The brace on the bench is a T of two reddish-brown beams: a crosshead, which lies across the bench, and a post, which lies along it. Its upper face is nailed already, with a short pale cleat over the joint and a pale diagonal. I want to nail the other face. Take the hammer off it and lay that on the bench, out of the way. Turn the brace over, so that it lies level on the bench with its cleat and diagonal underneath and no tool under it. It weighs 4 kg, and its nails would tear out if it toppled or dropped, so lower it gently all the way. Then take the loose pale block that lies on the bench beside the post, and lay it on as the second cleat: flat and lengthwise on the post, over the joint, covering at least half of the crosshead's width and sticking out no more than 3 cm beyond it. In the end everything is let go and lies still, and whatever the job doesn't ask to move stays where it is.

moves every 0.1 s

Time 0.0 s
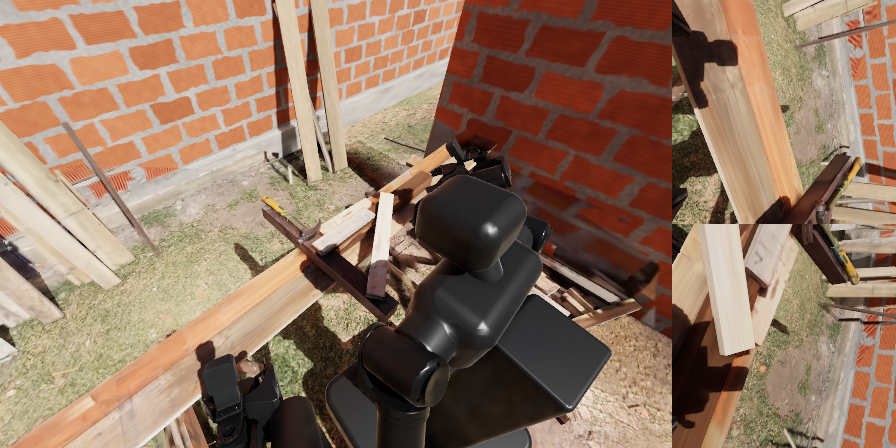C546 R585672470426560531539500592105e647687401 L445672304468557576593502537105e519687245

R482499495501492496500
R464498490502483491500
R447498484507476486500
R439499482510473483500
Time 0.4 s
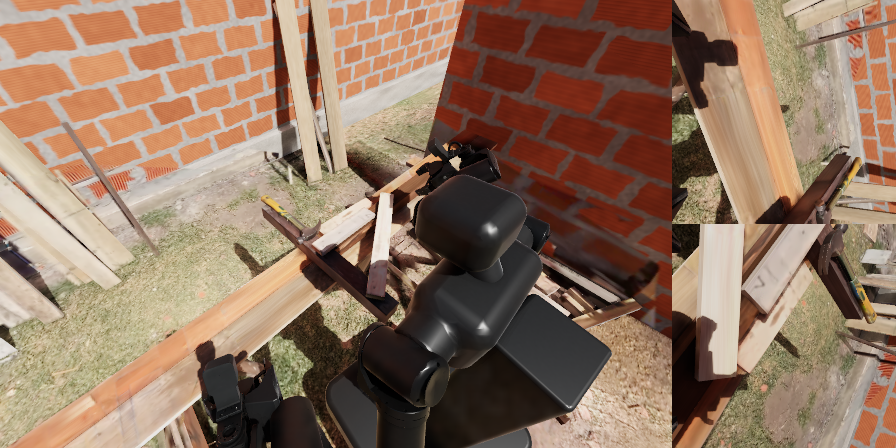C546 R569672466429569518515490598105e647680411 L445672304468557576593502537105e519687245

R436500480514473482500e494460548
R438501482519476482500e487456548
R445502482520480483500
R450501483520483484500
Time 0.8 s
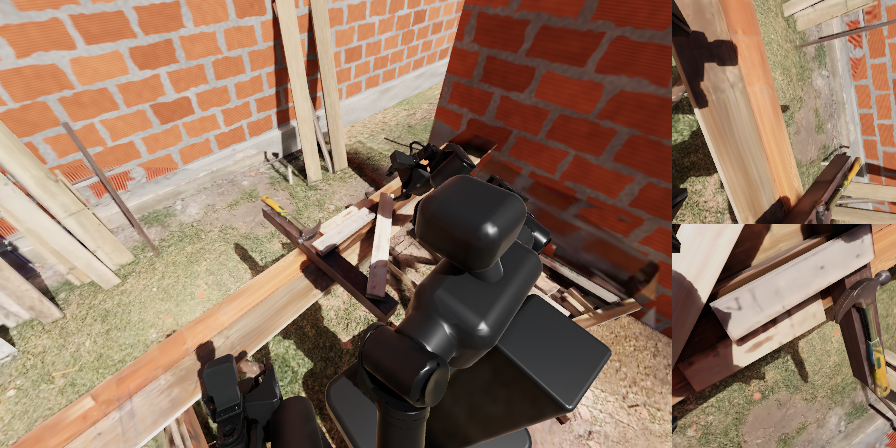C546 R545673459443580517480467592105e641664429 L445672304468557576593502537105e519687245

R457501486519486486500
R462500488518488487500
R463502489517489486500
R461501489518489485500
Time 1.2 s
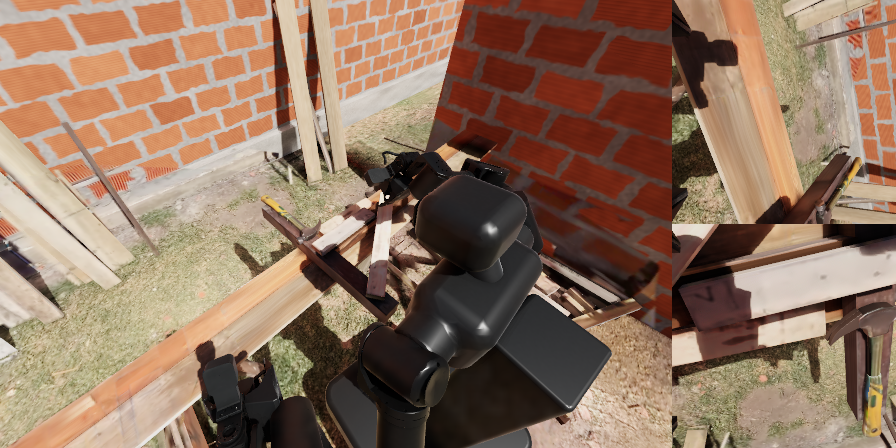C546 R530674454456585529457452576105e626650440 L445672304468557576593502537105e519687245

R456502488521486482500
R452502487522483480500
R452503488522480479500e440470504
R454503489520479479500
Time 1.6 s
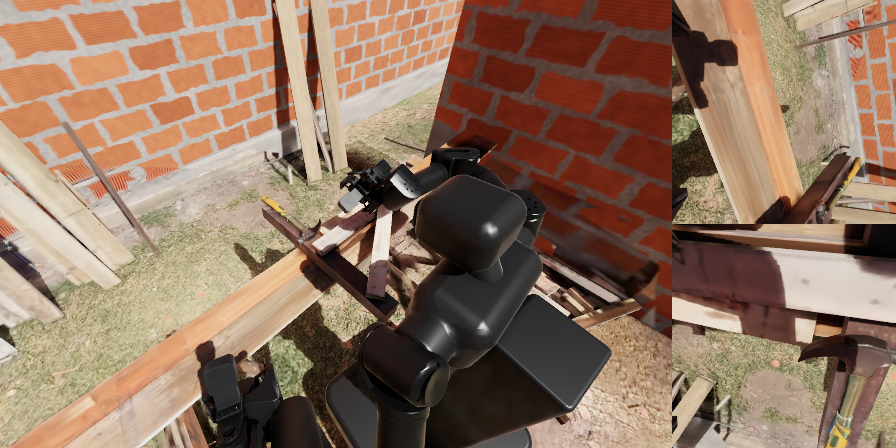C546 R511676449470584544427450546105e603638444 L445672304468557576593502537105e519687245

R457505490517477481500
R459503490515475482500
R463504491512473484500e475480495
R464504491511471486500e480480495
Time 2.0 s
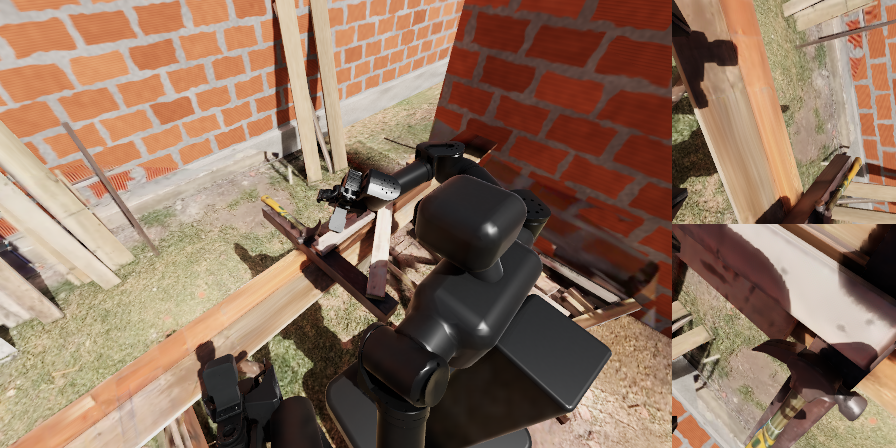C546 R495679444472582550406465504105e589631442 L445672304468557576593502537105e519687245

R468503494510471489500
R469504494508470490500
R472504495506469492500
R473503495505468494500
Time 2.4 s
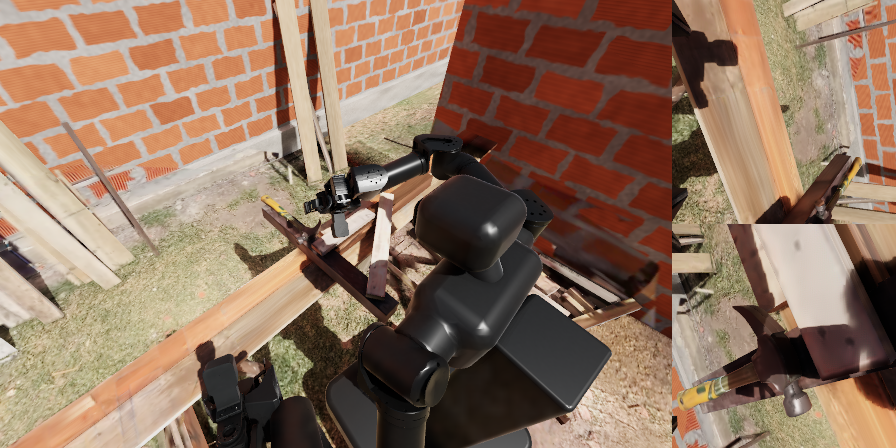C546 R482681440460581543412479457105e585626441 L445672304468557576593502537105e519687245

R475504497505468496500
R475505497504468498500
R487503501503482499500e495499498
R498500504502496499500e498504500
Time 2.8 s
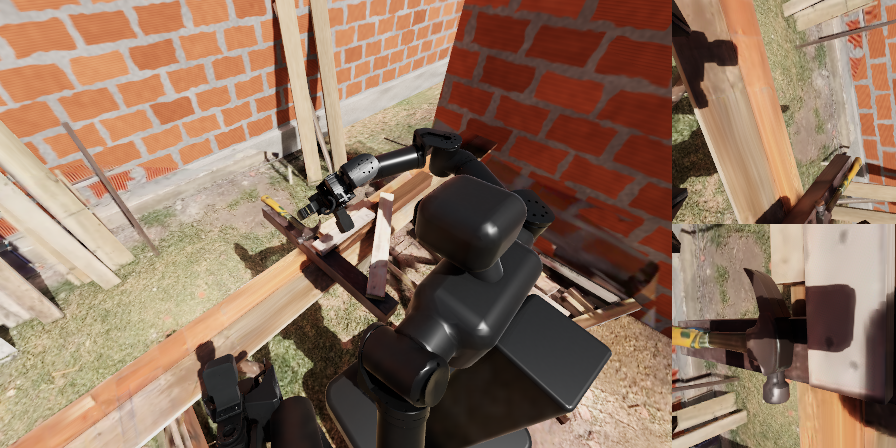C546 R474682438449581531432484429105e583623440 L445672304468557576593502537105e519687245

hold
hold
hold
hold
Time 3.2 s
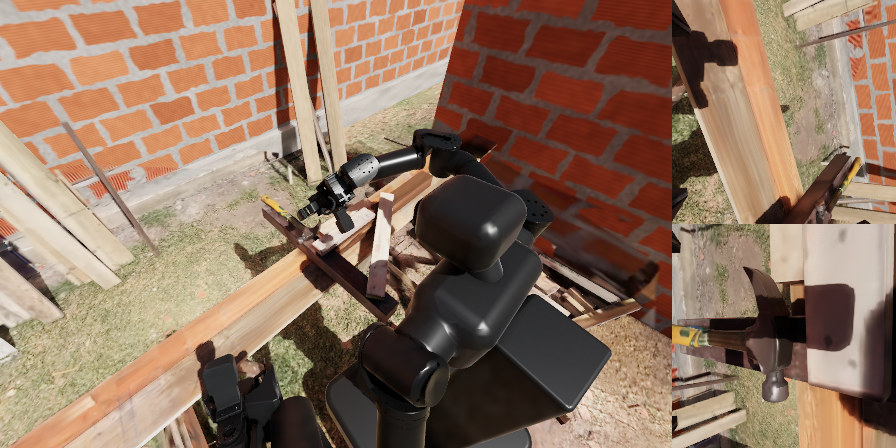C546 R474682438449581531432484429105e582624439 L445672304468557576593502537105e519687245

R489509506501502499461
R478518510502503497461
R473532511503503496460
R472540513504503496471
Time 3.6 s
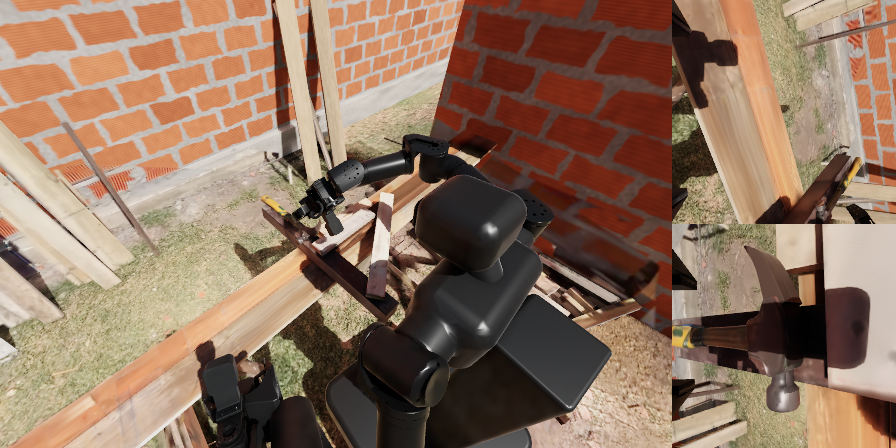C546 R466690443453581536429489431061e573626435 L445672304468557576593502537105e519687245

R481538510502502497484
R488530507500501498493
R494521506
R496516503e495513495
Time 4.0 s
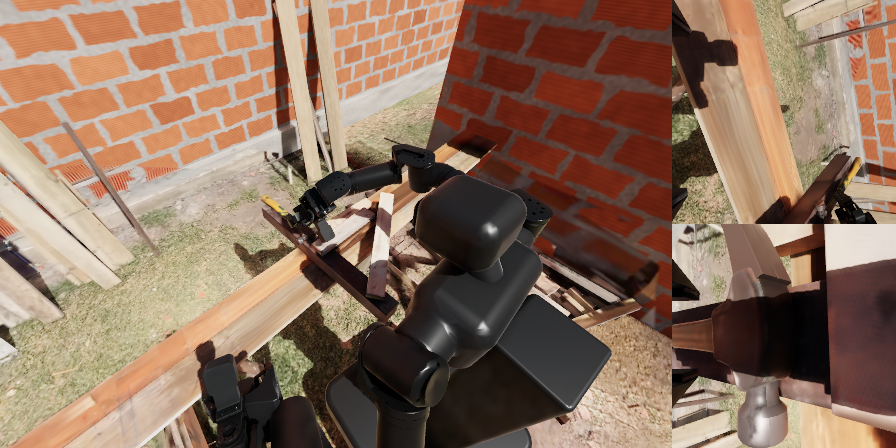C546 R461701446455581537427491432051e566631430 L445672304468557576593502537105e519687245

R498509501500500500460e499510498
R499504498499500500460
R499500498500500500468
R500500499500500500486
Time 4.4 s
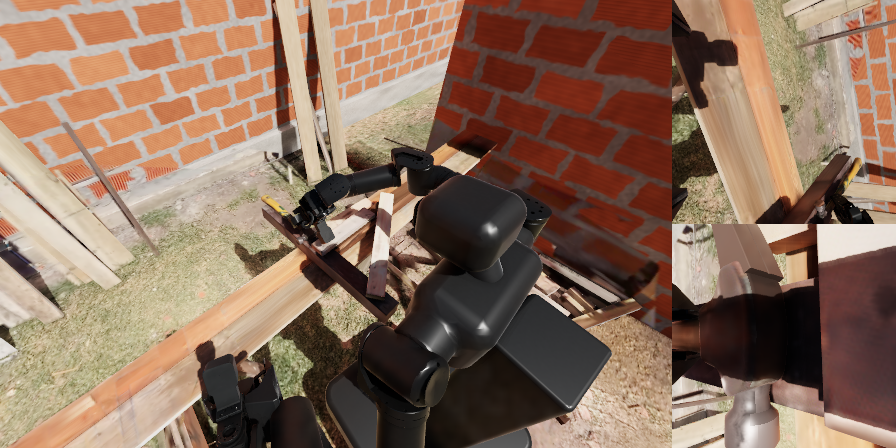C546 R461702446456582537427491432021e565633429 L445672304468557576593502537105e519687245

R500500499500500500487
R500500499500500500487
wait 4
R505481499
R510462500
R526448511500503502490
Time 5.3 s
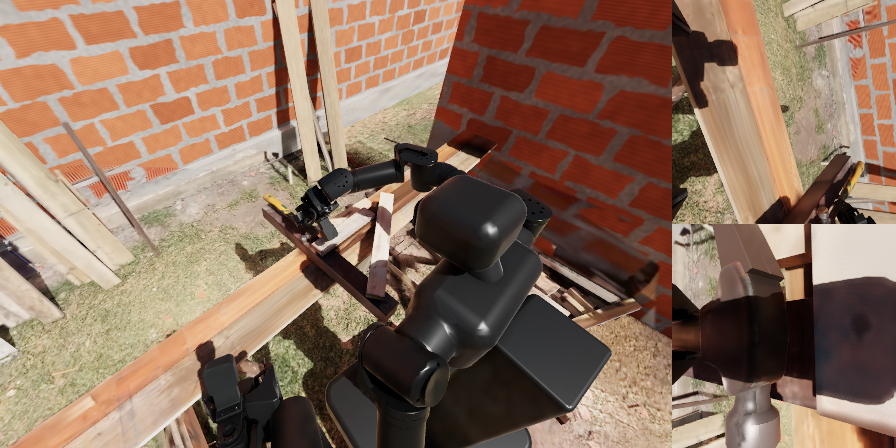C546 R465696445458583536427492432021e570630432 L445672304468557576593502537105e519687245

R541445522501506503490
R553456529501509502490
R555462530500512501490e553496521 Le502496494
R556468531500513501490e552500517 Le502495494
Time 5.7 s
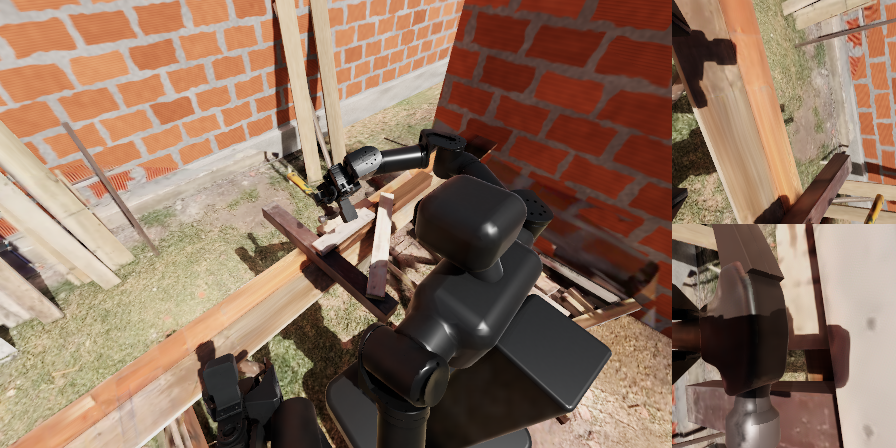C546 R487681456464583543418493443021e590626442 L445672305468557576593502537105e519687244

R556472532500513502490
R558476533500514502490
R558476535500514502490
R558477537500514501490
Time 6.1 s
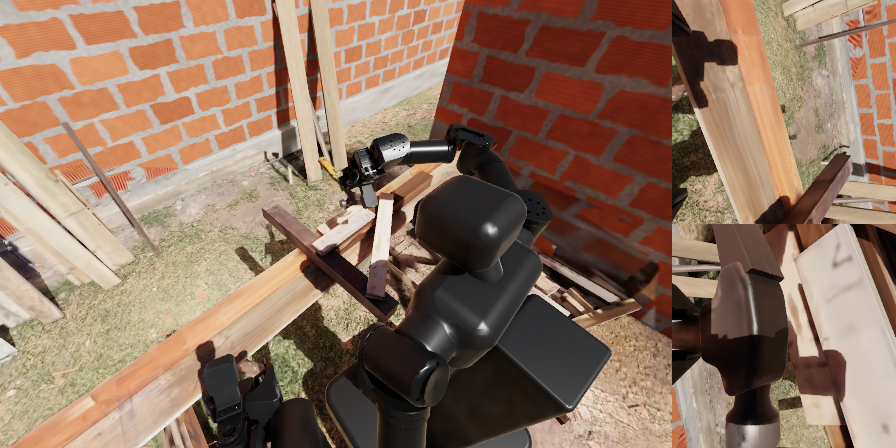C546 R512674469473583548409493460021e611625445 L445672304468557576593502537105e519686244

R559478537501514501490e547503498
R559480538501514502490e546505496
R559484537501514502490
R560487537500514501490
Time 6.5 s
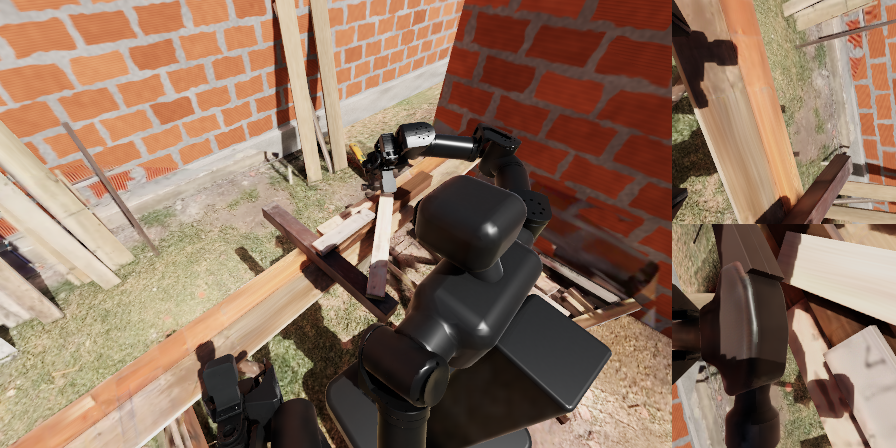C546 R536668484483583553403493479021e629626443 L445672304468557576593502537105e520686243

R560487537500514501490
R561487539501515501490
R562488540501516501490 Le502496496
R562491540501516501490 Le502496495
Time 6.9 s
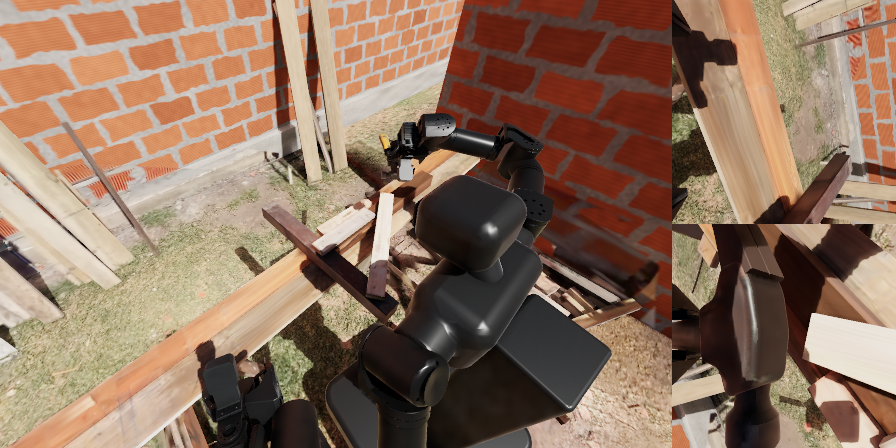C546 R561666498494583555400494499021e642625439 L445672305468557576593502537105e520686243

R562492540501516501490
R563495539502516501490
R563497539502516501490
R564501538501517501490
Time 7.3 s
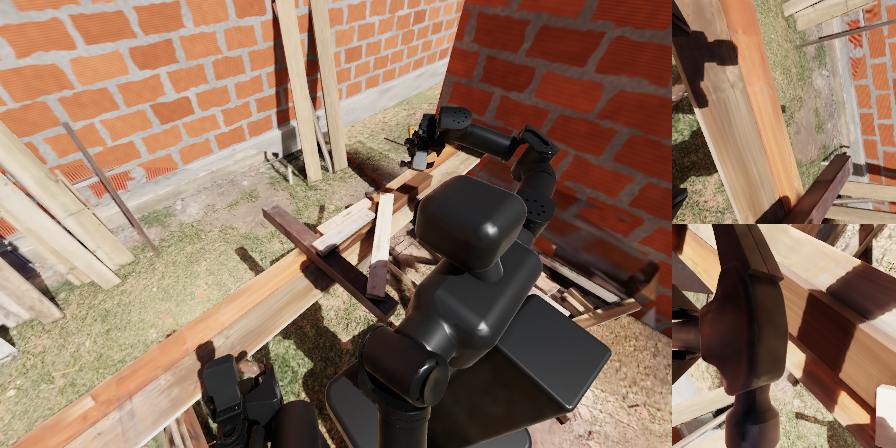C546 R585666513506582556402493520021e650625435 L445672304468557576593502537105e520685242

R564505538501517501490
R564511537501517500490
R563515536500518500490
R562521534500518501490
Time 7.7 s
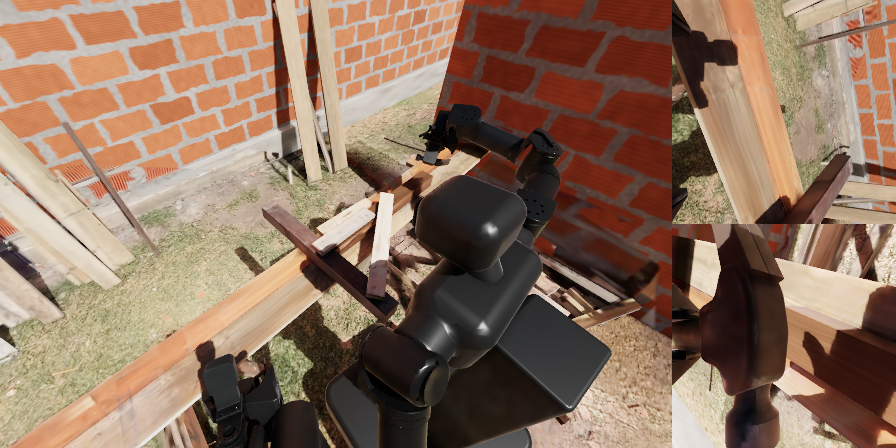C546 R610671527518582554410492542021e652626433 L445672304468557576593502537105e520685242

R561524533501518501490
R557533529501518500490
R554539527501518500490e486516508
R547549521500513499490e484520509 L500484512497509506500
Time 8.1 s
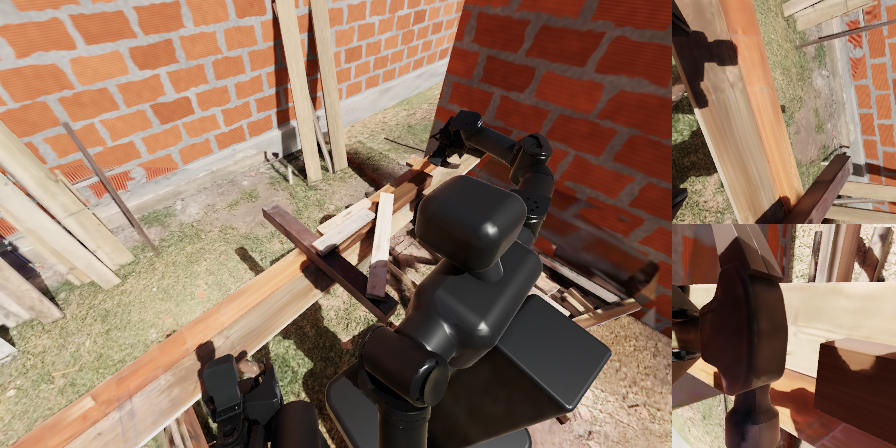C546 R632685539530582550422491562021e649630435 L445671305469557576594504535105e518684242

R542558517500509500490 L500469524494519513500
R532561510499505499490 L503462532492525517500e462475487
R524559507 L505463535492528517500e459471489
R514547503 L508464538493529517500
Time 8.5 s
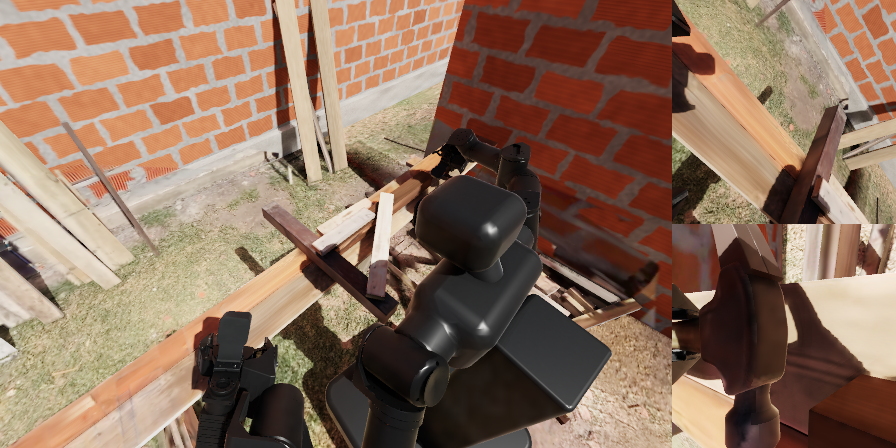C546 R642708544532582548425491565021e641638438 L447656319484560578596529498105e502674238

R508534500 L511465541494530516500
R505520501 L516466546496530512500
R504513502 L519466550498529509500
R504505502501501500526 L522469553502523505500
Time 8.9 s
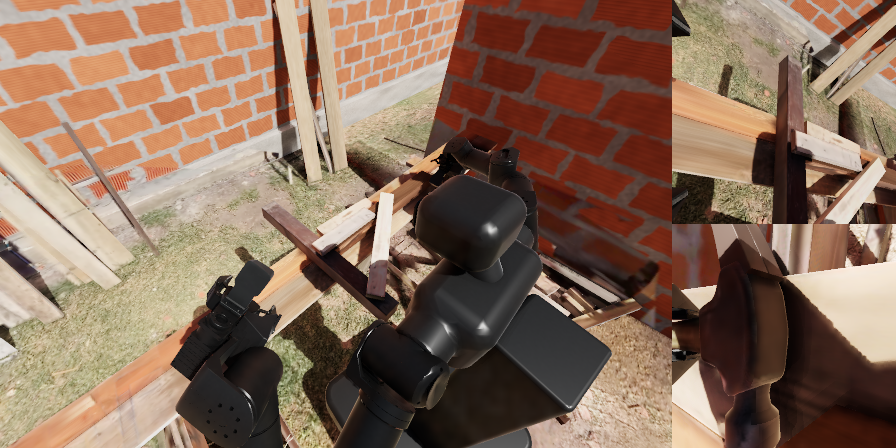C546 R643717544532582547425491566023e636642440 L454641338507562578580544459105e483660241

R503501501500501500526 L524473554505518501500
R503499501500500500520 L528477555508511497500
R501499501500500500506 L529480555510505494500
R498480498 L532485554513499492500
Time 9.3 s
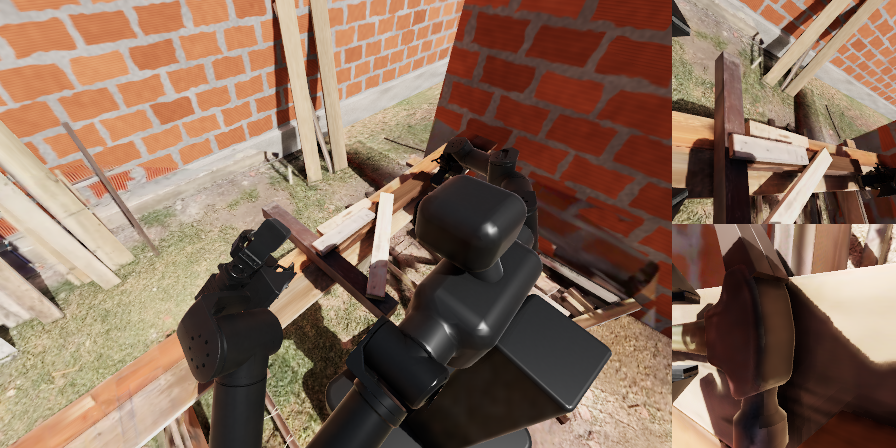C546 R643716544533582547426492566045e638642439 L465631362519549585577546456105e472646247

R496462496 L533487554515493492500
R480453488499496508506 L536492552517489494500e491476504
R464454478497492515506 L537495550518487496500
R453465470492490522530 L538500548519486499500
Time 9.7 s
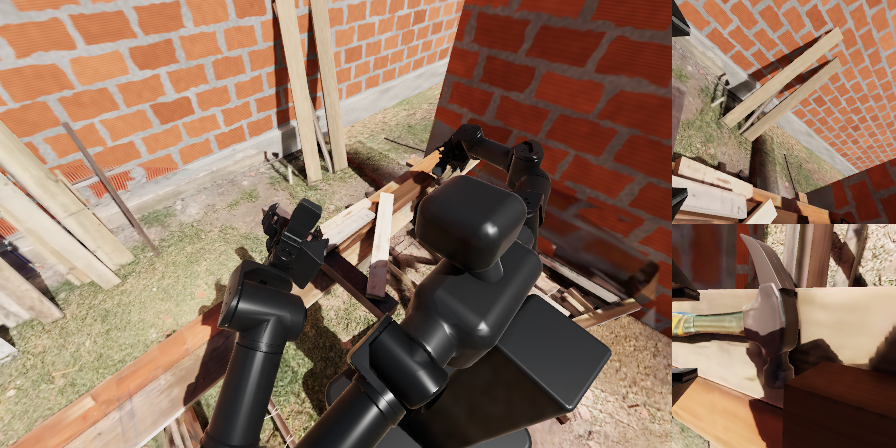C546 R633701536518588544423485562054e649634435 L478624383507523597585550482105e468631250

R447477467488490527527 L537504547519483500500e504364526
R446487466483493526540 L538510548520480502500e495375573
R447492466480496523527 L548515552521481505500e485401621
R444497468477499517522 L556516551521485508500e485432648
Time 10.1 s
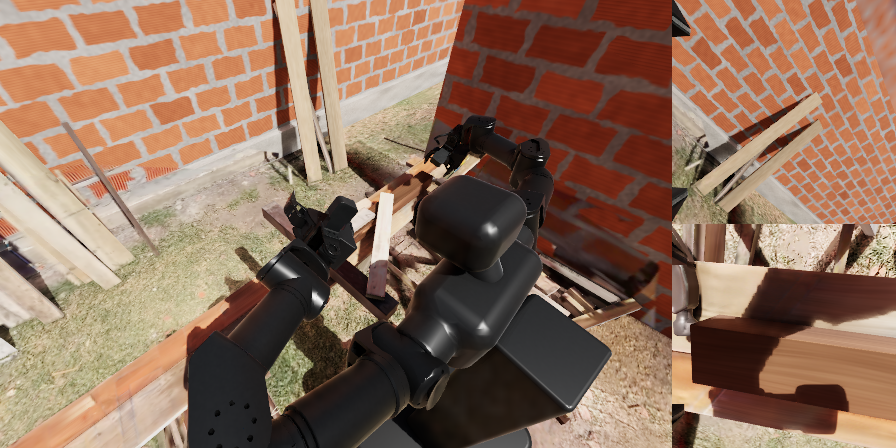C546 R611696521482597518426475562097e648633435 L484623398482499598580558515105e468596267

R443500468474501512510 L560517550521487510500e492463660
R441502470474502507500e461522515 L563519549520489514500e504491663
R442504471476503502500e458522513 L563520548519490518500e493551641
R448505475481503502500 L556519541516493518500e477619598
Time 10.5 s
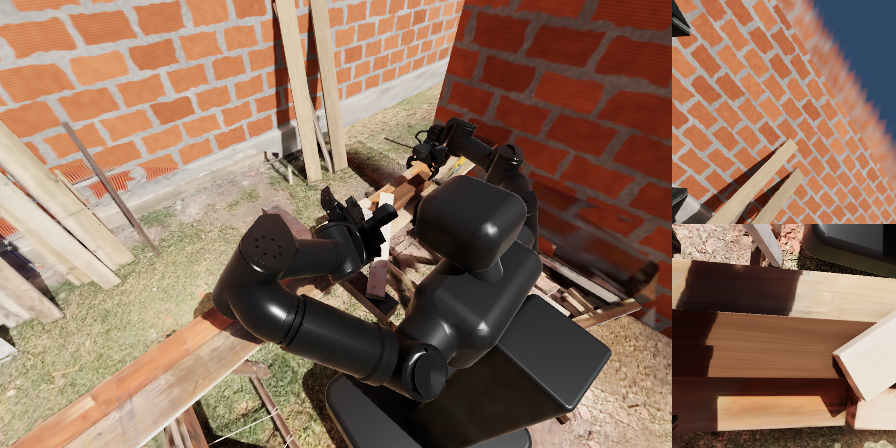C546 R588697508475596484429494570104e635639441 L502629414472471592561568540105e466597313

R460505480487503500500 L543515533513494515500e482650559
R480502491494502499500 L519506518509494508500e493605529
R492499498 L503503508504495501500e500554511
L498501502
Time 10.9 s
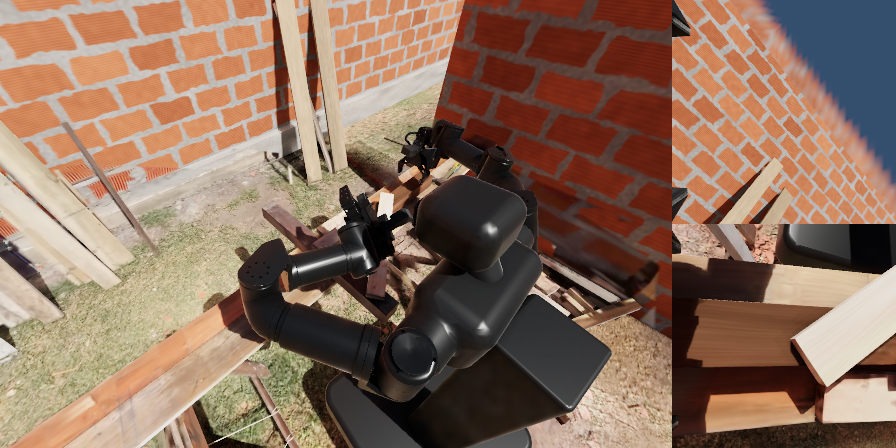C546 R580698504475594476431500572104e629641442 L510632420470460587552570550105e462629326

hold
hold
hold
L507514508497500503500e506504511
L526544525490500510500e521513534
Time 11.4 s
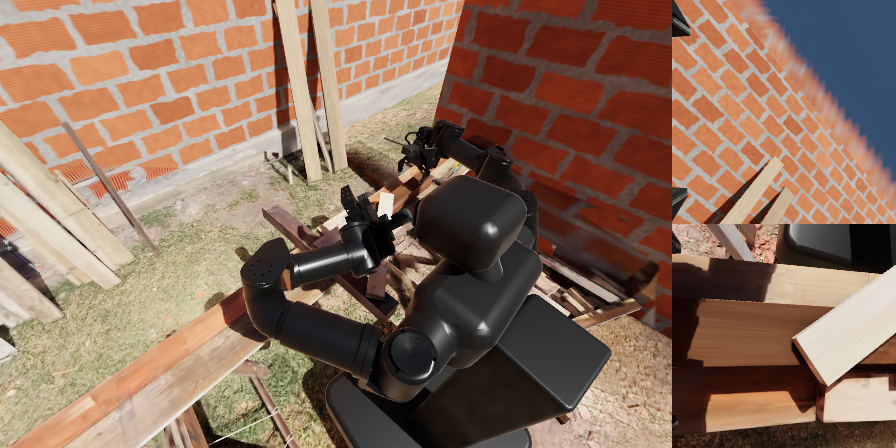C546 R581698504475594476431500572104e629641442 L513636423472462588549573547105e464631329

L543567533485500515500e535521550
L538557524487500513500e532519541
L517527510494500506500e516509518
L502505503
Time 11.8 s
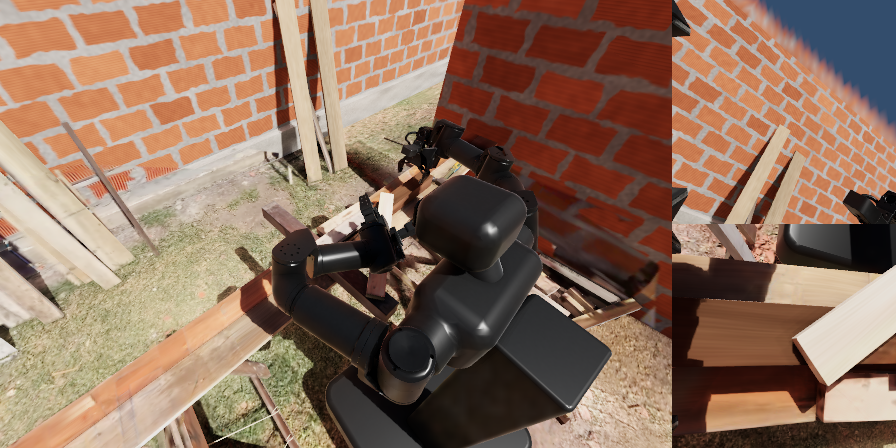C546 R581698504475594476431500572104e629641442 L525653431477471593538585536105e473636342

hold
hold
hold
L497501500e499499499
L487502499499498501500e495495495
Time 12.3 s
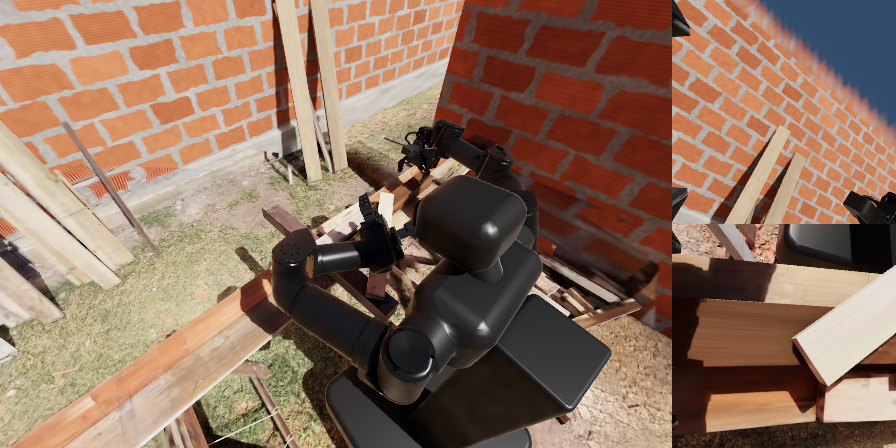C546 R581698504475594476431500572104e629641442 L524653431476471593538585537105e472635341

L471504498498496503500e489489489
L456503496497494504500e484482482
L442503493496492505500e481477475
L430500489497489504500e479474468
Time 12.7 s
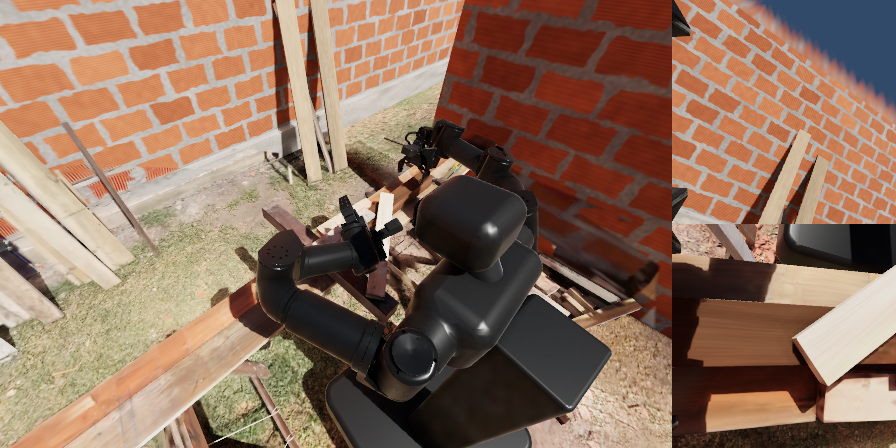C546 R581698504475594476431500572104e629641442 L504654429469473591530588537105e466628332

L418497482497487503500e478471461
L408493474497485502500e479468452
L401487464497483501500e482468444
L399483453499482498500e486470437
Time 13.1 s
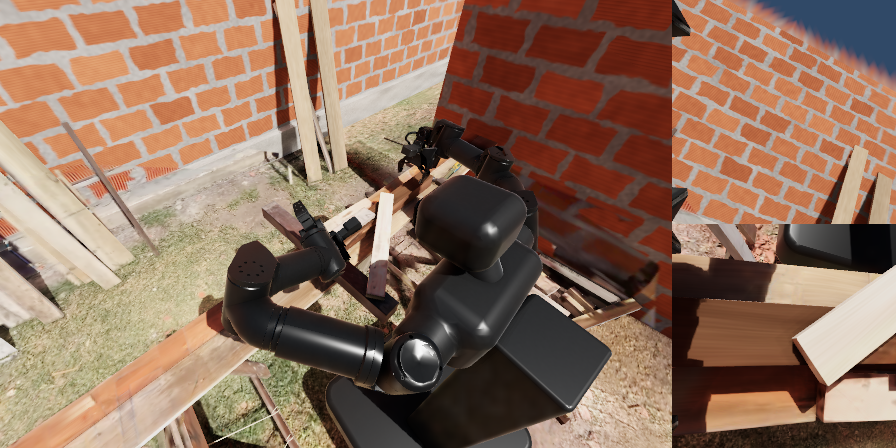C546 R581698504475594476431500572104e629641442 L465650417449476583521590539105e458616312

L399480442502480495500e491475431
L403481432504480492500e497482427
L412482425507480489500e502490424
L423486420511481485500e508501424
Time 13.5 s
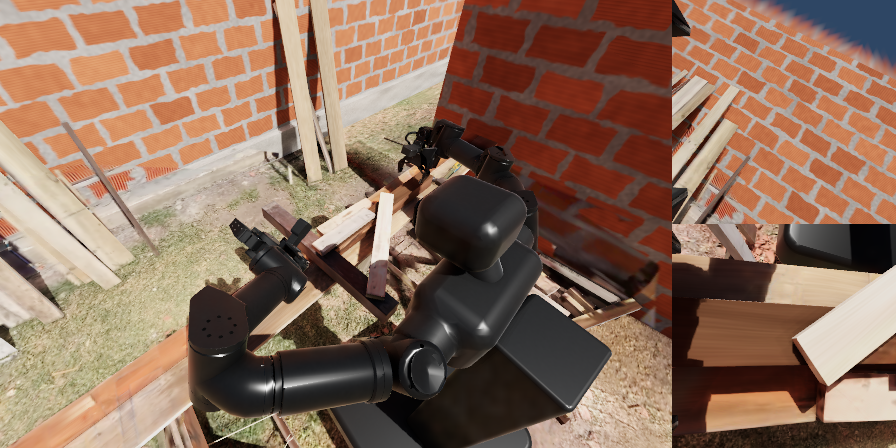C546 R581698504475594476431500572104e629641442 L426643388424479562520583552105e457611282

L436493420515483483500e513512426
L449501423518485481500e517523432
L464509433521488479500e520534440
L477515446525491478500e521544450
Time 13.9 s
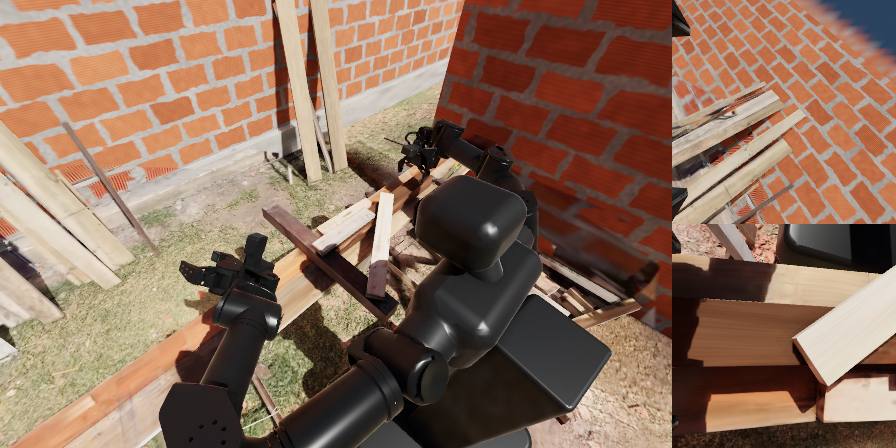C546 R581698504475594476431500572104e629641442 L406644359409489541528557577105e464622256

L489520462527495478500e521552461
L500522479528498479500e520557474
L507519493530500480500e519558485
L517518513534505478500e516565498
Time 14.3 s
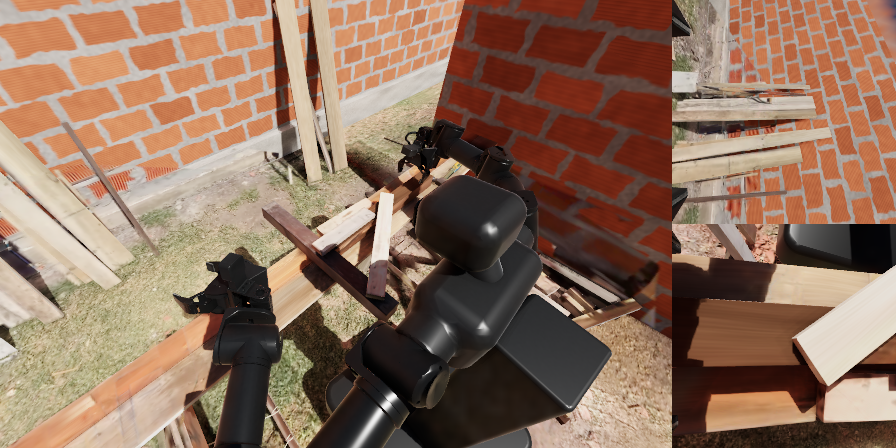C546 R581698504475594476431500572104e629641442 L406652351407501537537511592105e472644246

L523513526531508481500e514561509
L525502531529508485500e511553517
L527496536527509486500e508547523
L528491538524509488500e506540527
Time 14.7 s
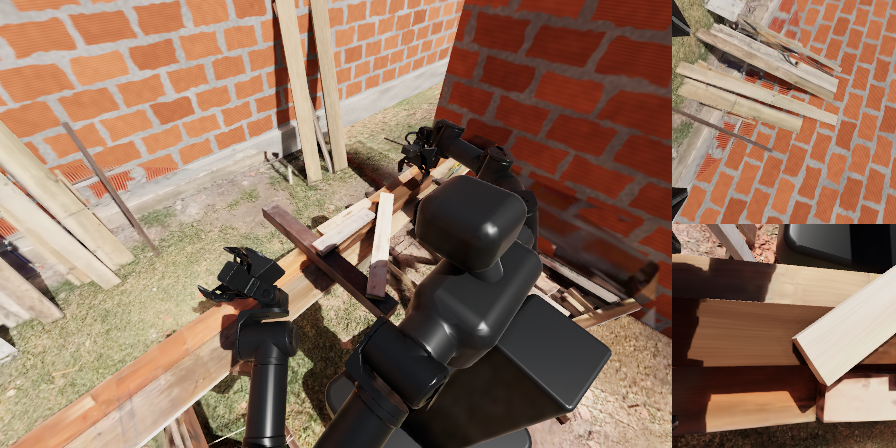C546 R581698504475594476431500572104e629641442 L415653364413504548544465583105e477665252

L528486537522509490500e504533528
L526485533519509492500e504526527
L522485527515507494500e503520523
L517488520510505496500e502514518
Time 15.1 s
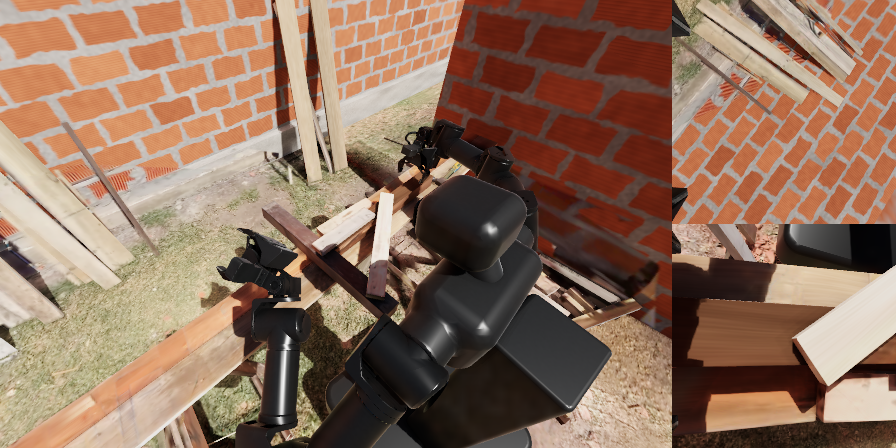C546 R581698504475594476431500572104e629641442 L425647375418500558547442567105e478676262

L511492512506504498500e501507510
L505496505503502499500e500503504
L502499502
hold
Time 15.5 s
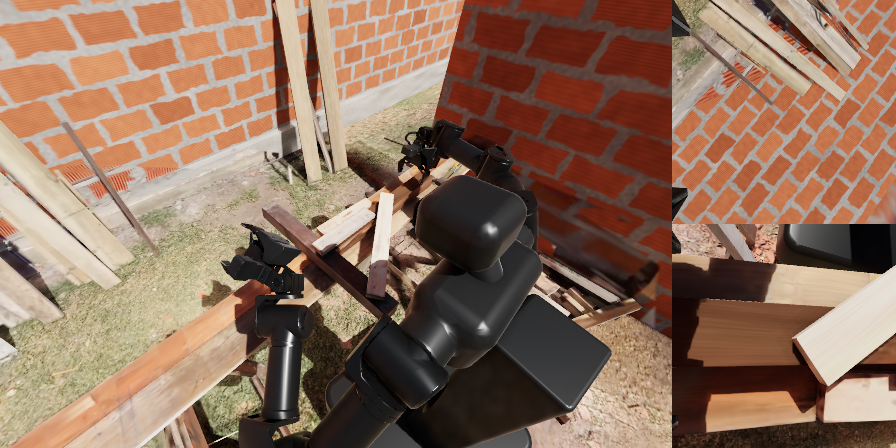C546 R581698504475594476431500572104e629641442 L426646378420499560548439563105e478677264

hold
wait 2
R501514499500500500494 L517500509497501505500
R502528499500500500494 L533500517495501510500
R503539497499500499489 L549503527492504515500
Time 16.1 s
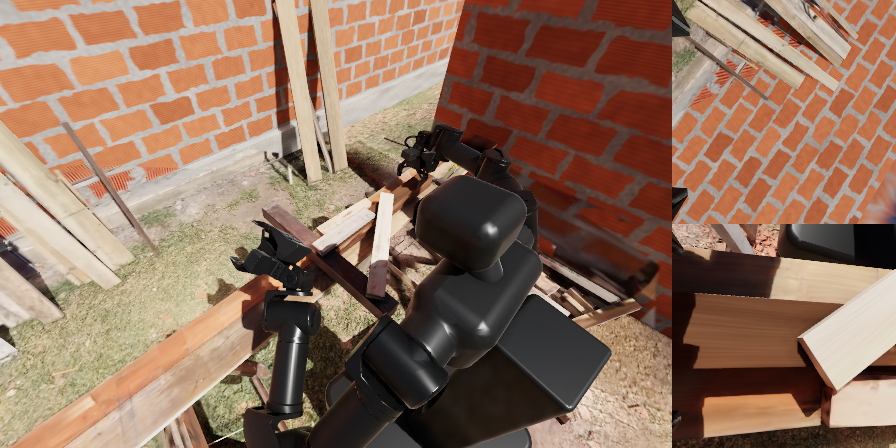C546 R580704504475594477430499572099e627643442 L435646382420494560554448566105e479679268

R503541497499501499492 L556503531490505519500
R502532498499501500493 L558504532489505521500
R502523499 L557504531488505522500
R502511500500500500460 L554504530488505523500
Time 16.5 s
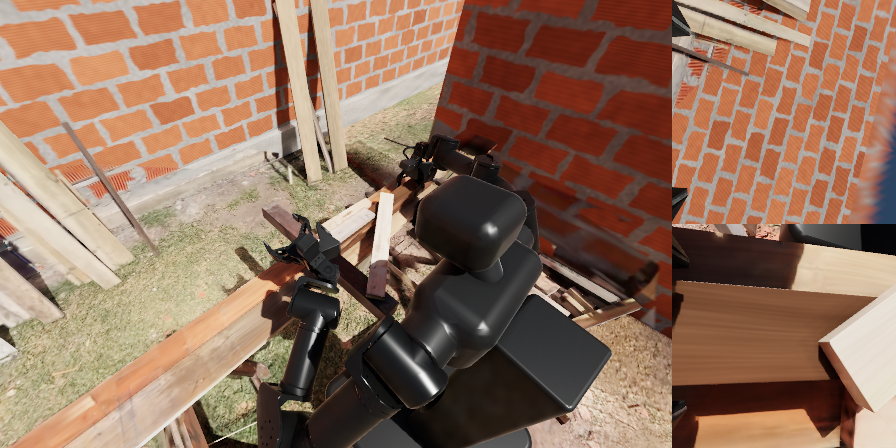C546 R581715504475594476431499572086e623647442 L458647394428480567570479569105e479683276

R501504499500500499460 L553503529488506524500
R501501500500500500466 L551504529488506524500
R501501500500501500483 L550503528488505524500
R501501500500501500483 L550503527488505524500
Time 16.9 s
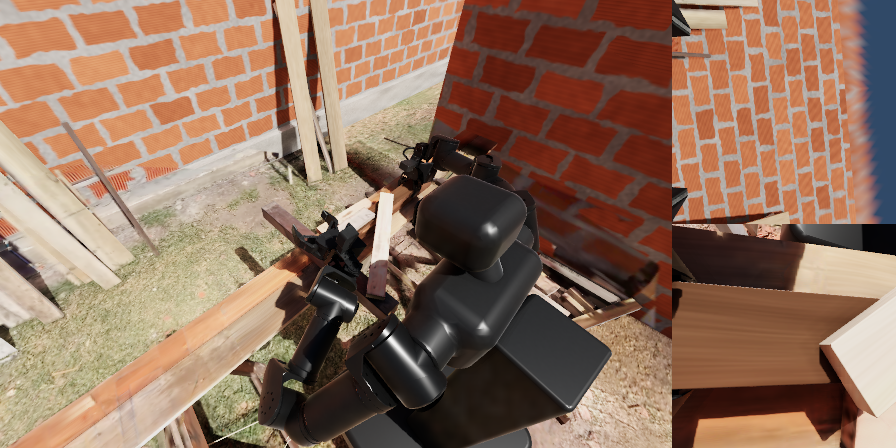C546 R581715504475594477430499572066e623648442 L478648406442469576575518564105e477683286

R501501500499501500483 L550503527488505524500
R497493496501500498490 L550504527488505524500
R494485493502500497490 L550503527488505524500
R483478482503499497490 L551504528488504524500
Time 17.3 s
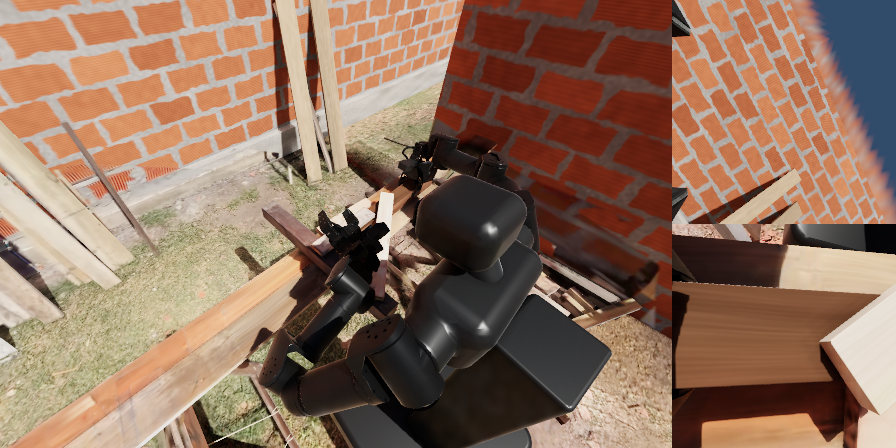C546 R581713503479595479432501574066e629646441 L498649417459466584565554554105e475680301

R471474475503498498490 L552504529488504525500
R461473466503497499490 L554505530488504524500
R459470463503497499490 L555505530489503523500
R458468463504496499490 L547504525492502518500
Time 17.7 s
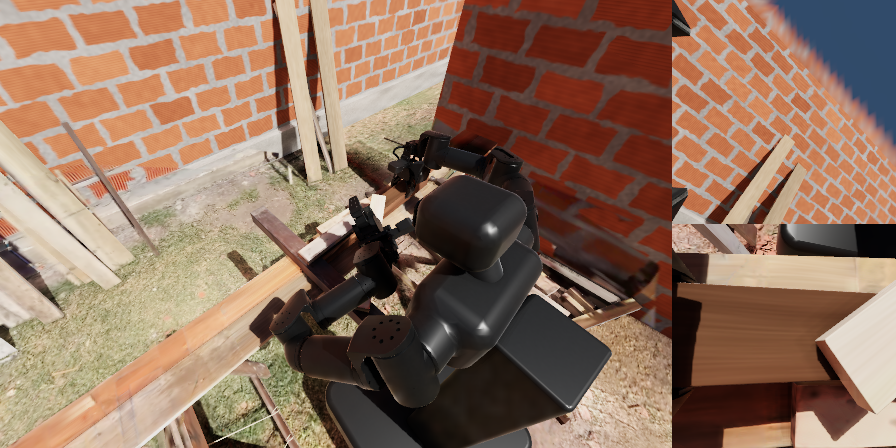C546 R569705491484597483433502574066e637642440 L520651429474469591545579540105e478675323

R458467464504496499490 L537504521494501513500
R459465465504497499490 L518503512496500507500
R459465465504497499490 L505501503
R459463465504497499490 L498502500
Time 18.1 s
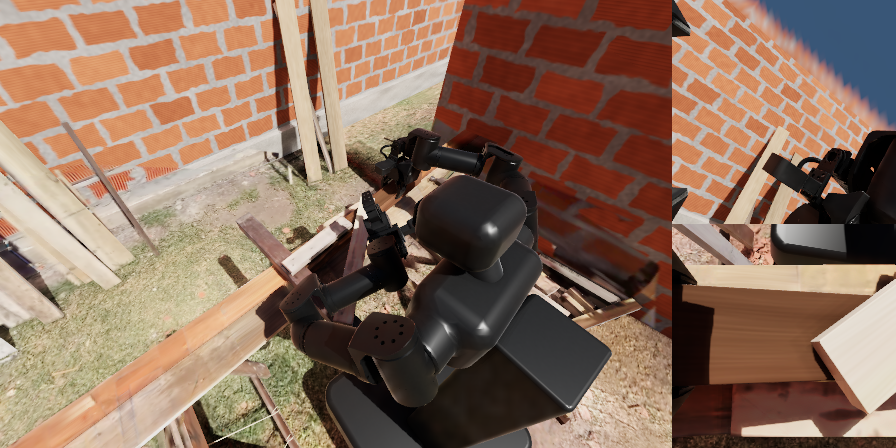C546 R556694479490599489433502574065e634640441 L527651433477470593538585537105e481672331

R461461465505497498490
R464457468505496497490
R466454470506496496490
R472449475507497496490
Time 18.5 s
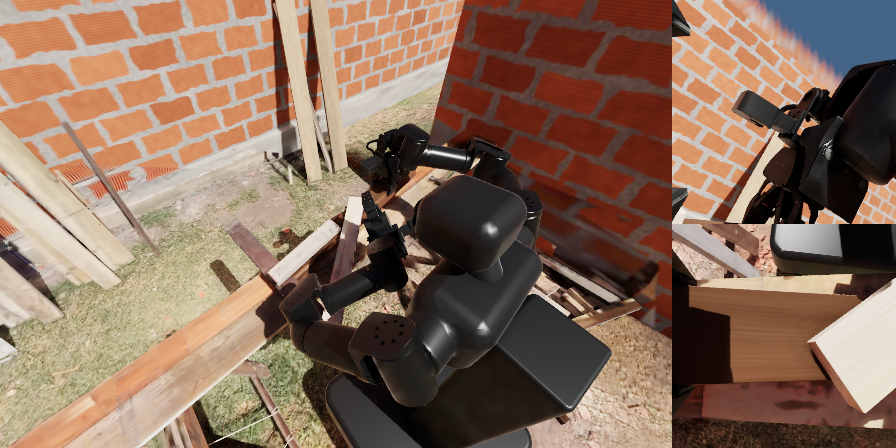C546 R545679468498600495433502574065e624635444 L526651433477470593538585537105e481672331

R476447479507497496490e473457506
R480448484507497495490e477443503
R482447486508497494490
R482447484509497494490
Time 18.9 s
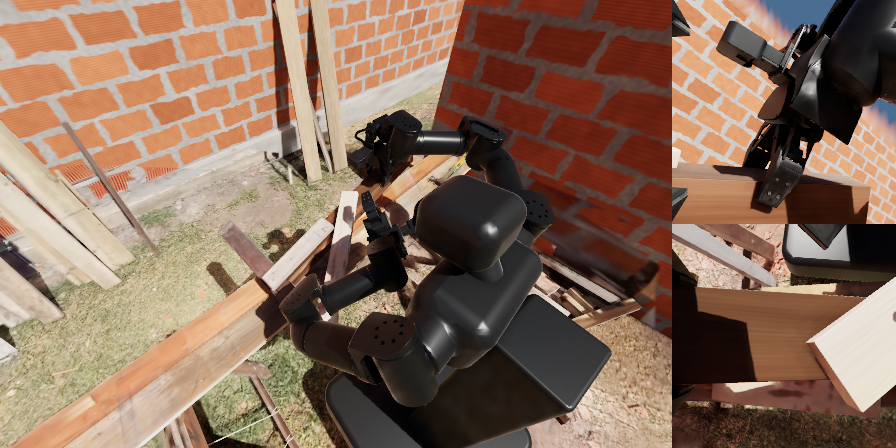C546 R538662462507600504432502574065e613617444 L526652433477471593538585537105e481672331

R481446482509498494490
R481449481508498494490
R481453482508498495490
R488470489505498497490
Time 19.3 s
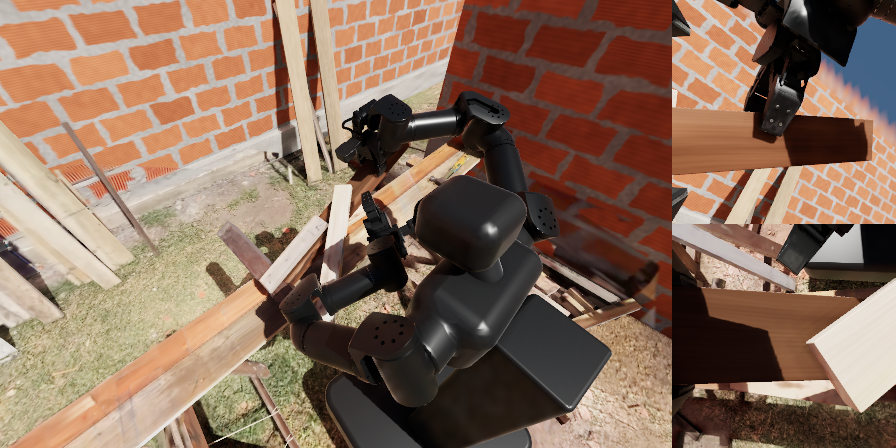C546 R531647456515598513432501573065e603599439 L526652433477471593538585537105e481672331

R495485495503498500490
R499494499
R499495498
R499494498
R499494498
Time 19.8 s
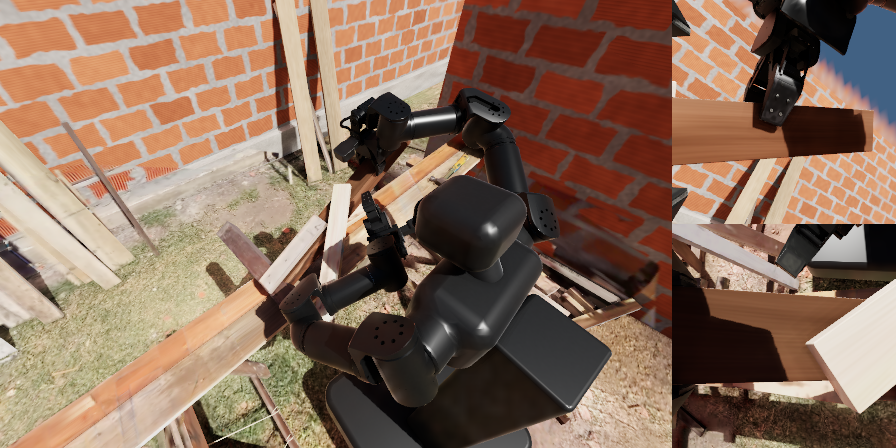C546 R531645455516598514431500573065e602596438 L526652433477471593538585537105e481672331

R499495499
R499496499
R499497500
R499497500
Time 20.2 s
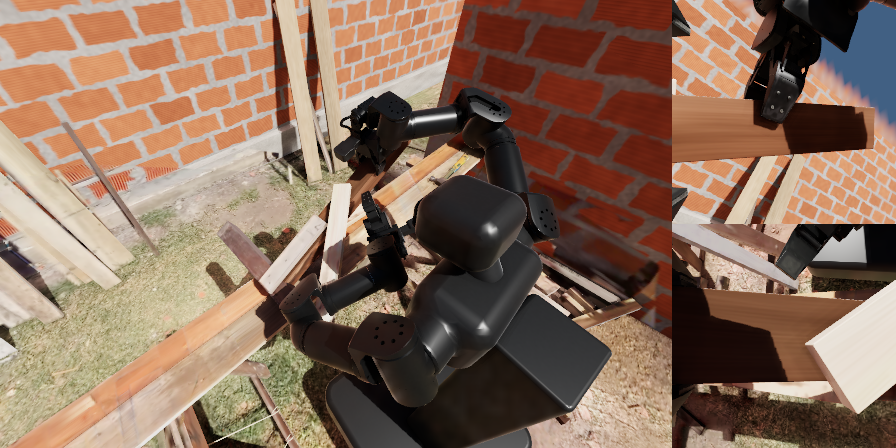C546 R531645455515598514431500572065e602596438 L526652433477471593538585537105e481672331

hold
hold
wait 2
L499502510499501501500
L497504520
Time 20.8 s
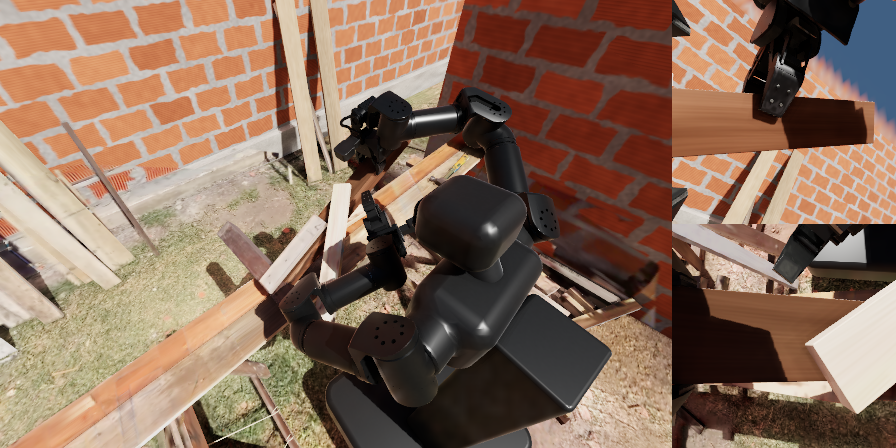C546 R531644455515598514431500572065e602596438 L526652435478471593538585535105e481671332

L493500527499500502485
L493498530499500501485
L493494524501499501483
L494495517501499500491
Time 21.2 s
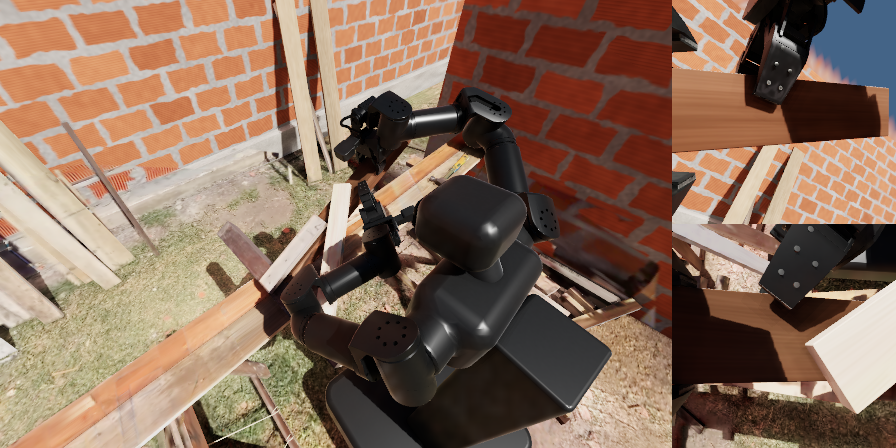C546 R531644455515598514431500572065e602596438 L524652445478472593537586535088e481667336

L497497509500500500460
L498497503500500500460
L500498501500500500469
L500500500500500500484
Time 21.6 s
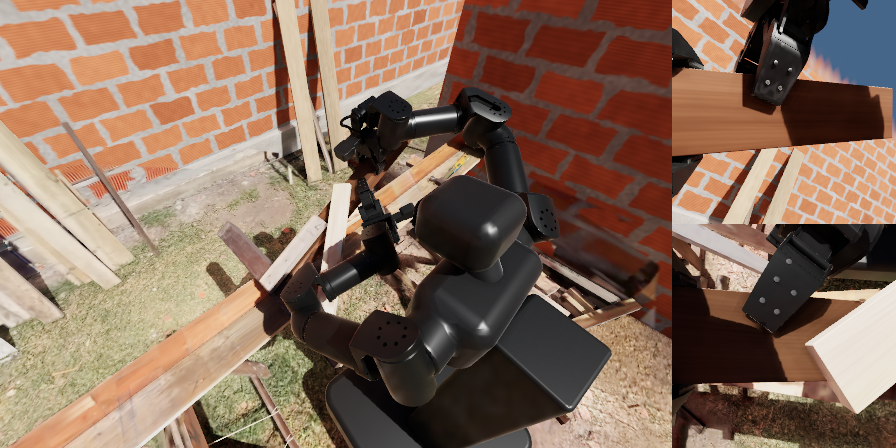C546 R531644455515598515431500572065e603596438 L524651447478472593537586535062e481666337

L500500500500500500484
L500500501500500500484
L500500500
hold
R500500501500500500540 L499498500
R500500501500500500540 L499496499501500499490
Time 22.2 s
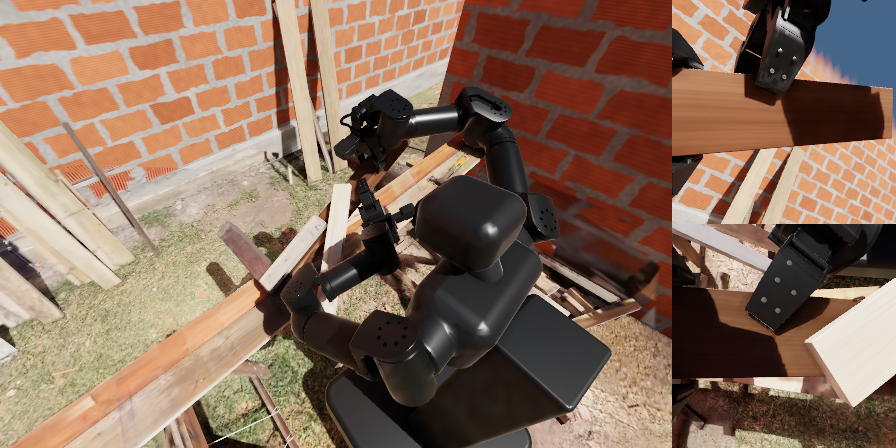C546 R530642455513598516430497572081e603595437 L524653447479473594537587533062e481666337

R501504499499501499532 L496491497
R504511498497501497513e499490495 L493484495504499498490
R502494491500498501500e506482491 L493485497504499499490
R501470486505496506500 L494488498503499499490
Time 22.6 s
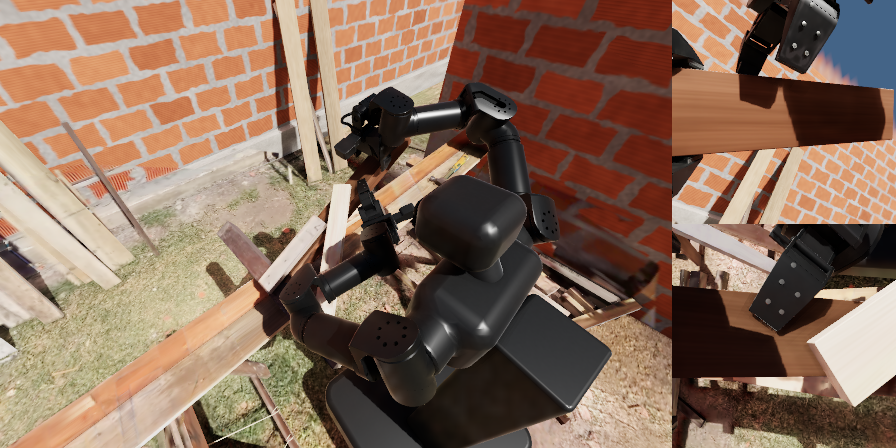C546 R530640453511598517429496571105e606593436 L524652446479473594539586533062e481667336

R511469480509491519500 L496490499503499500490
R522476480513487528500 L496490499503498500490
R543484476507488529500e594530500 L495489499503498500490
R555489473500489528500e601550491 L495489499503499500490
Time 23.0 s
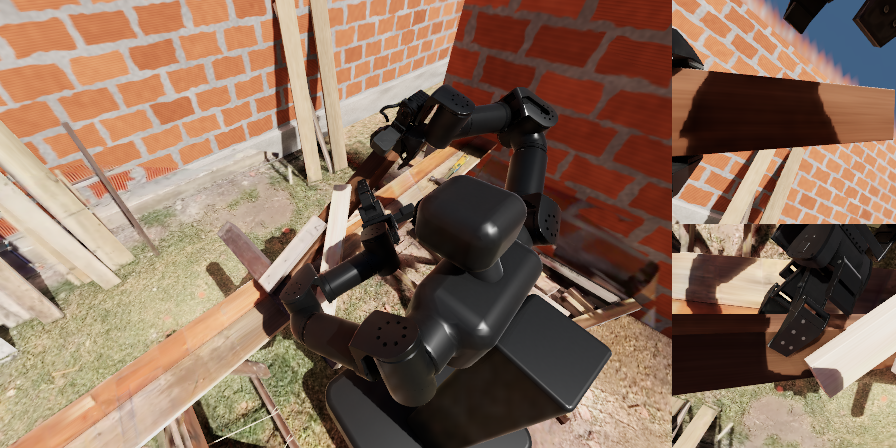C546 R541630446472592528428460557105e633599435 L524652446479474594539586533062e481667336

R564502483486495521500 L495489499503499500490
R566515493473499514500 L495489499503499500490
R559527513466500509500 L495489499503499500490
R552533526465499507500 L495489499503498500490
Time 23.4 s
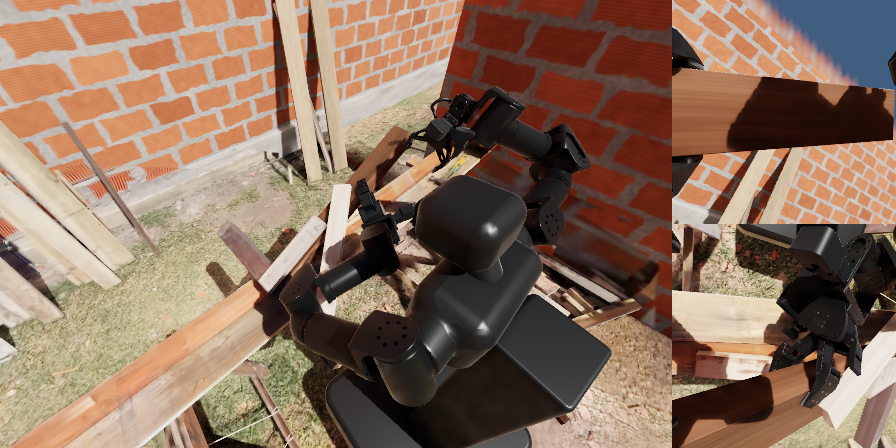C546 R567635446454589495432469567105e662622426 L524652446479474594539586533062e480667335

R538531530472499504500 L487474491506498497490
R525526529480499503500 L479459484509499494490
R510514515489499502500 L467444474513498491490
R501507504494501502500 L462438468515498489490
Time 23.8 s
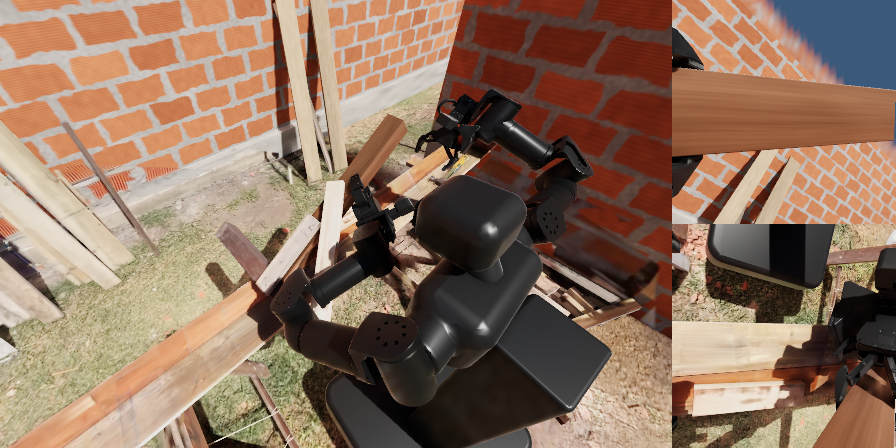C546 R577643456452585476433482572105e666629422 L516640439476468592547579539062e476667329

R488511500497499502500 L455435460516498487490
R479520504497499501500 L451435455517498486490
R472529506495500500500 L447440451517497486490
R468534508494500500500 L445445449516497486490
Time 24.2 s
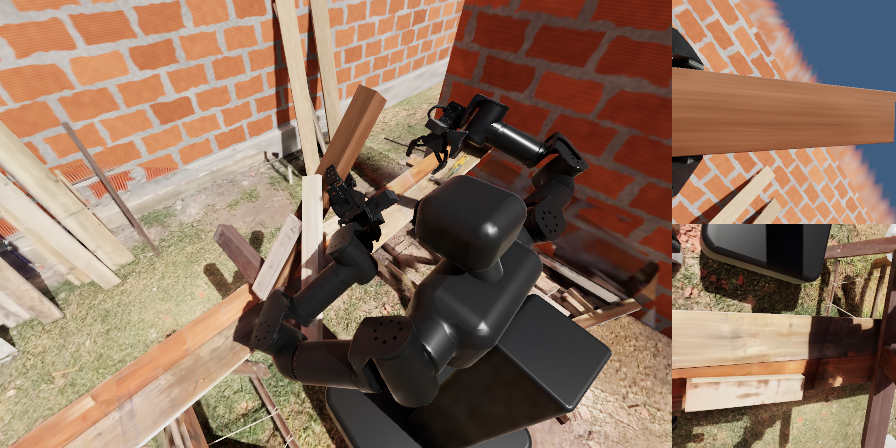C546 R569651460451584475433482572105e662627425 L498618422468457584561559553062e469669314

R467537509493500500500 L443452446516498487490
R467537509493500500500 L442457444516498487490
R468538509493500499500 L441465443515498486490
R468538509493501499500 L440470443515497486490
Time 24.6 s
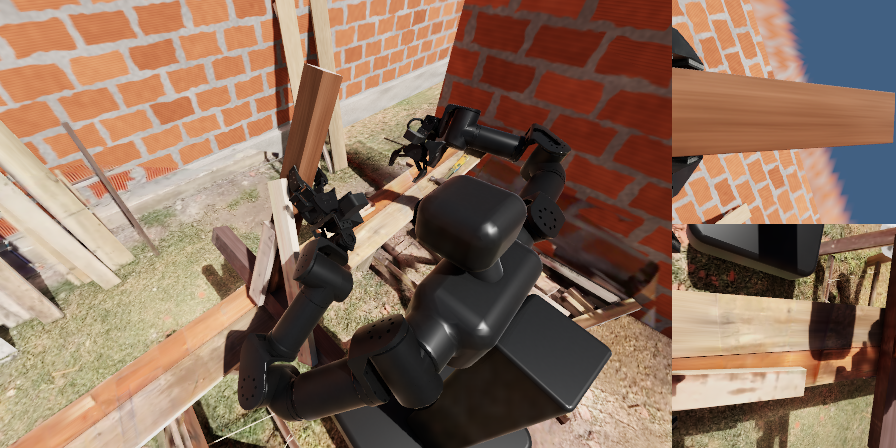C546 R556664465451582470433487573105e653623433 L475603401458449575570534563062e467671292

R467538509493501500500e468502520 L443478445514497488490e502497442
R468538510492501500500e465508519 L447484449513498489490e504493443
R467540509492501500500 L454490455510498490490
R467540510493502500500 L458494460509498491490
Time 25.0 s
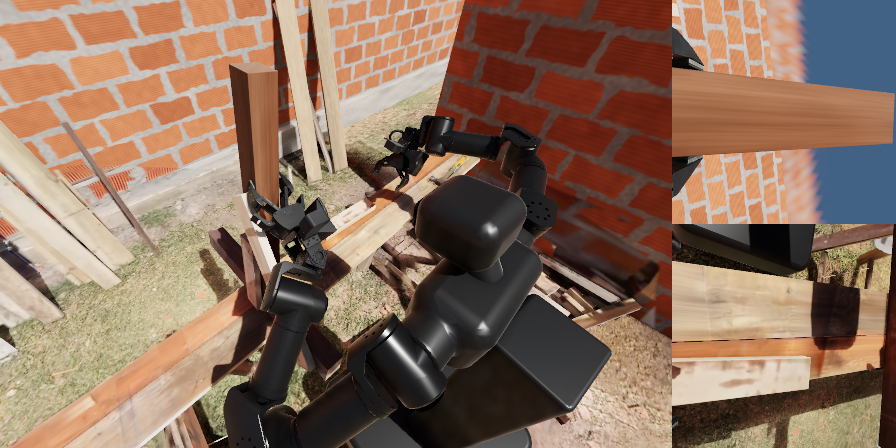C546 R544678470452580465433492574105e639624440 L455598382448445566573512567062e469670271

R466537510493502500500 L463497464508499492490
R467538510493502500500 L465499466508499493490
R467537511495501500500 L466499467507499493490
R468537511495502500500 L466497467507499492490
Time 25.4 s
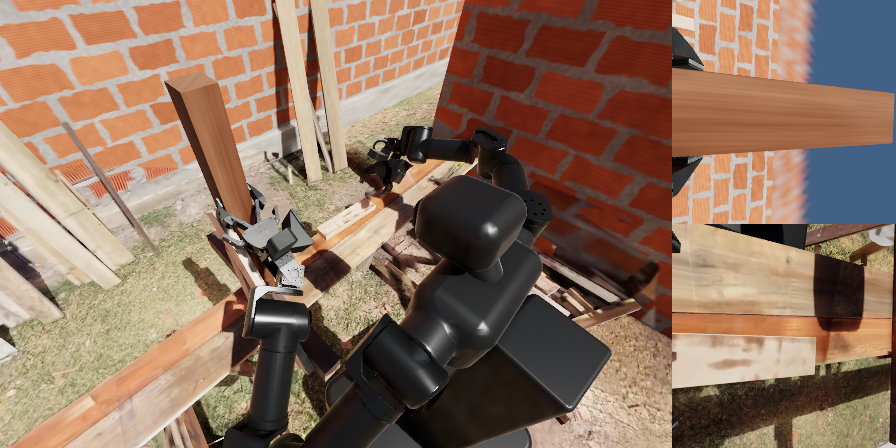C546 R531692475452578460434497575105e623629444 L441598369442445560573496568062e475670260

R472531509496502500500 L464496465508499492490
R477526507497502500500 L462496462509499492490
R486513504e482515499 L455499455511498491490
R493504500e494509499 L452502450512498490490
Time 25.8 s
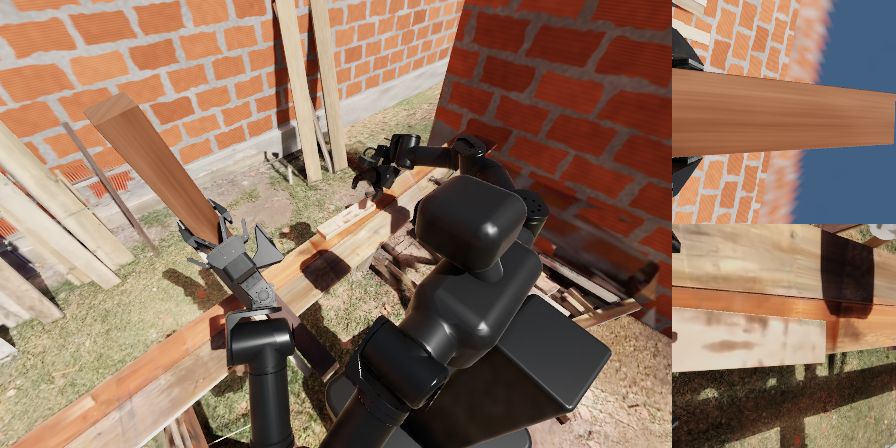C546 R525700478453578459434500575105e611635445 L424599355435447554572478566062e482675255

R495499500498502502500 L446507445513498488490e521512489
R497500500 L444511442513498488490e519510491
R497500500 L443517441514498488490
R496499498 L444520441514498488490
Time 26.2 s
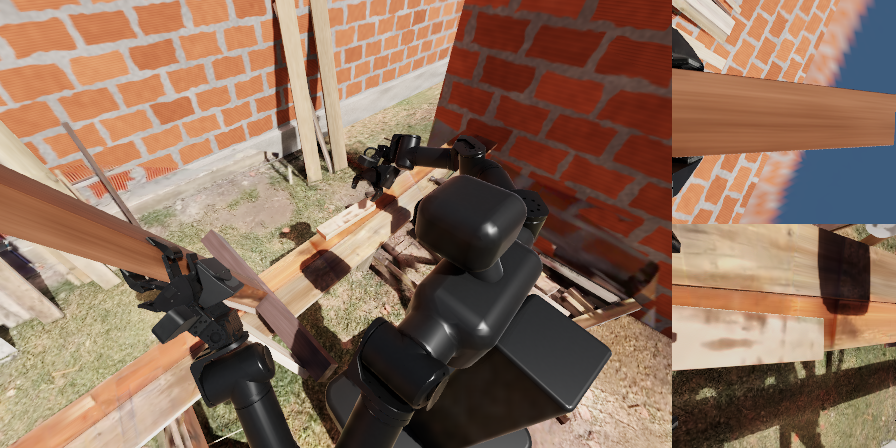C546 R525700478452577458435500576105e611636445 L401607333424452544565453560062e490680252

R497500499 L446526443514498488490
R498500499 L448530444513498488490
L451536448513498488490
L453539450513498488490
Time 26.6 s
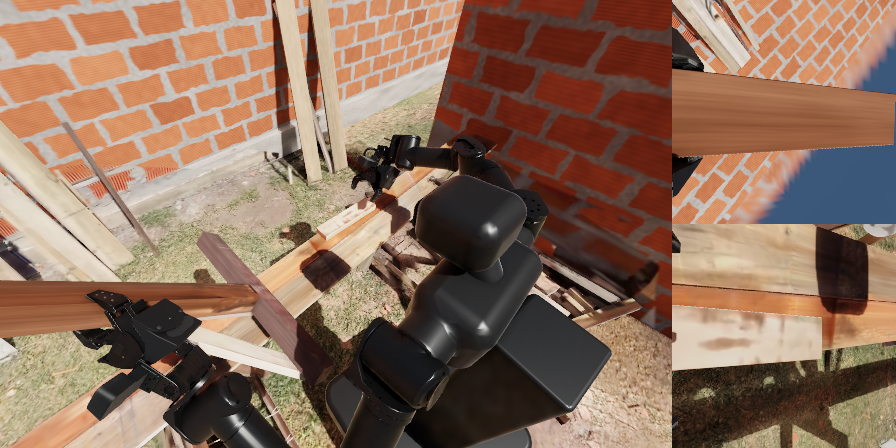C546 R524700478451577458435500576105e611636445 L379624312415461535552430549062e494684253

L456544454513498488490
L458547457513499488490
L462551460513499488490
L464554463512499489490
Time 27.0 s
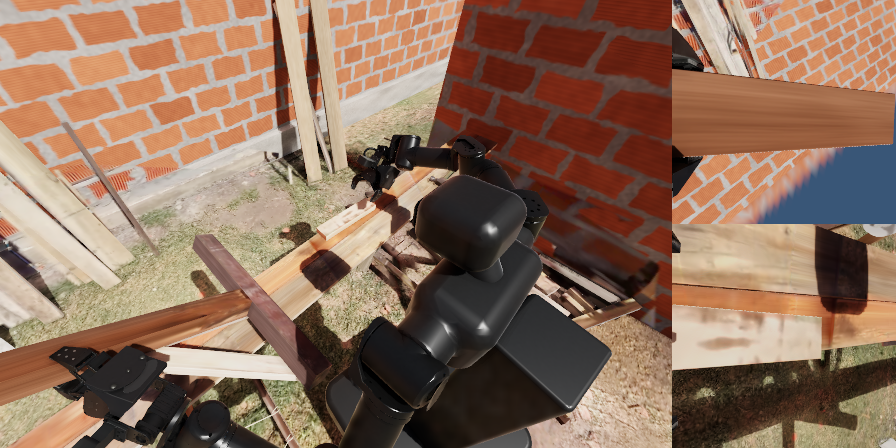C546 R524700478451576458435500576105e611636445 L362648295408474527535413535062e494686256

L468557468512500489490
L470559471513500489490
L475557476512499490490
L479553480511499490490
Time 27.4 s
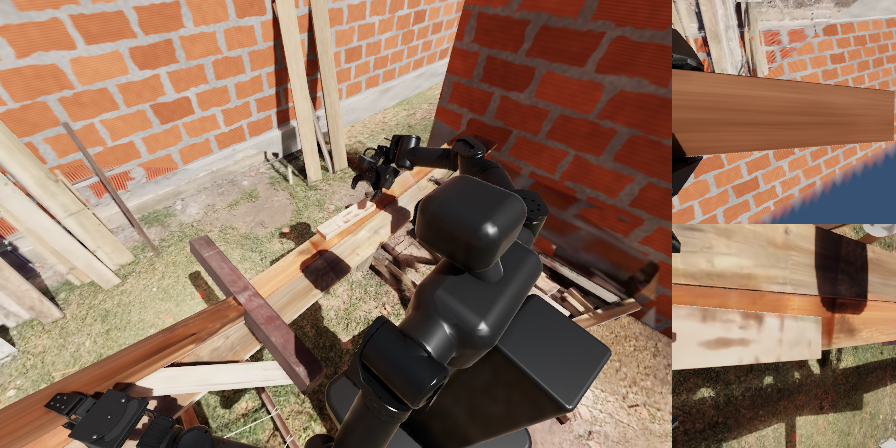C546 R524700478451576458435500576105e611636445 L351677283403488523517403519062e491686260

L484541487509500493490
L487531491508501495490
L492507497504501500490
L495490500
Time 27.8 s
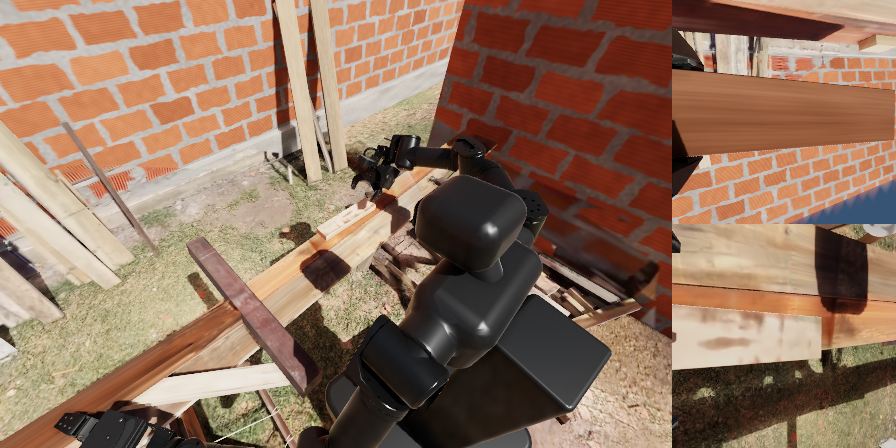C546 R524700478451576458435500576105e611636445 L348693280403496522507401510061e488685263

L497480502500500504490
L497481501500500504490
L497481501500501504490
L497482501500501504490
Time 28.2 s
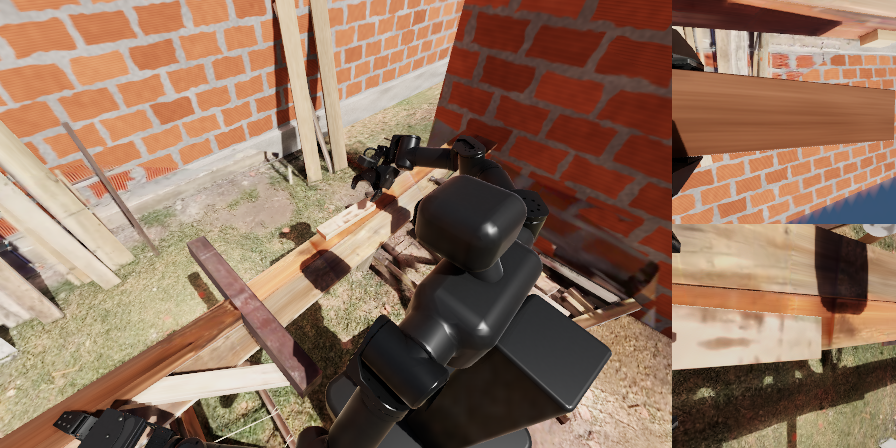C546 R524700478451576458435500576105e611636445 L348692281403495523508401510061e488685263

L498485500500500503490
L498489498
L499492497
L499495497
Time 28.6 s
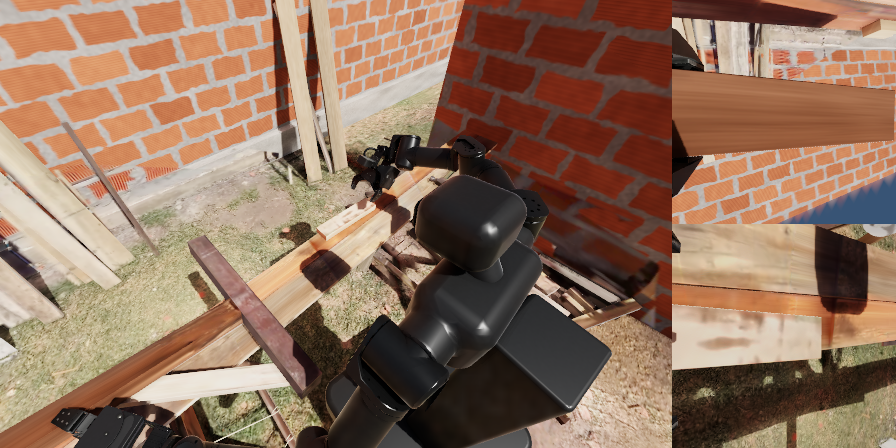C546 R524700478451576458435500576105e611636445 L347690281403493523509401511061e487685263

L499495497
L499495497
L499496497
L499497498
hold
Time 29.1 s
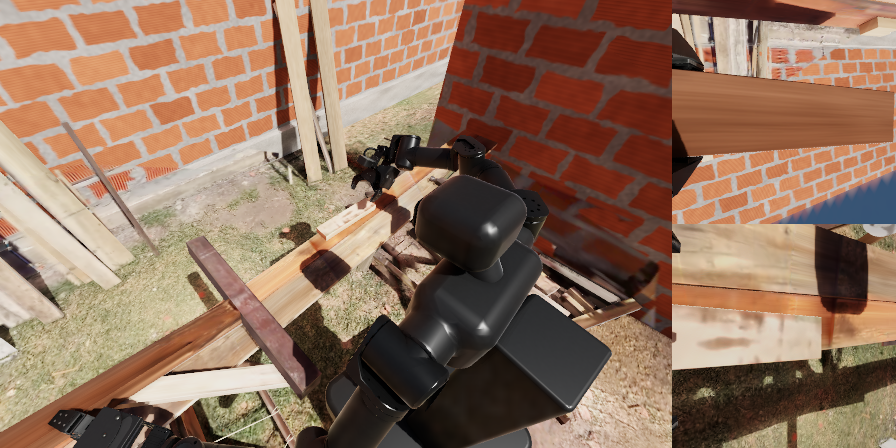C546 R524700478451576458435500576105e611636445 L347689280403493523510401511062e487685263

hold
hold
hold
R494513495500499500495 L508501508
R487527491500499500495 L517502516500499500490
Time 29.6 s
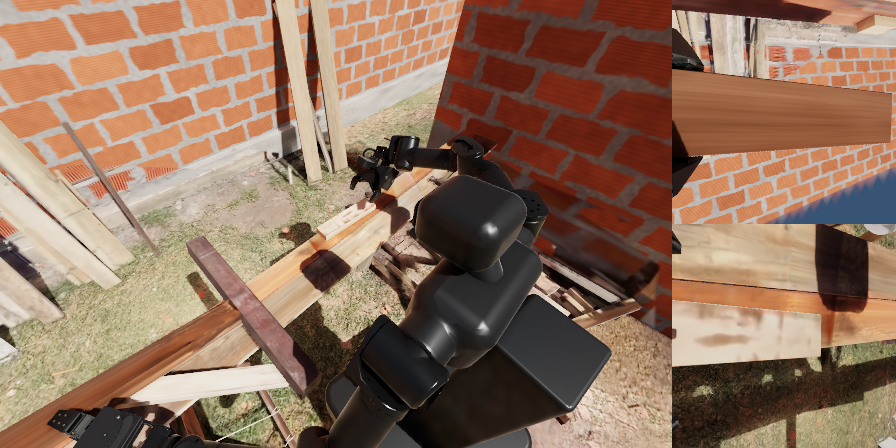C546 R522703477450576459435499576103e610637445 L348687280402491520511401510062e489686263

R487539487500499499490 L527508528501500499490
R490542488499500499492 L534515542501503497490
R496533492499500499493 L537517548500505497490
R499523495 L537515547500504498490
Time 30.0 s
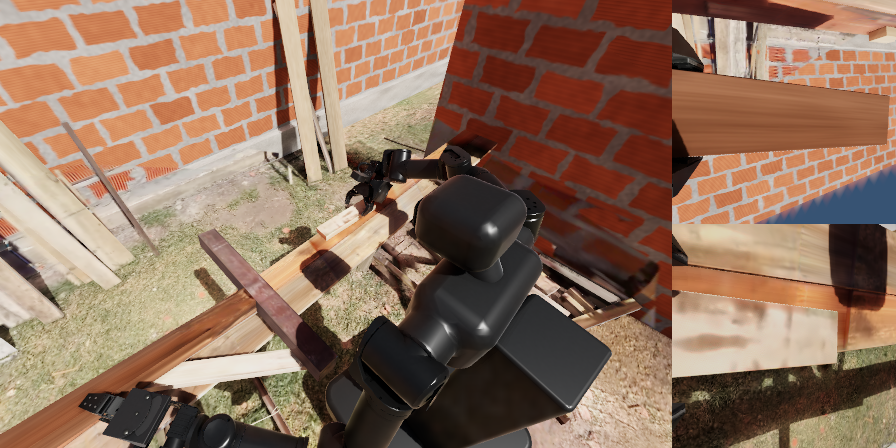C546 R518716473451576458435499576093e604643443 L360689290402492518510401508062e500694267

R500511498 L537515546500503497490
R501505499 L538515547500504497490
R501502500500500499460 L539513549500505498490
R501502499500500499460 L539512548500504498490
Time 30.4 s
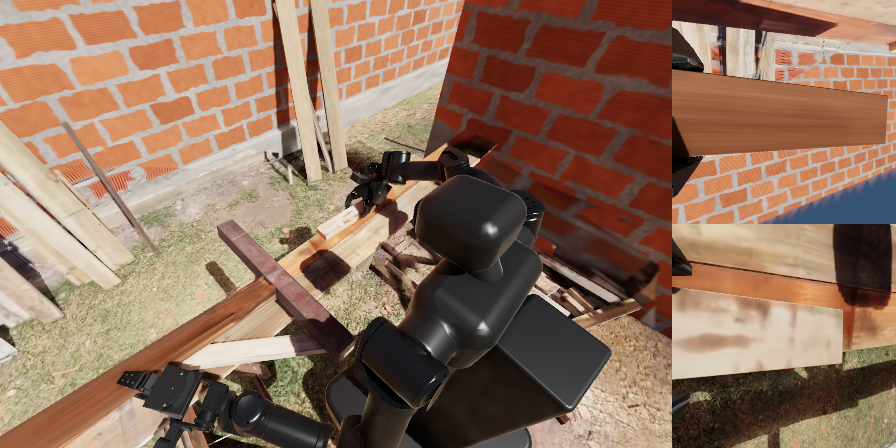C546 R518717473451576458435500576074e603644443 L373692302402493518508401506062e512699271

R501502499500500499465 L540512546499503498490e527506501
R501501499500500500483 L542511546499503498490e525504496
R501501499500500500483 L547509538499502498490
R501501499500500500483 L551508531499500498490
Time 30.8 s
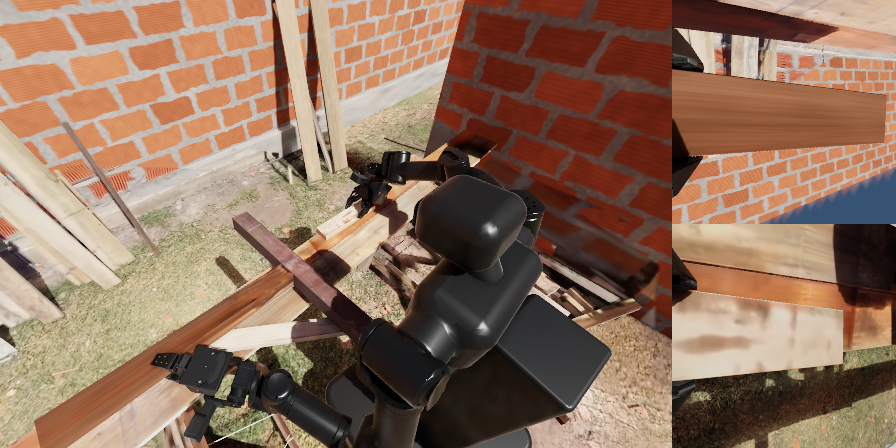C546 R517717473451576458435499576066e603644443 L388693312401494515507400506062e522701271

L550509513499498498490
L548509500500497498490e533494480
L543516490501498497490e527489468
L539521490502502497490
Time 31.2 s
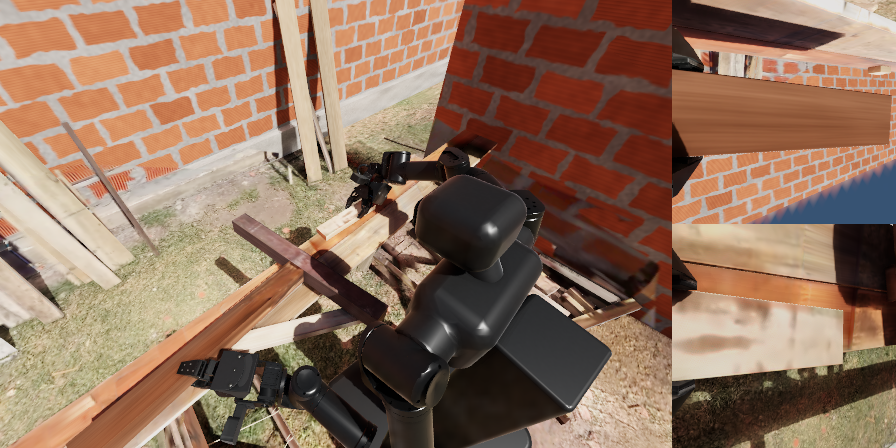C546 R518717473451576458435499576066e603644443 L404696306400495507505400504062e534699265

L530524496502503496490
L522525500502502496490
L513520505502503497490e499492482
L508518509502503497490e490491479
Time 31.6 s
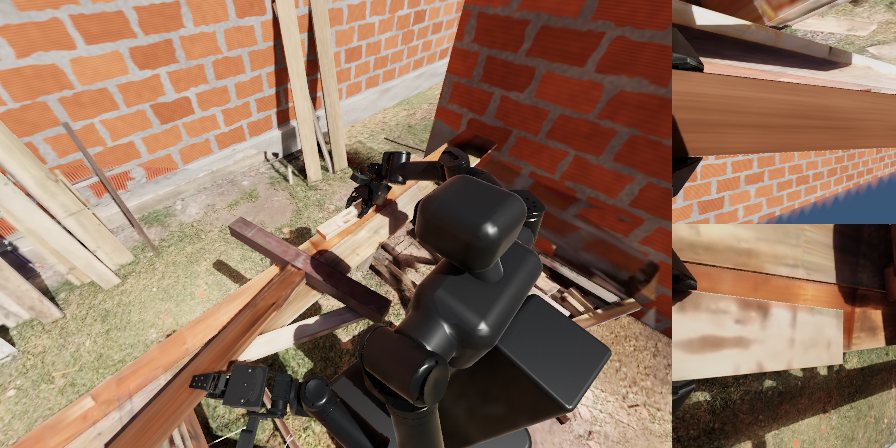C546 R518717473451576458435499576066e603644443 L409704302400499506501400499062e538696259

L506515511500503498490
L507513511500503498490
L507509511499503498523e497497493
L507506512498504499523e497497493
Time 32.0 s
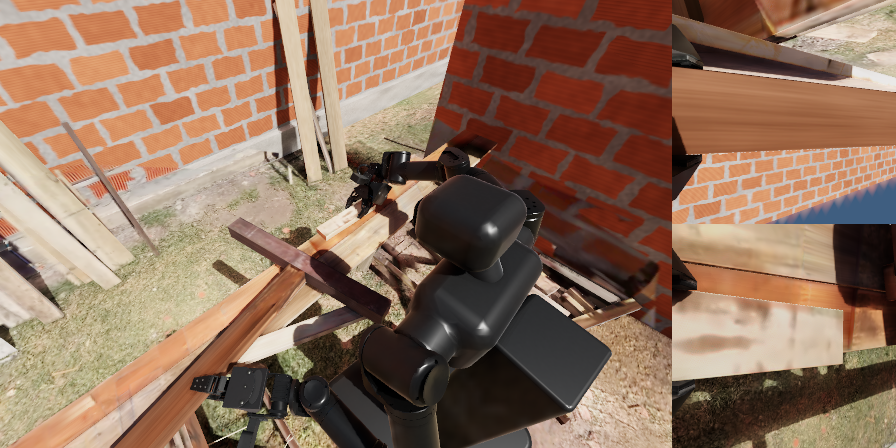C546 R518717473451576458435499576066e603644443 L408706302400500506500400498073e535695256

L507505512498504500518
L508509512499503498500
L508511511499503497500
L508511511499503497500
L508511511499503497500
L508511511499503498500
L508511511499503498500
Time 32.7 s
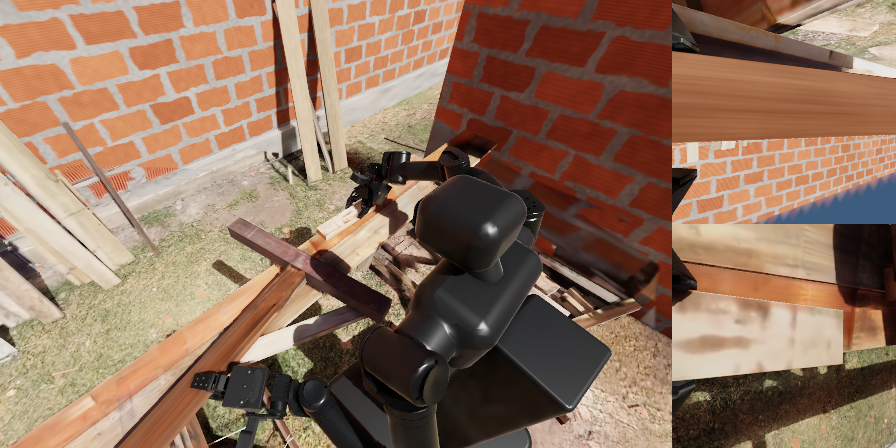C546 R518717473451576458435499576066e603644443 L408704302400498507501400498085e535695255

L508511511499503497500
L508512511499503497500
L508511511499503497500
L506511507499502497500
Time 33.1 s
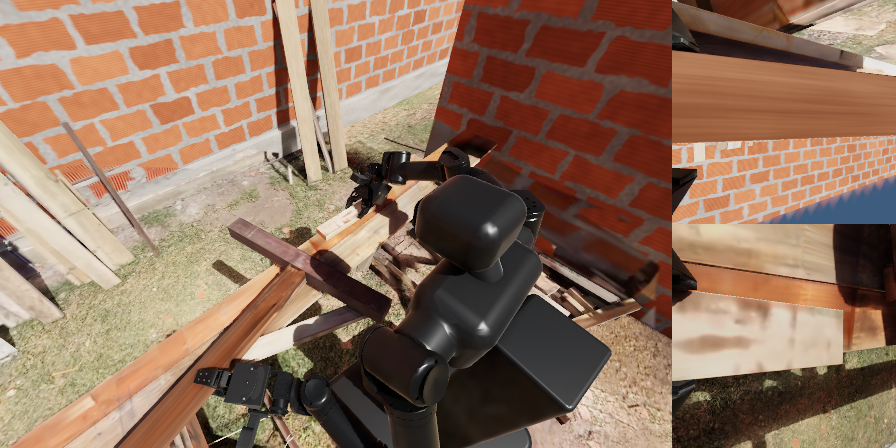C546 R518717473451576458435499576066e603644443 L409704305400498509502400498085e535695256

L504510501
L504510500
L502510499
L501507499
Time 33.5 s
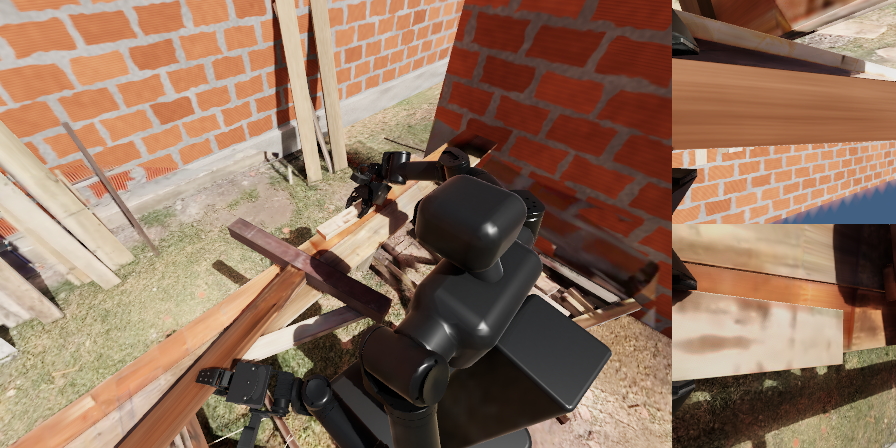C546 R518717473451576458435499576066e603644443 L410706305400500510500400499085e536695255

L501504499
L500502499
hold
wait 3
R500492500 L508500495499500501519
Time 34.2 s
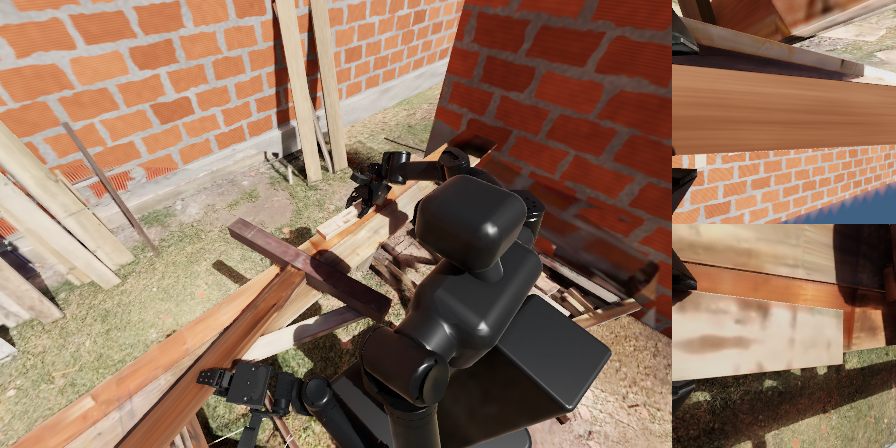C546 R518717473451576458435500576066e604644443 L411707305400501510499400499088e536694255

R500484500 L516499489499500501519
R498472500 L518495488500500500514
R494461501 L516490489e503485477
R489456497 L509478494e493485476
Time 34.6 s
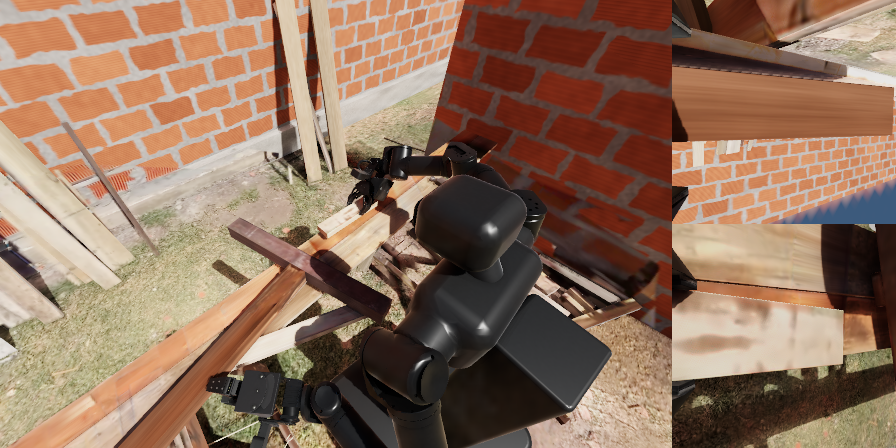C546 R519710471453577458435502576066e607639444 L417705300400501509499400500104e540691249

R486455492 L504469500
R482458486 L498466505
R480460482 L494469505
R478466478e502491501 L492479506
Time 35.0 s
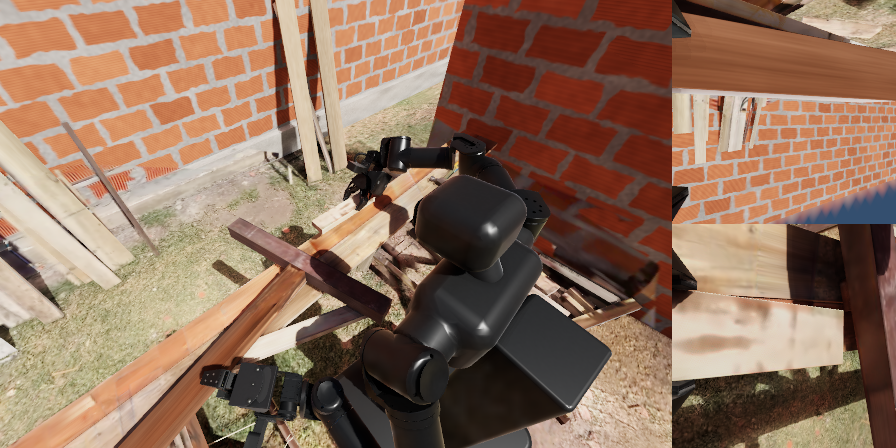C546 R514698465453578458435502576066e610633445 L416694301400501510499400500104e536688246

R476470476501499502490e499494500 L492489505e485500498
R475475472 L492496505e486500499
R475479470 L493498506
R474479469500498502490 L492499507
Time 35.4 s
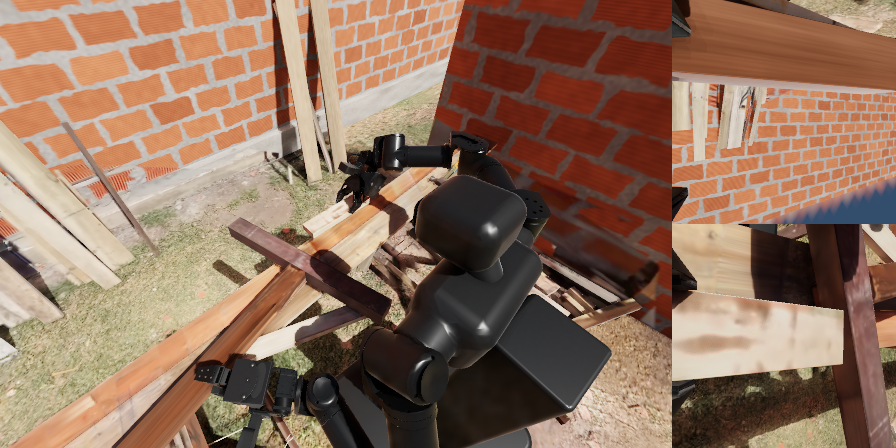C546 R506692454453578458435502576066e609631445 L413692302400501509499400500105e532689246

R474481469500497502490 L490499508
R474483469500498503490 L489499509
R474484469500498503490e487503499 L489499509
R475485468500498502490e485505498 L489499509500502501500
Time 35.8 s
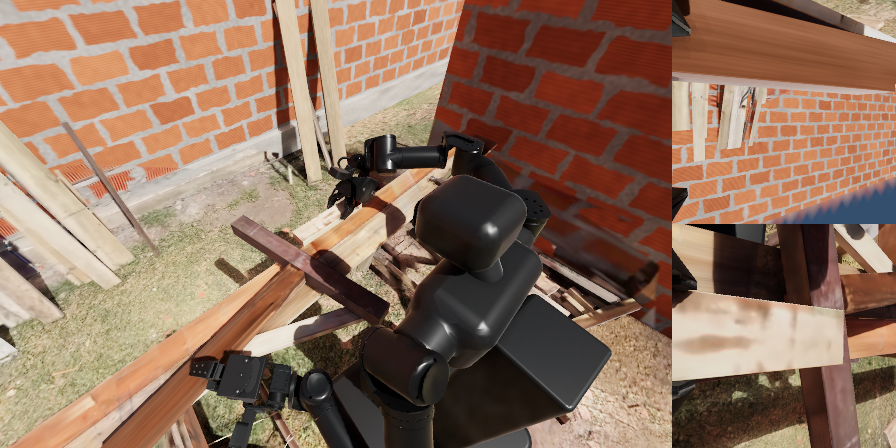C546 R498689442454578457434502575066e604631445 L409692305400500509499400500105e527691248

R474487466499498503490 L489499509
R475489466499498502490 L489499509
R475490467 L489498509
R475489467 L489499509
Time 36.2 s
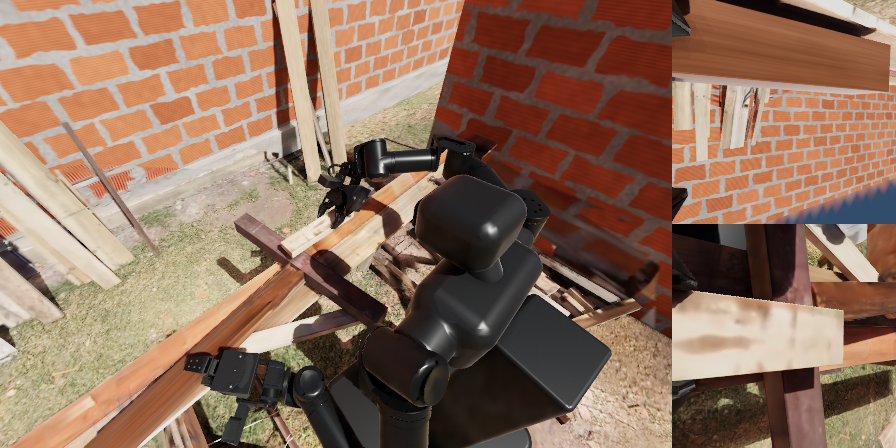C546 R489688429454577456433503574066e597632444 L405692308401500510500400500105e523692250

R475488467499498503490 L489499510
R475488468499498503490e479506494 L490499510500502500500
R476490468 L490499510500504500500
R476491466 L490498510500504500500
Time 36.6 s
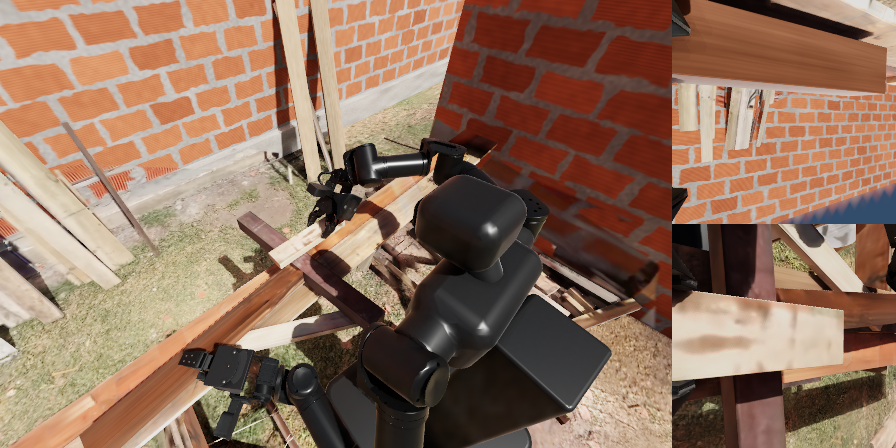C546 R481687417454577455432502574066e589634441 L401692311401501513499400500105e519692252

R476491465499498502490 L490498510500504501500
R476491466 L490498510500504501500
R476492468 L490498509500504501500
R476492469500499501490 L490497509500504501500
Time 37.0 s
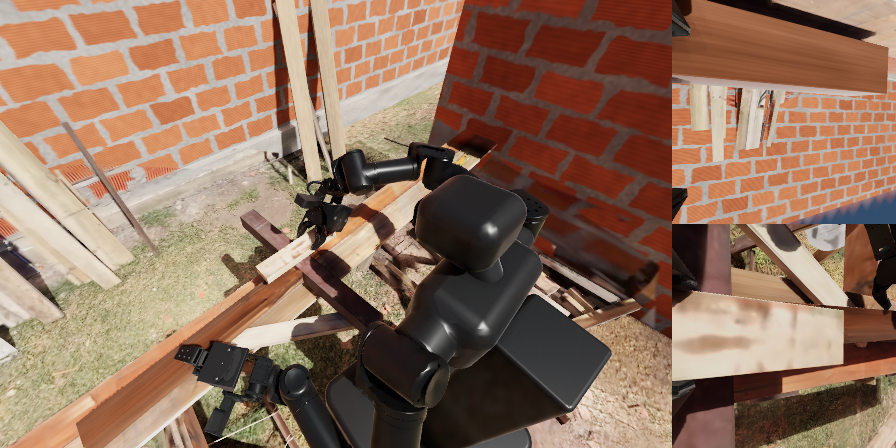C546 R473687404455576454431503573066e579635438 L397692315402500518500400500105e517692252

R475492468e472507485 L490497510500503500500
R475492468e473509483 L501496496
R475493467 L513494484
R478494471500499501490 L516489470
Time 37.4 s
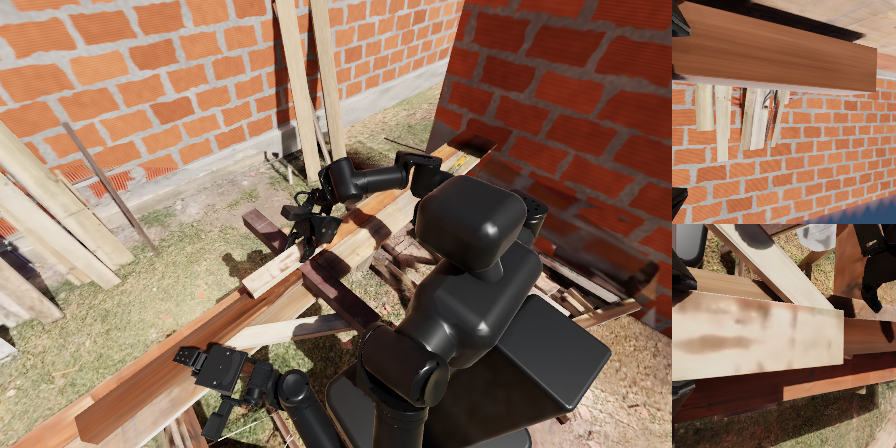C546 R464687391455577454431503572066e569638432 L398691312402501520499400499105e518689248

R480494474 L515483464
R482493480 L509476461
R485493484 L504474462
R490493492 L500475468
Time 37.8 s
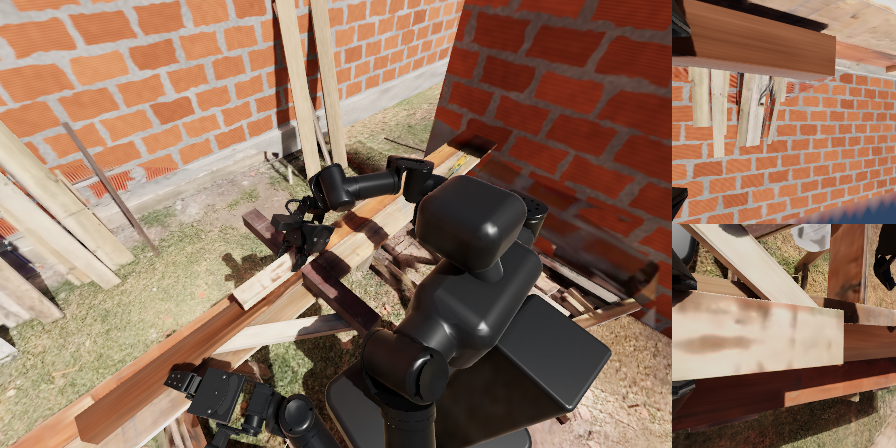C546 R459688384456577454430502572066e563638427 L402683297402501521499400499105e526683239

R494492497 L499479474
R496493500 L500488487
R496492499 L500495496
R497492499
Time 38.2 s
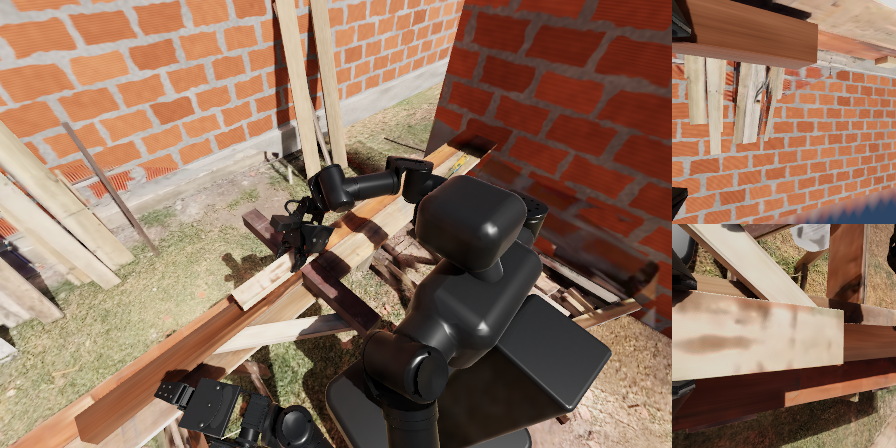C546 R459688384456577454430503572066e563638426 L401680292402500520500400500105e528680236

R497492499
R497494499
R498496499
R499498499
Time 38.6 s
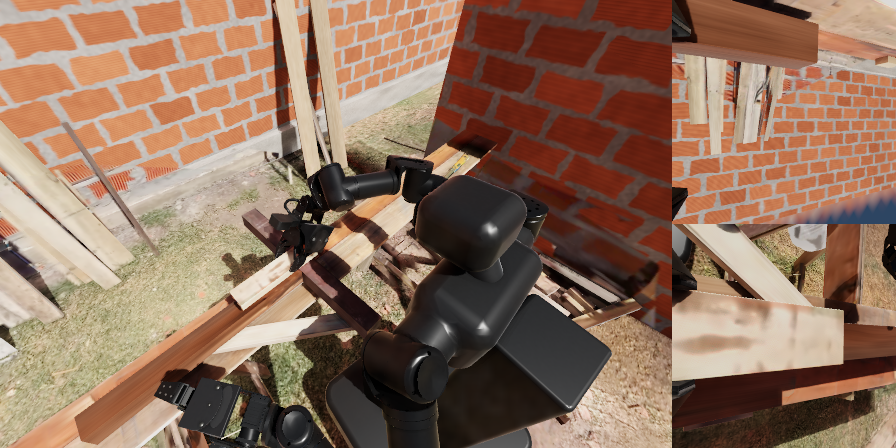C546 R458686383455577454430502572066e562638426 L401679292402500520500400500105e528680236

hold
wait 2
R497507502
R494514503
R497521503
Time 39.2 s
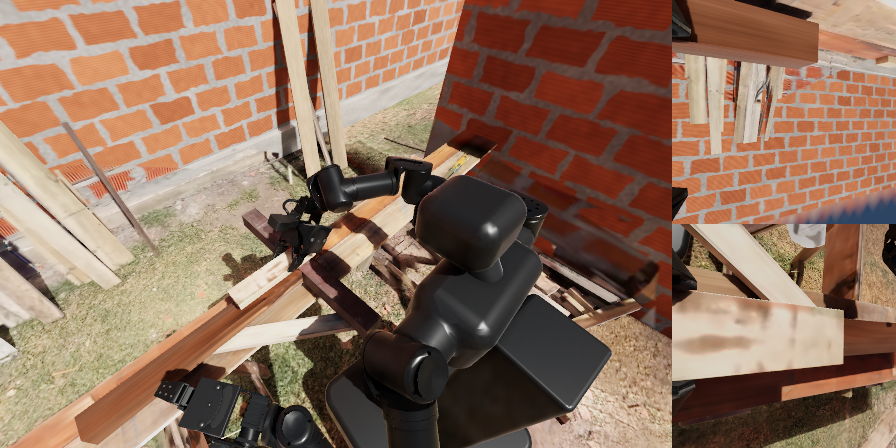C546 R456688384454576454430501572066e562638426 L401679292402500520500400500105e528680236

R500523501
R501519500
R501516499
R501512499
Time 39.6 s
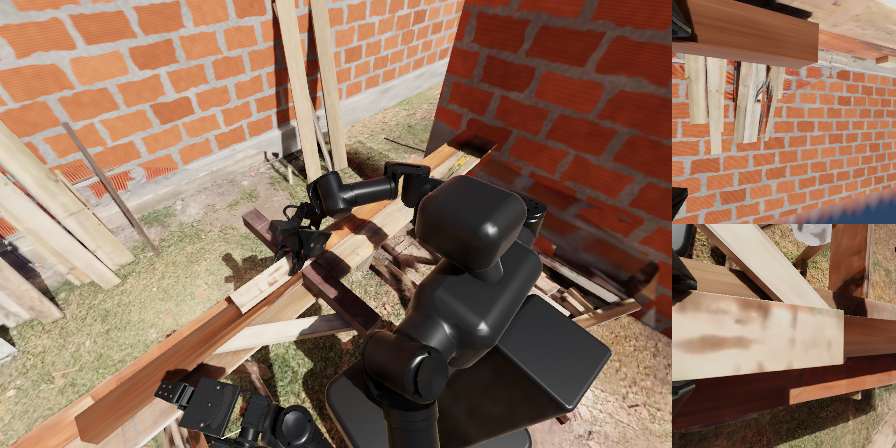C546 R456694384454576454430502572066e562641425 L401679292402500520500400500105e528680236

R501511499
R501508500501500499540
R501505500501500499540
R501503500501500499532
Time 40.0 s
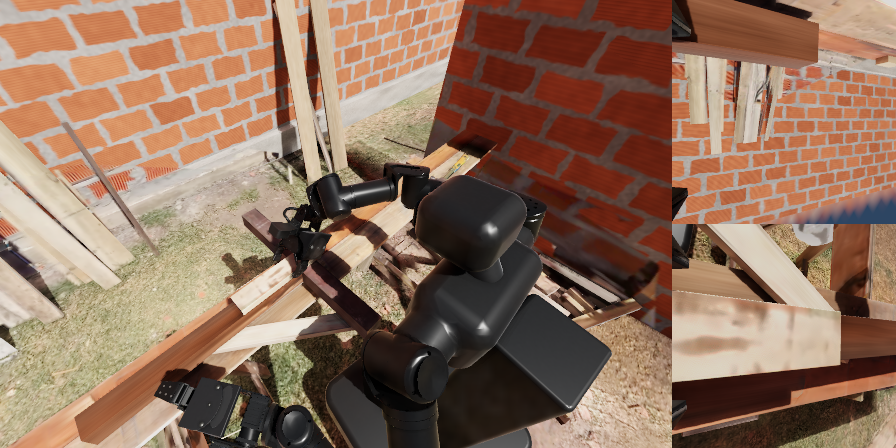C546 R456695384455576454430502572096e562642425 L401679292402500520500400500105e528680236

R501504501500500499514
R505492505
R509480507
R520465516
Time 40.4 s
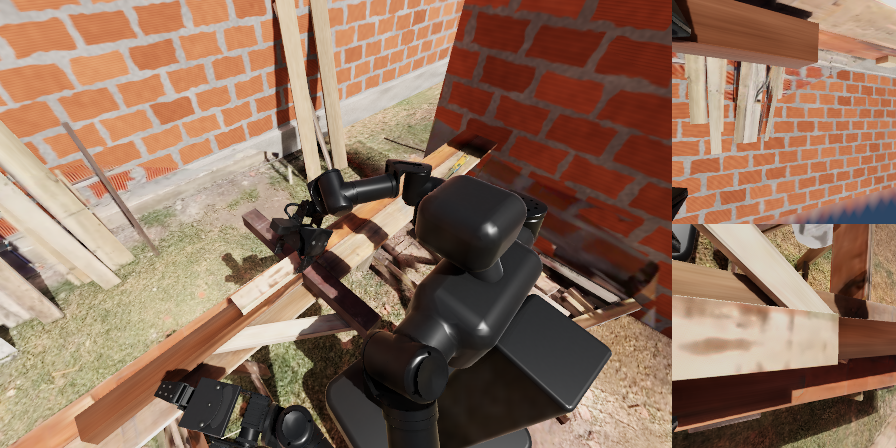C546 R459691386455577454430503571105e564639427 L401679292402500520500400500105e528680236

R530458522
R537461529
R542467529
R537478525
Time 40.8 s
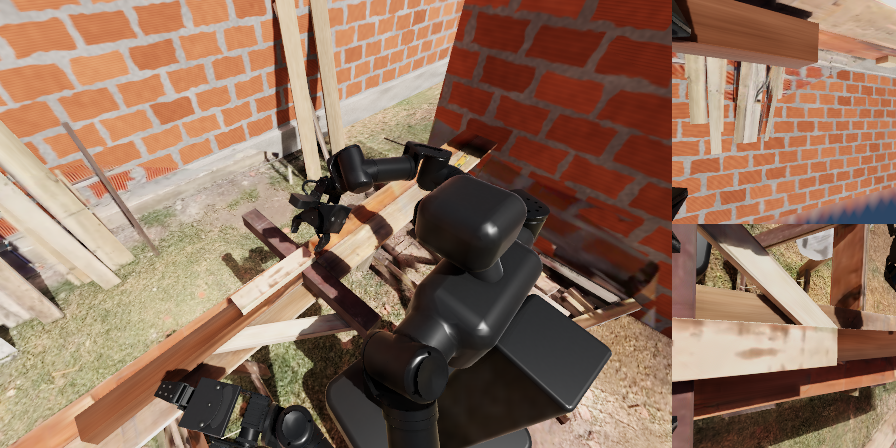C546 R474677396455576454430502572105e577633437 L401679292402500520500400500105e528680236

R530485520
R517493509e515503506
R506498504e505505502
R502501498
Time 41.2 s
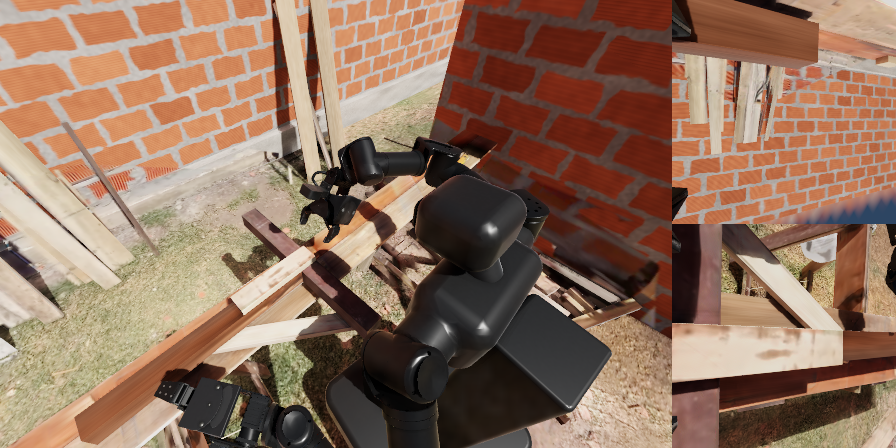C546 R479674400455577454430502572105e583632440 L401679292402500520500400500105e528680236

R501502499
hold
hold
hold
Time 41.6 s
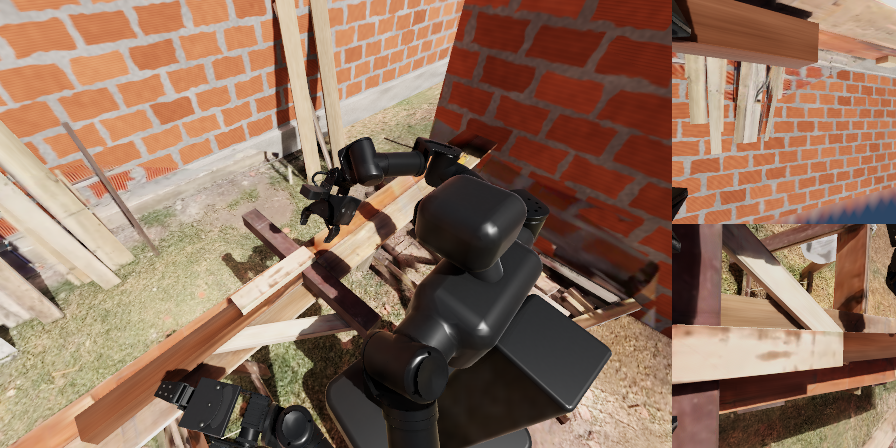C546 R479674400455577454430502572105e583633440 L401679292402500520500400500105e528680236

hold
hold
hold
hold
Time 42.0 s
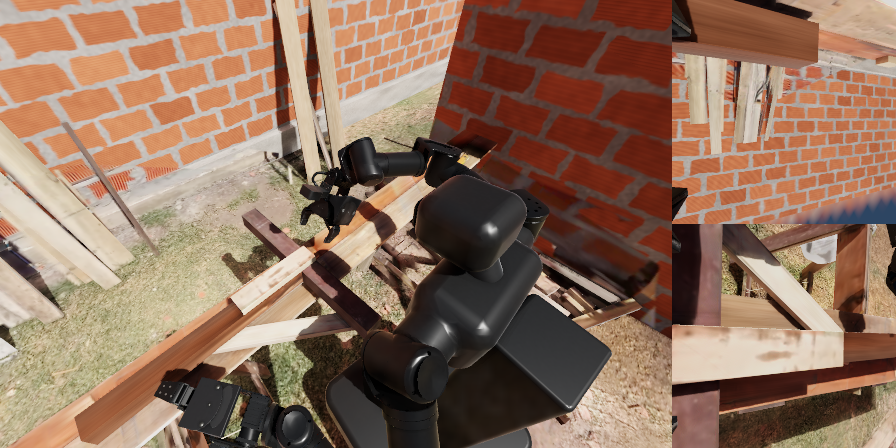C546 R479674400455577454430502572105e583633440 L401679292402500520500400500105e528680236

hold
hold
hold
hold
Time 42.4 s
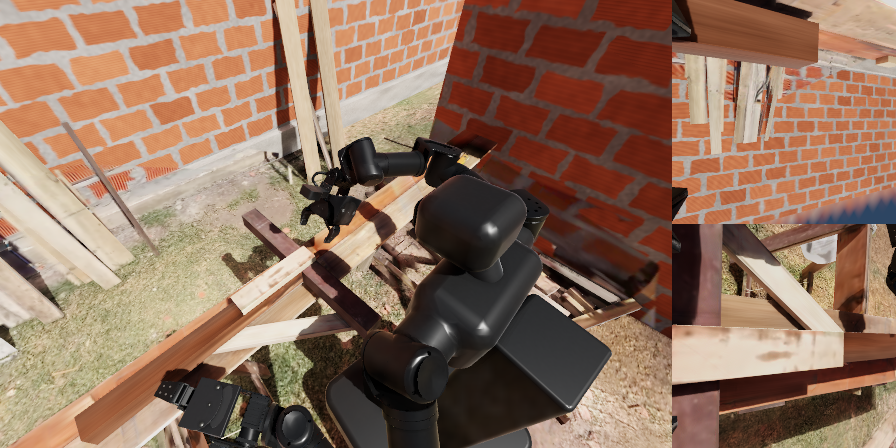C546 R479674400455577454430502572105e583633440 L401679292402500520500400500105e528680236

done
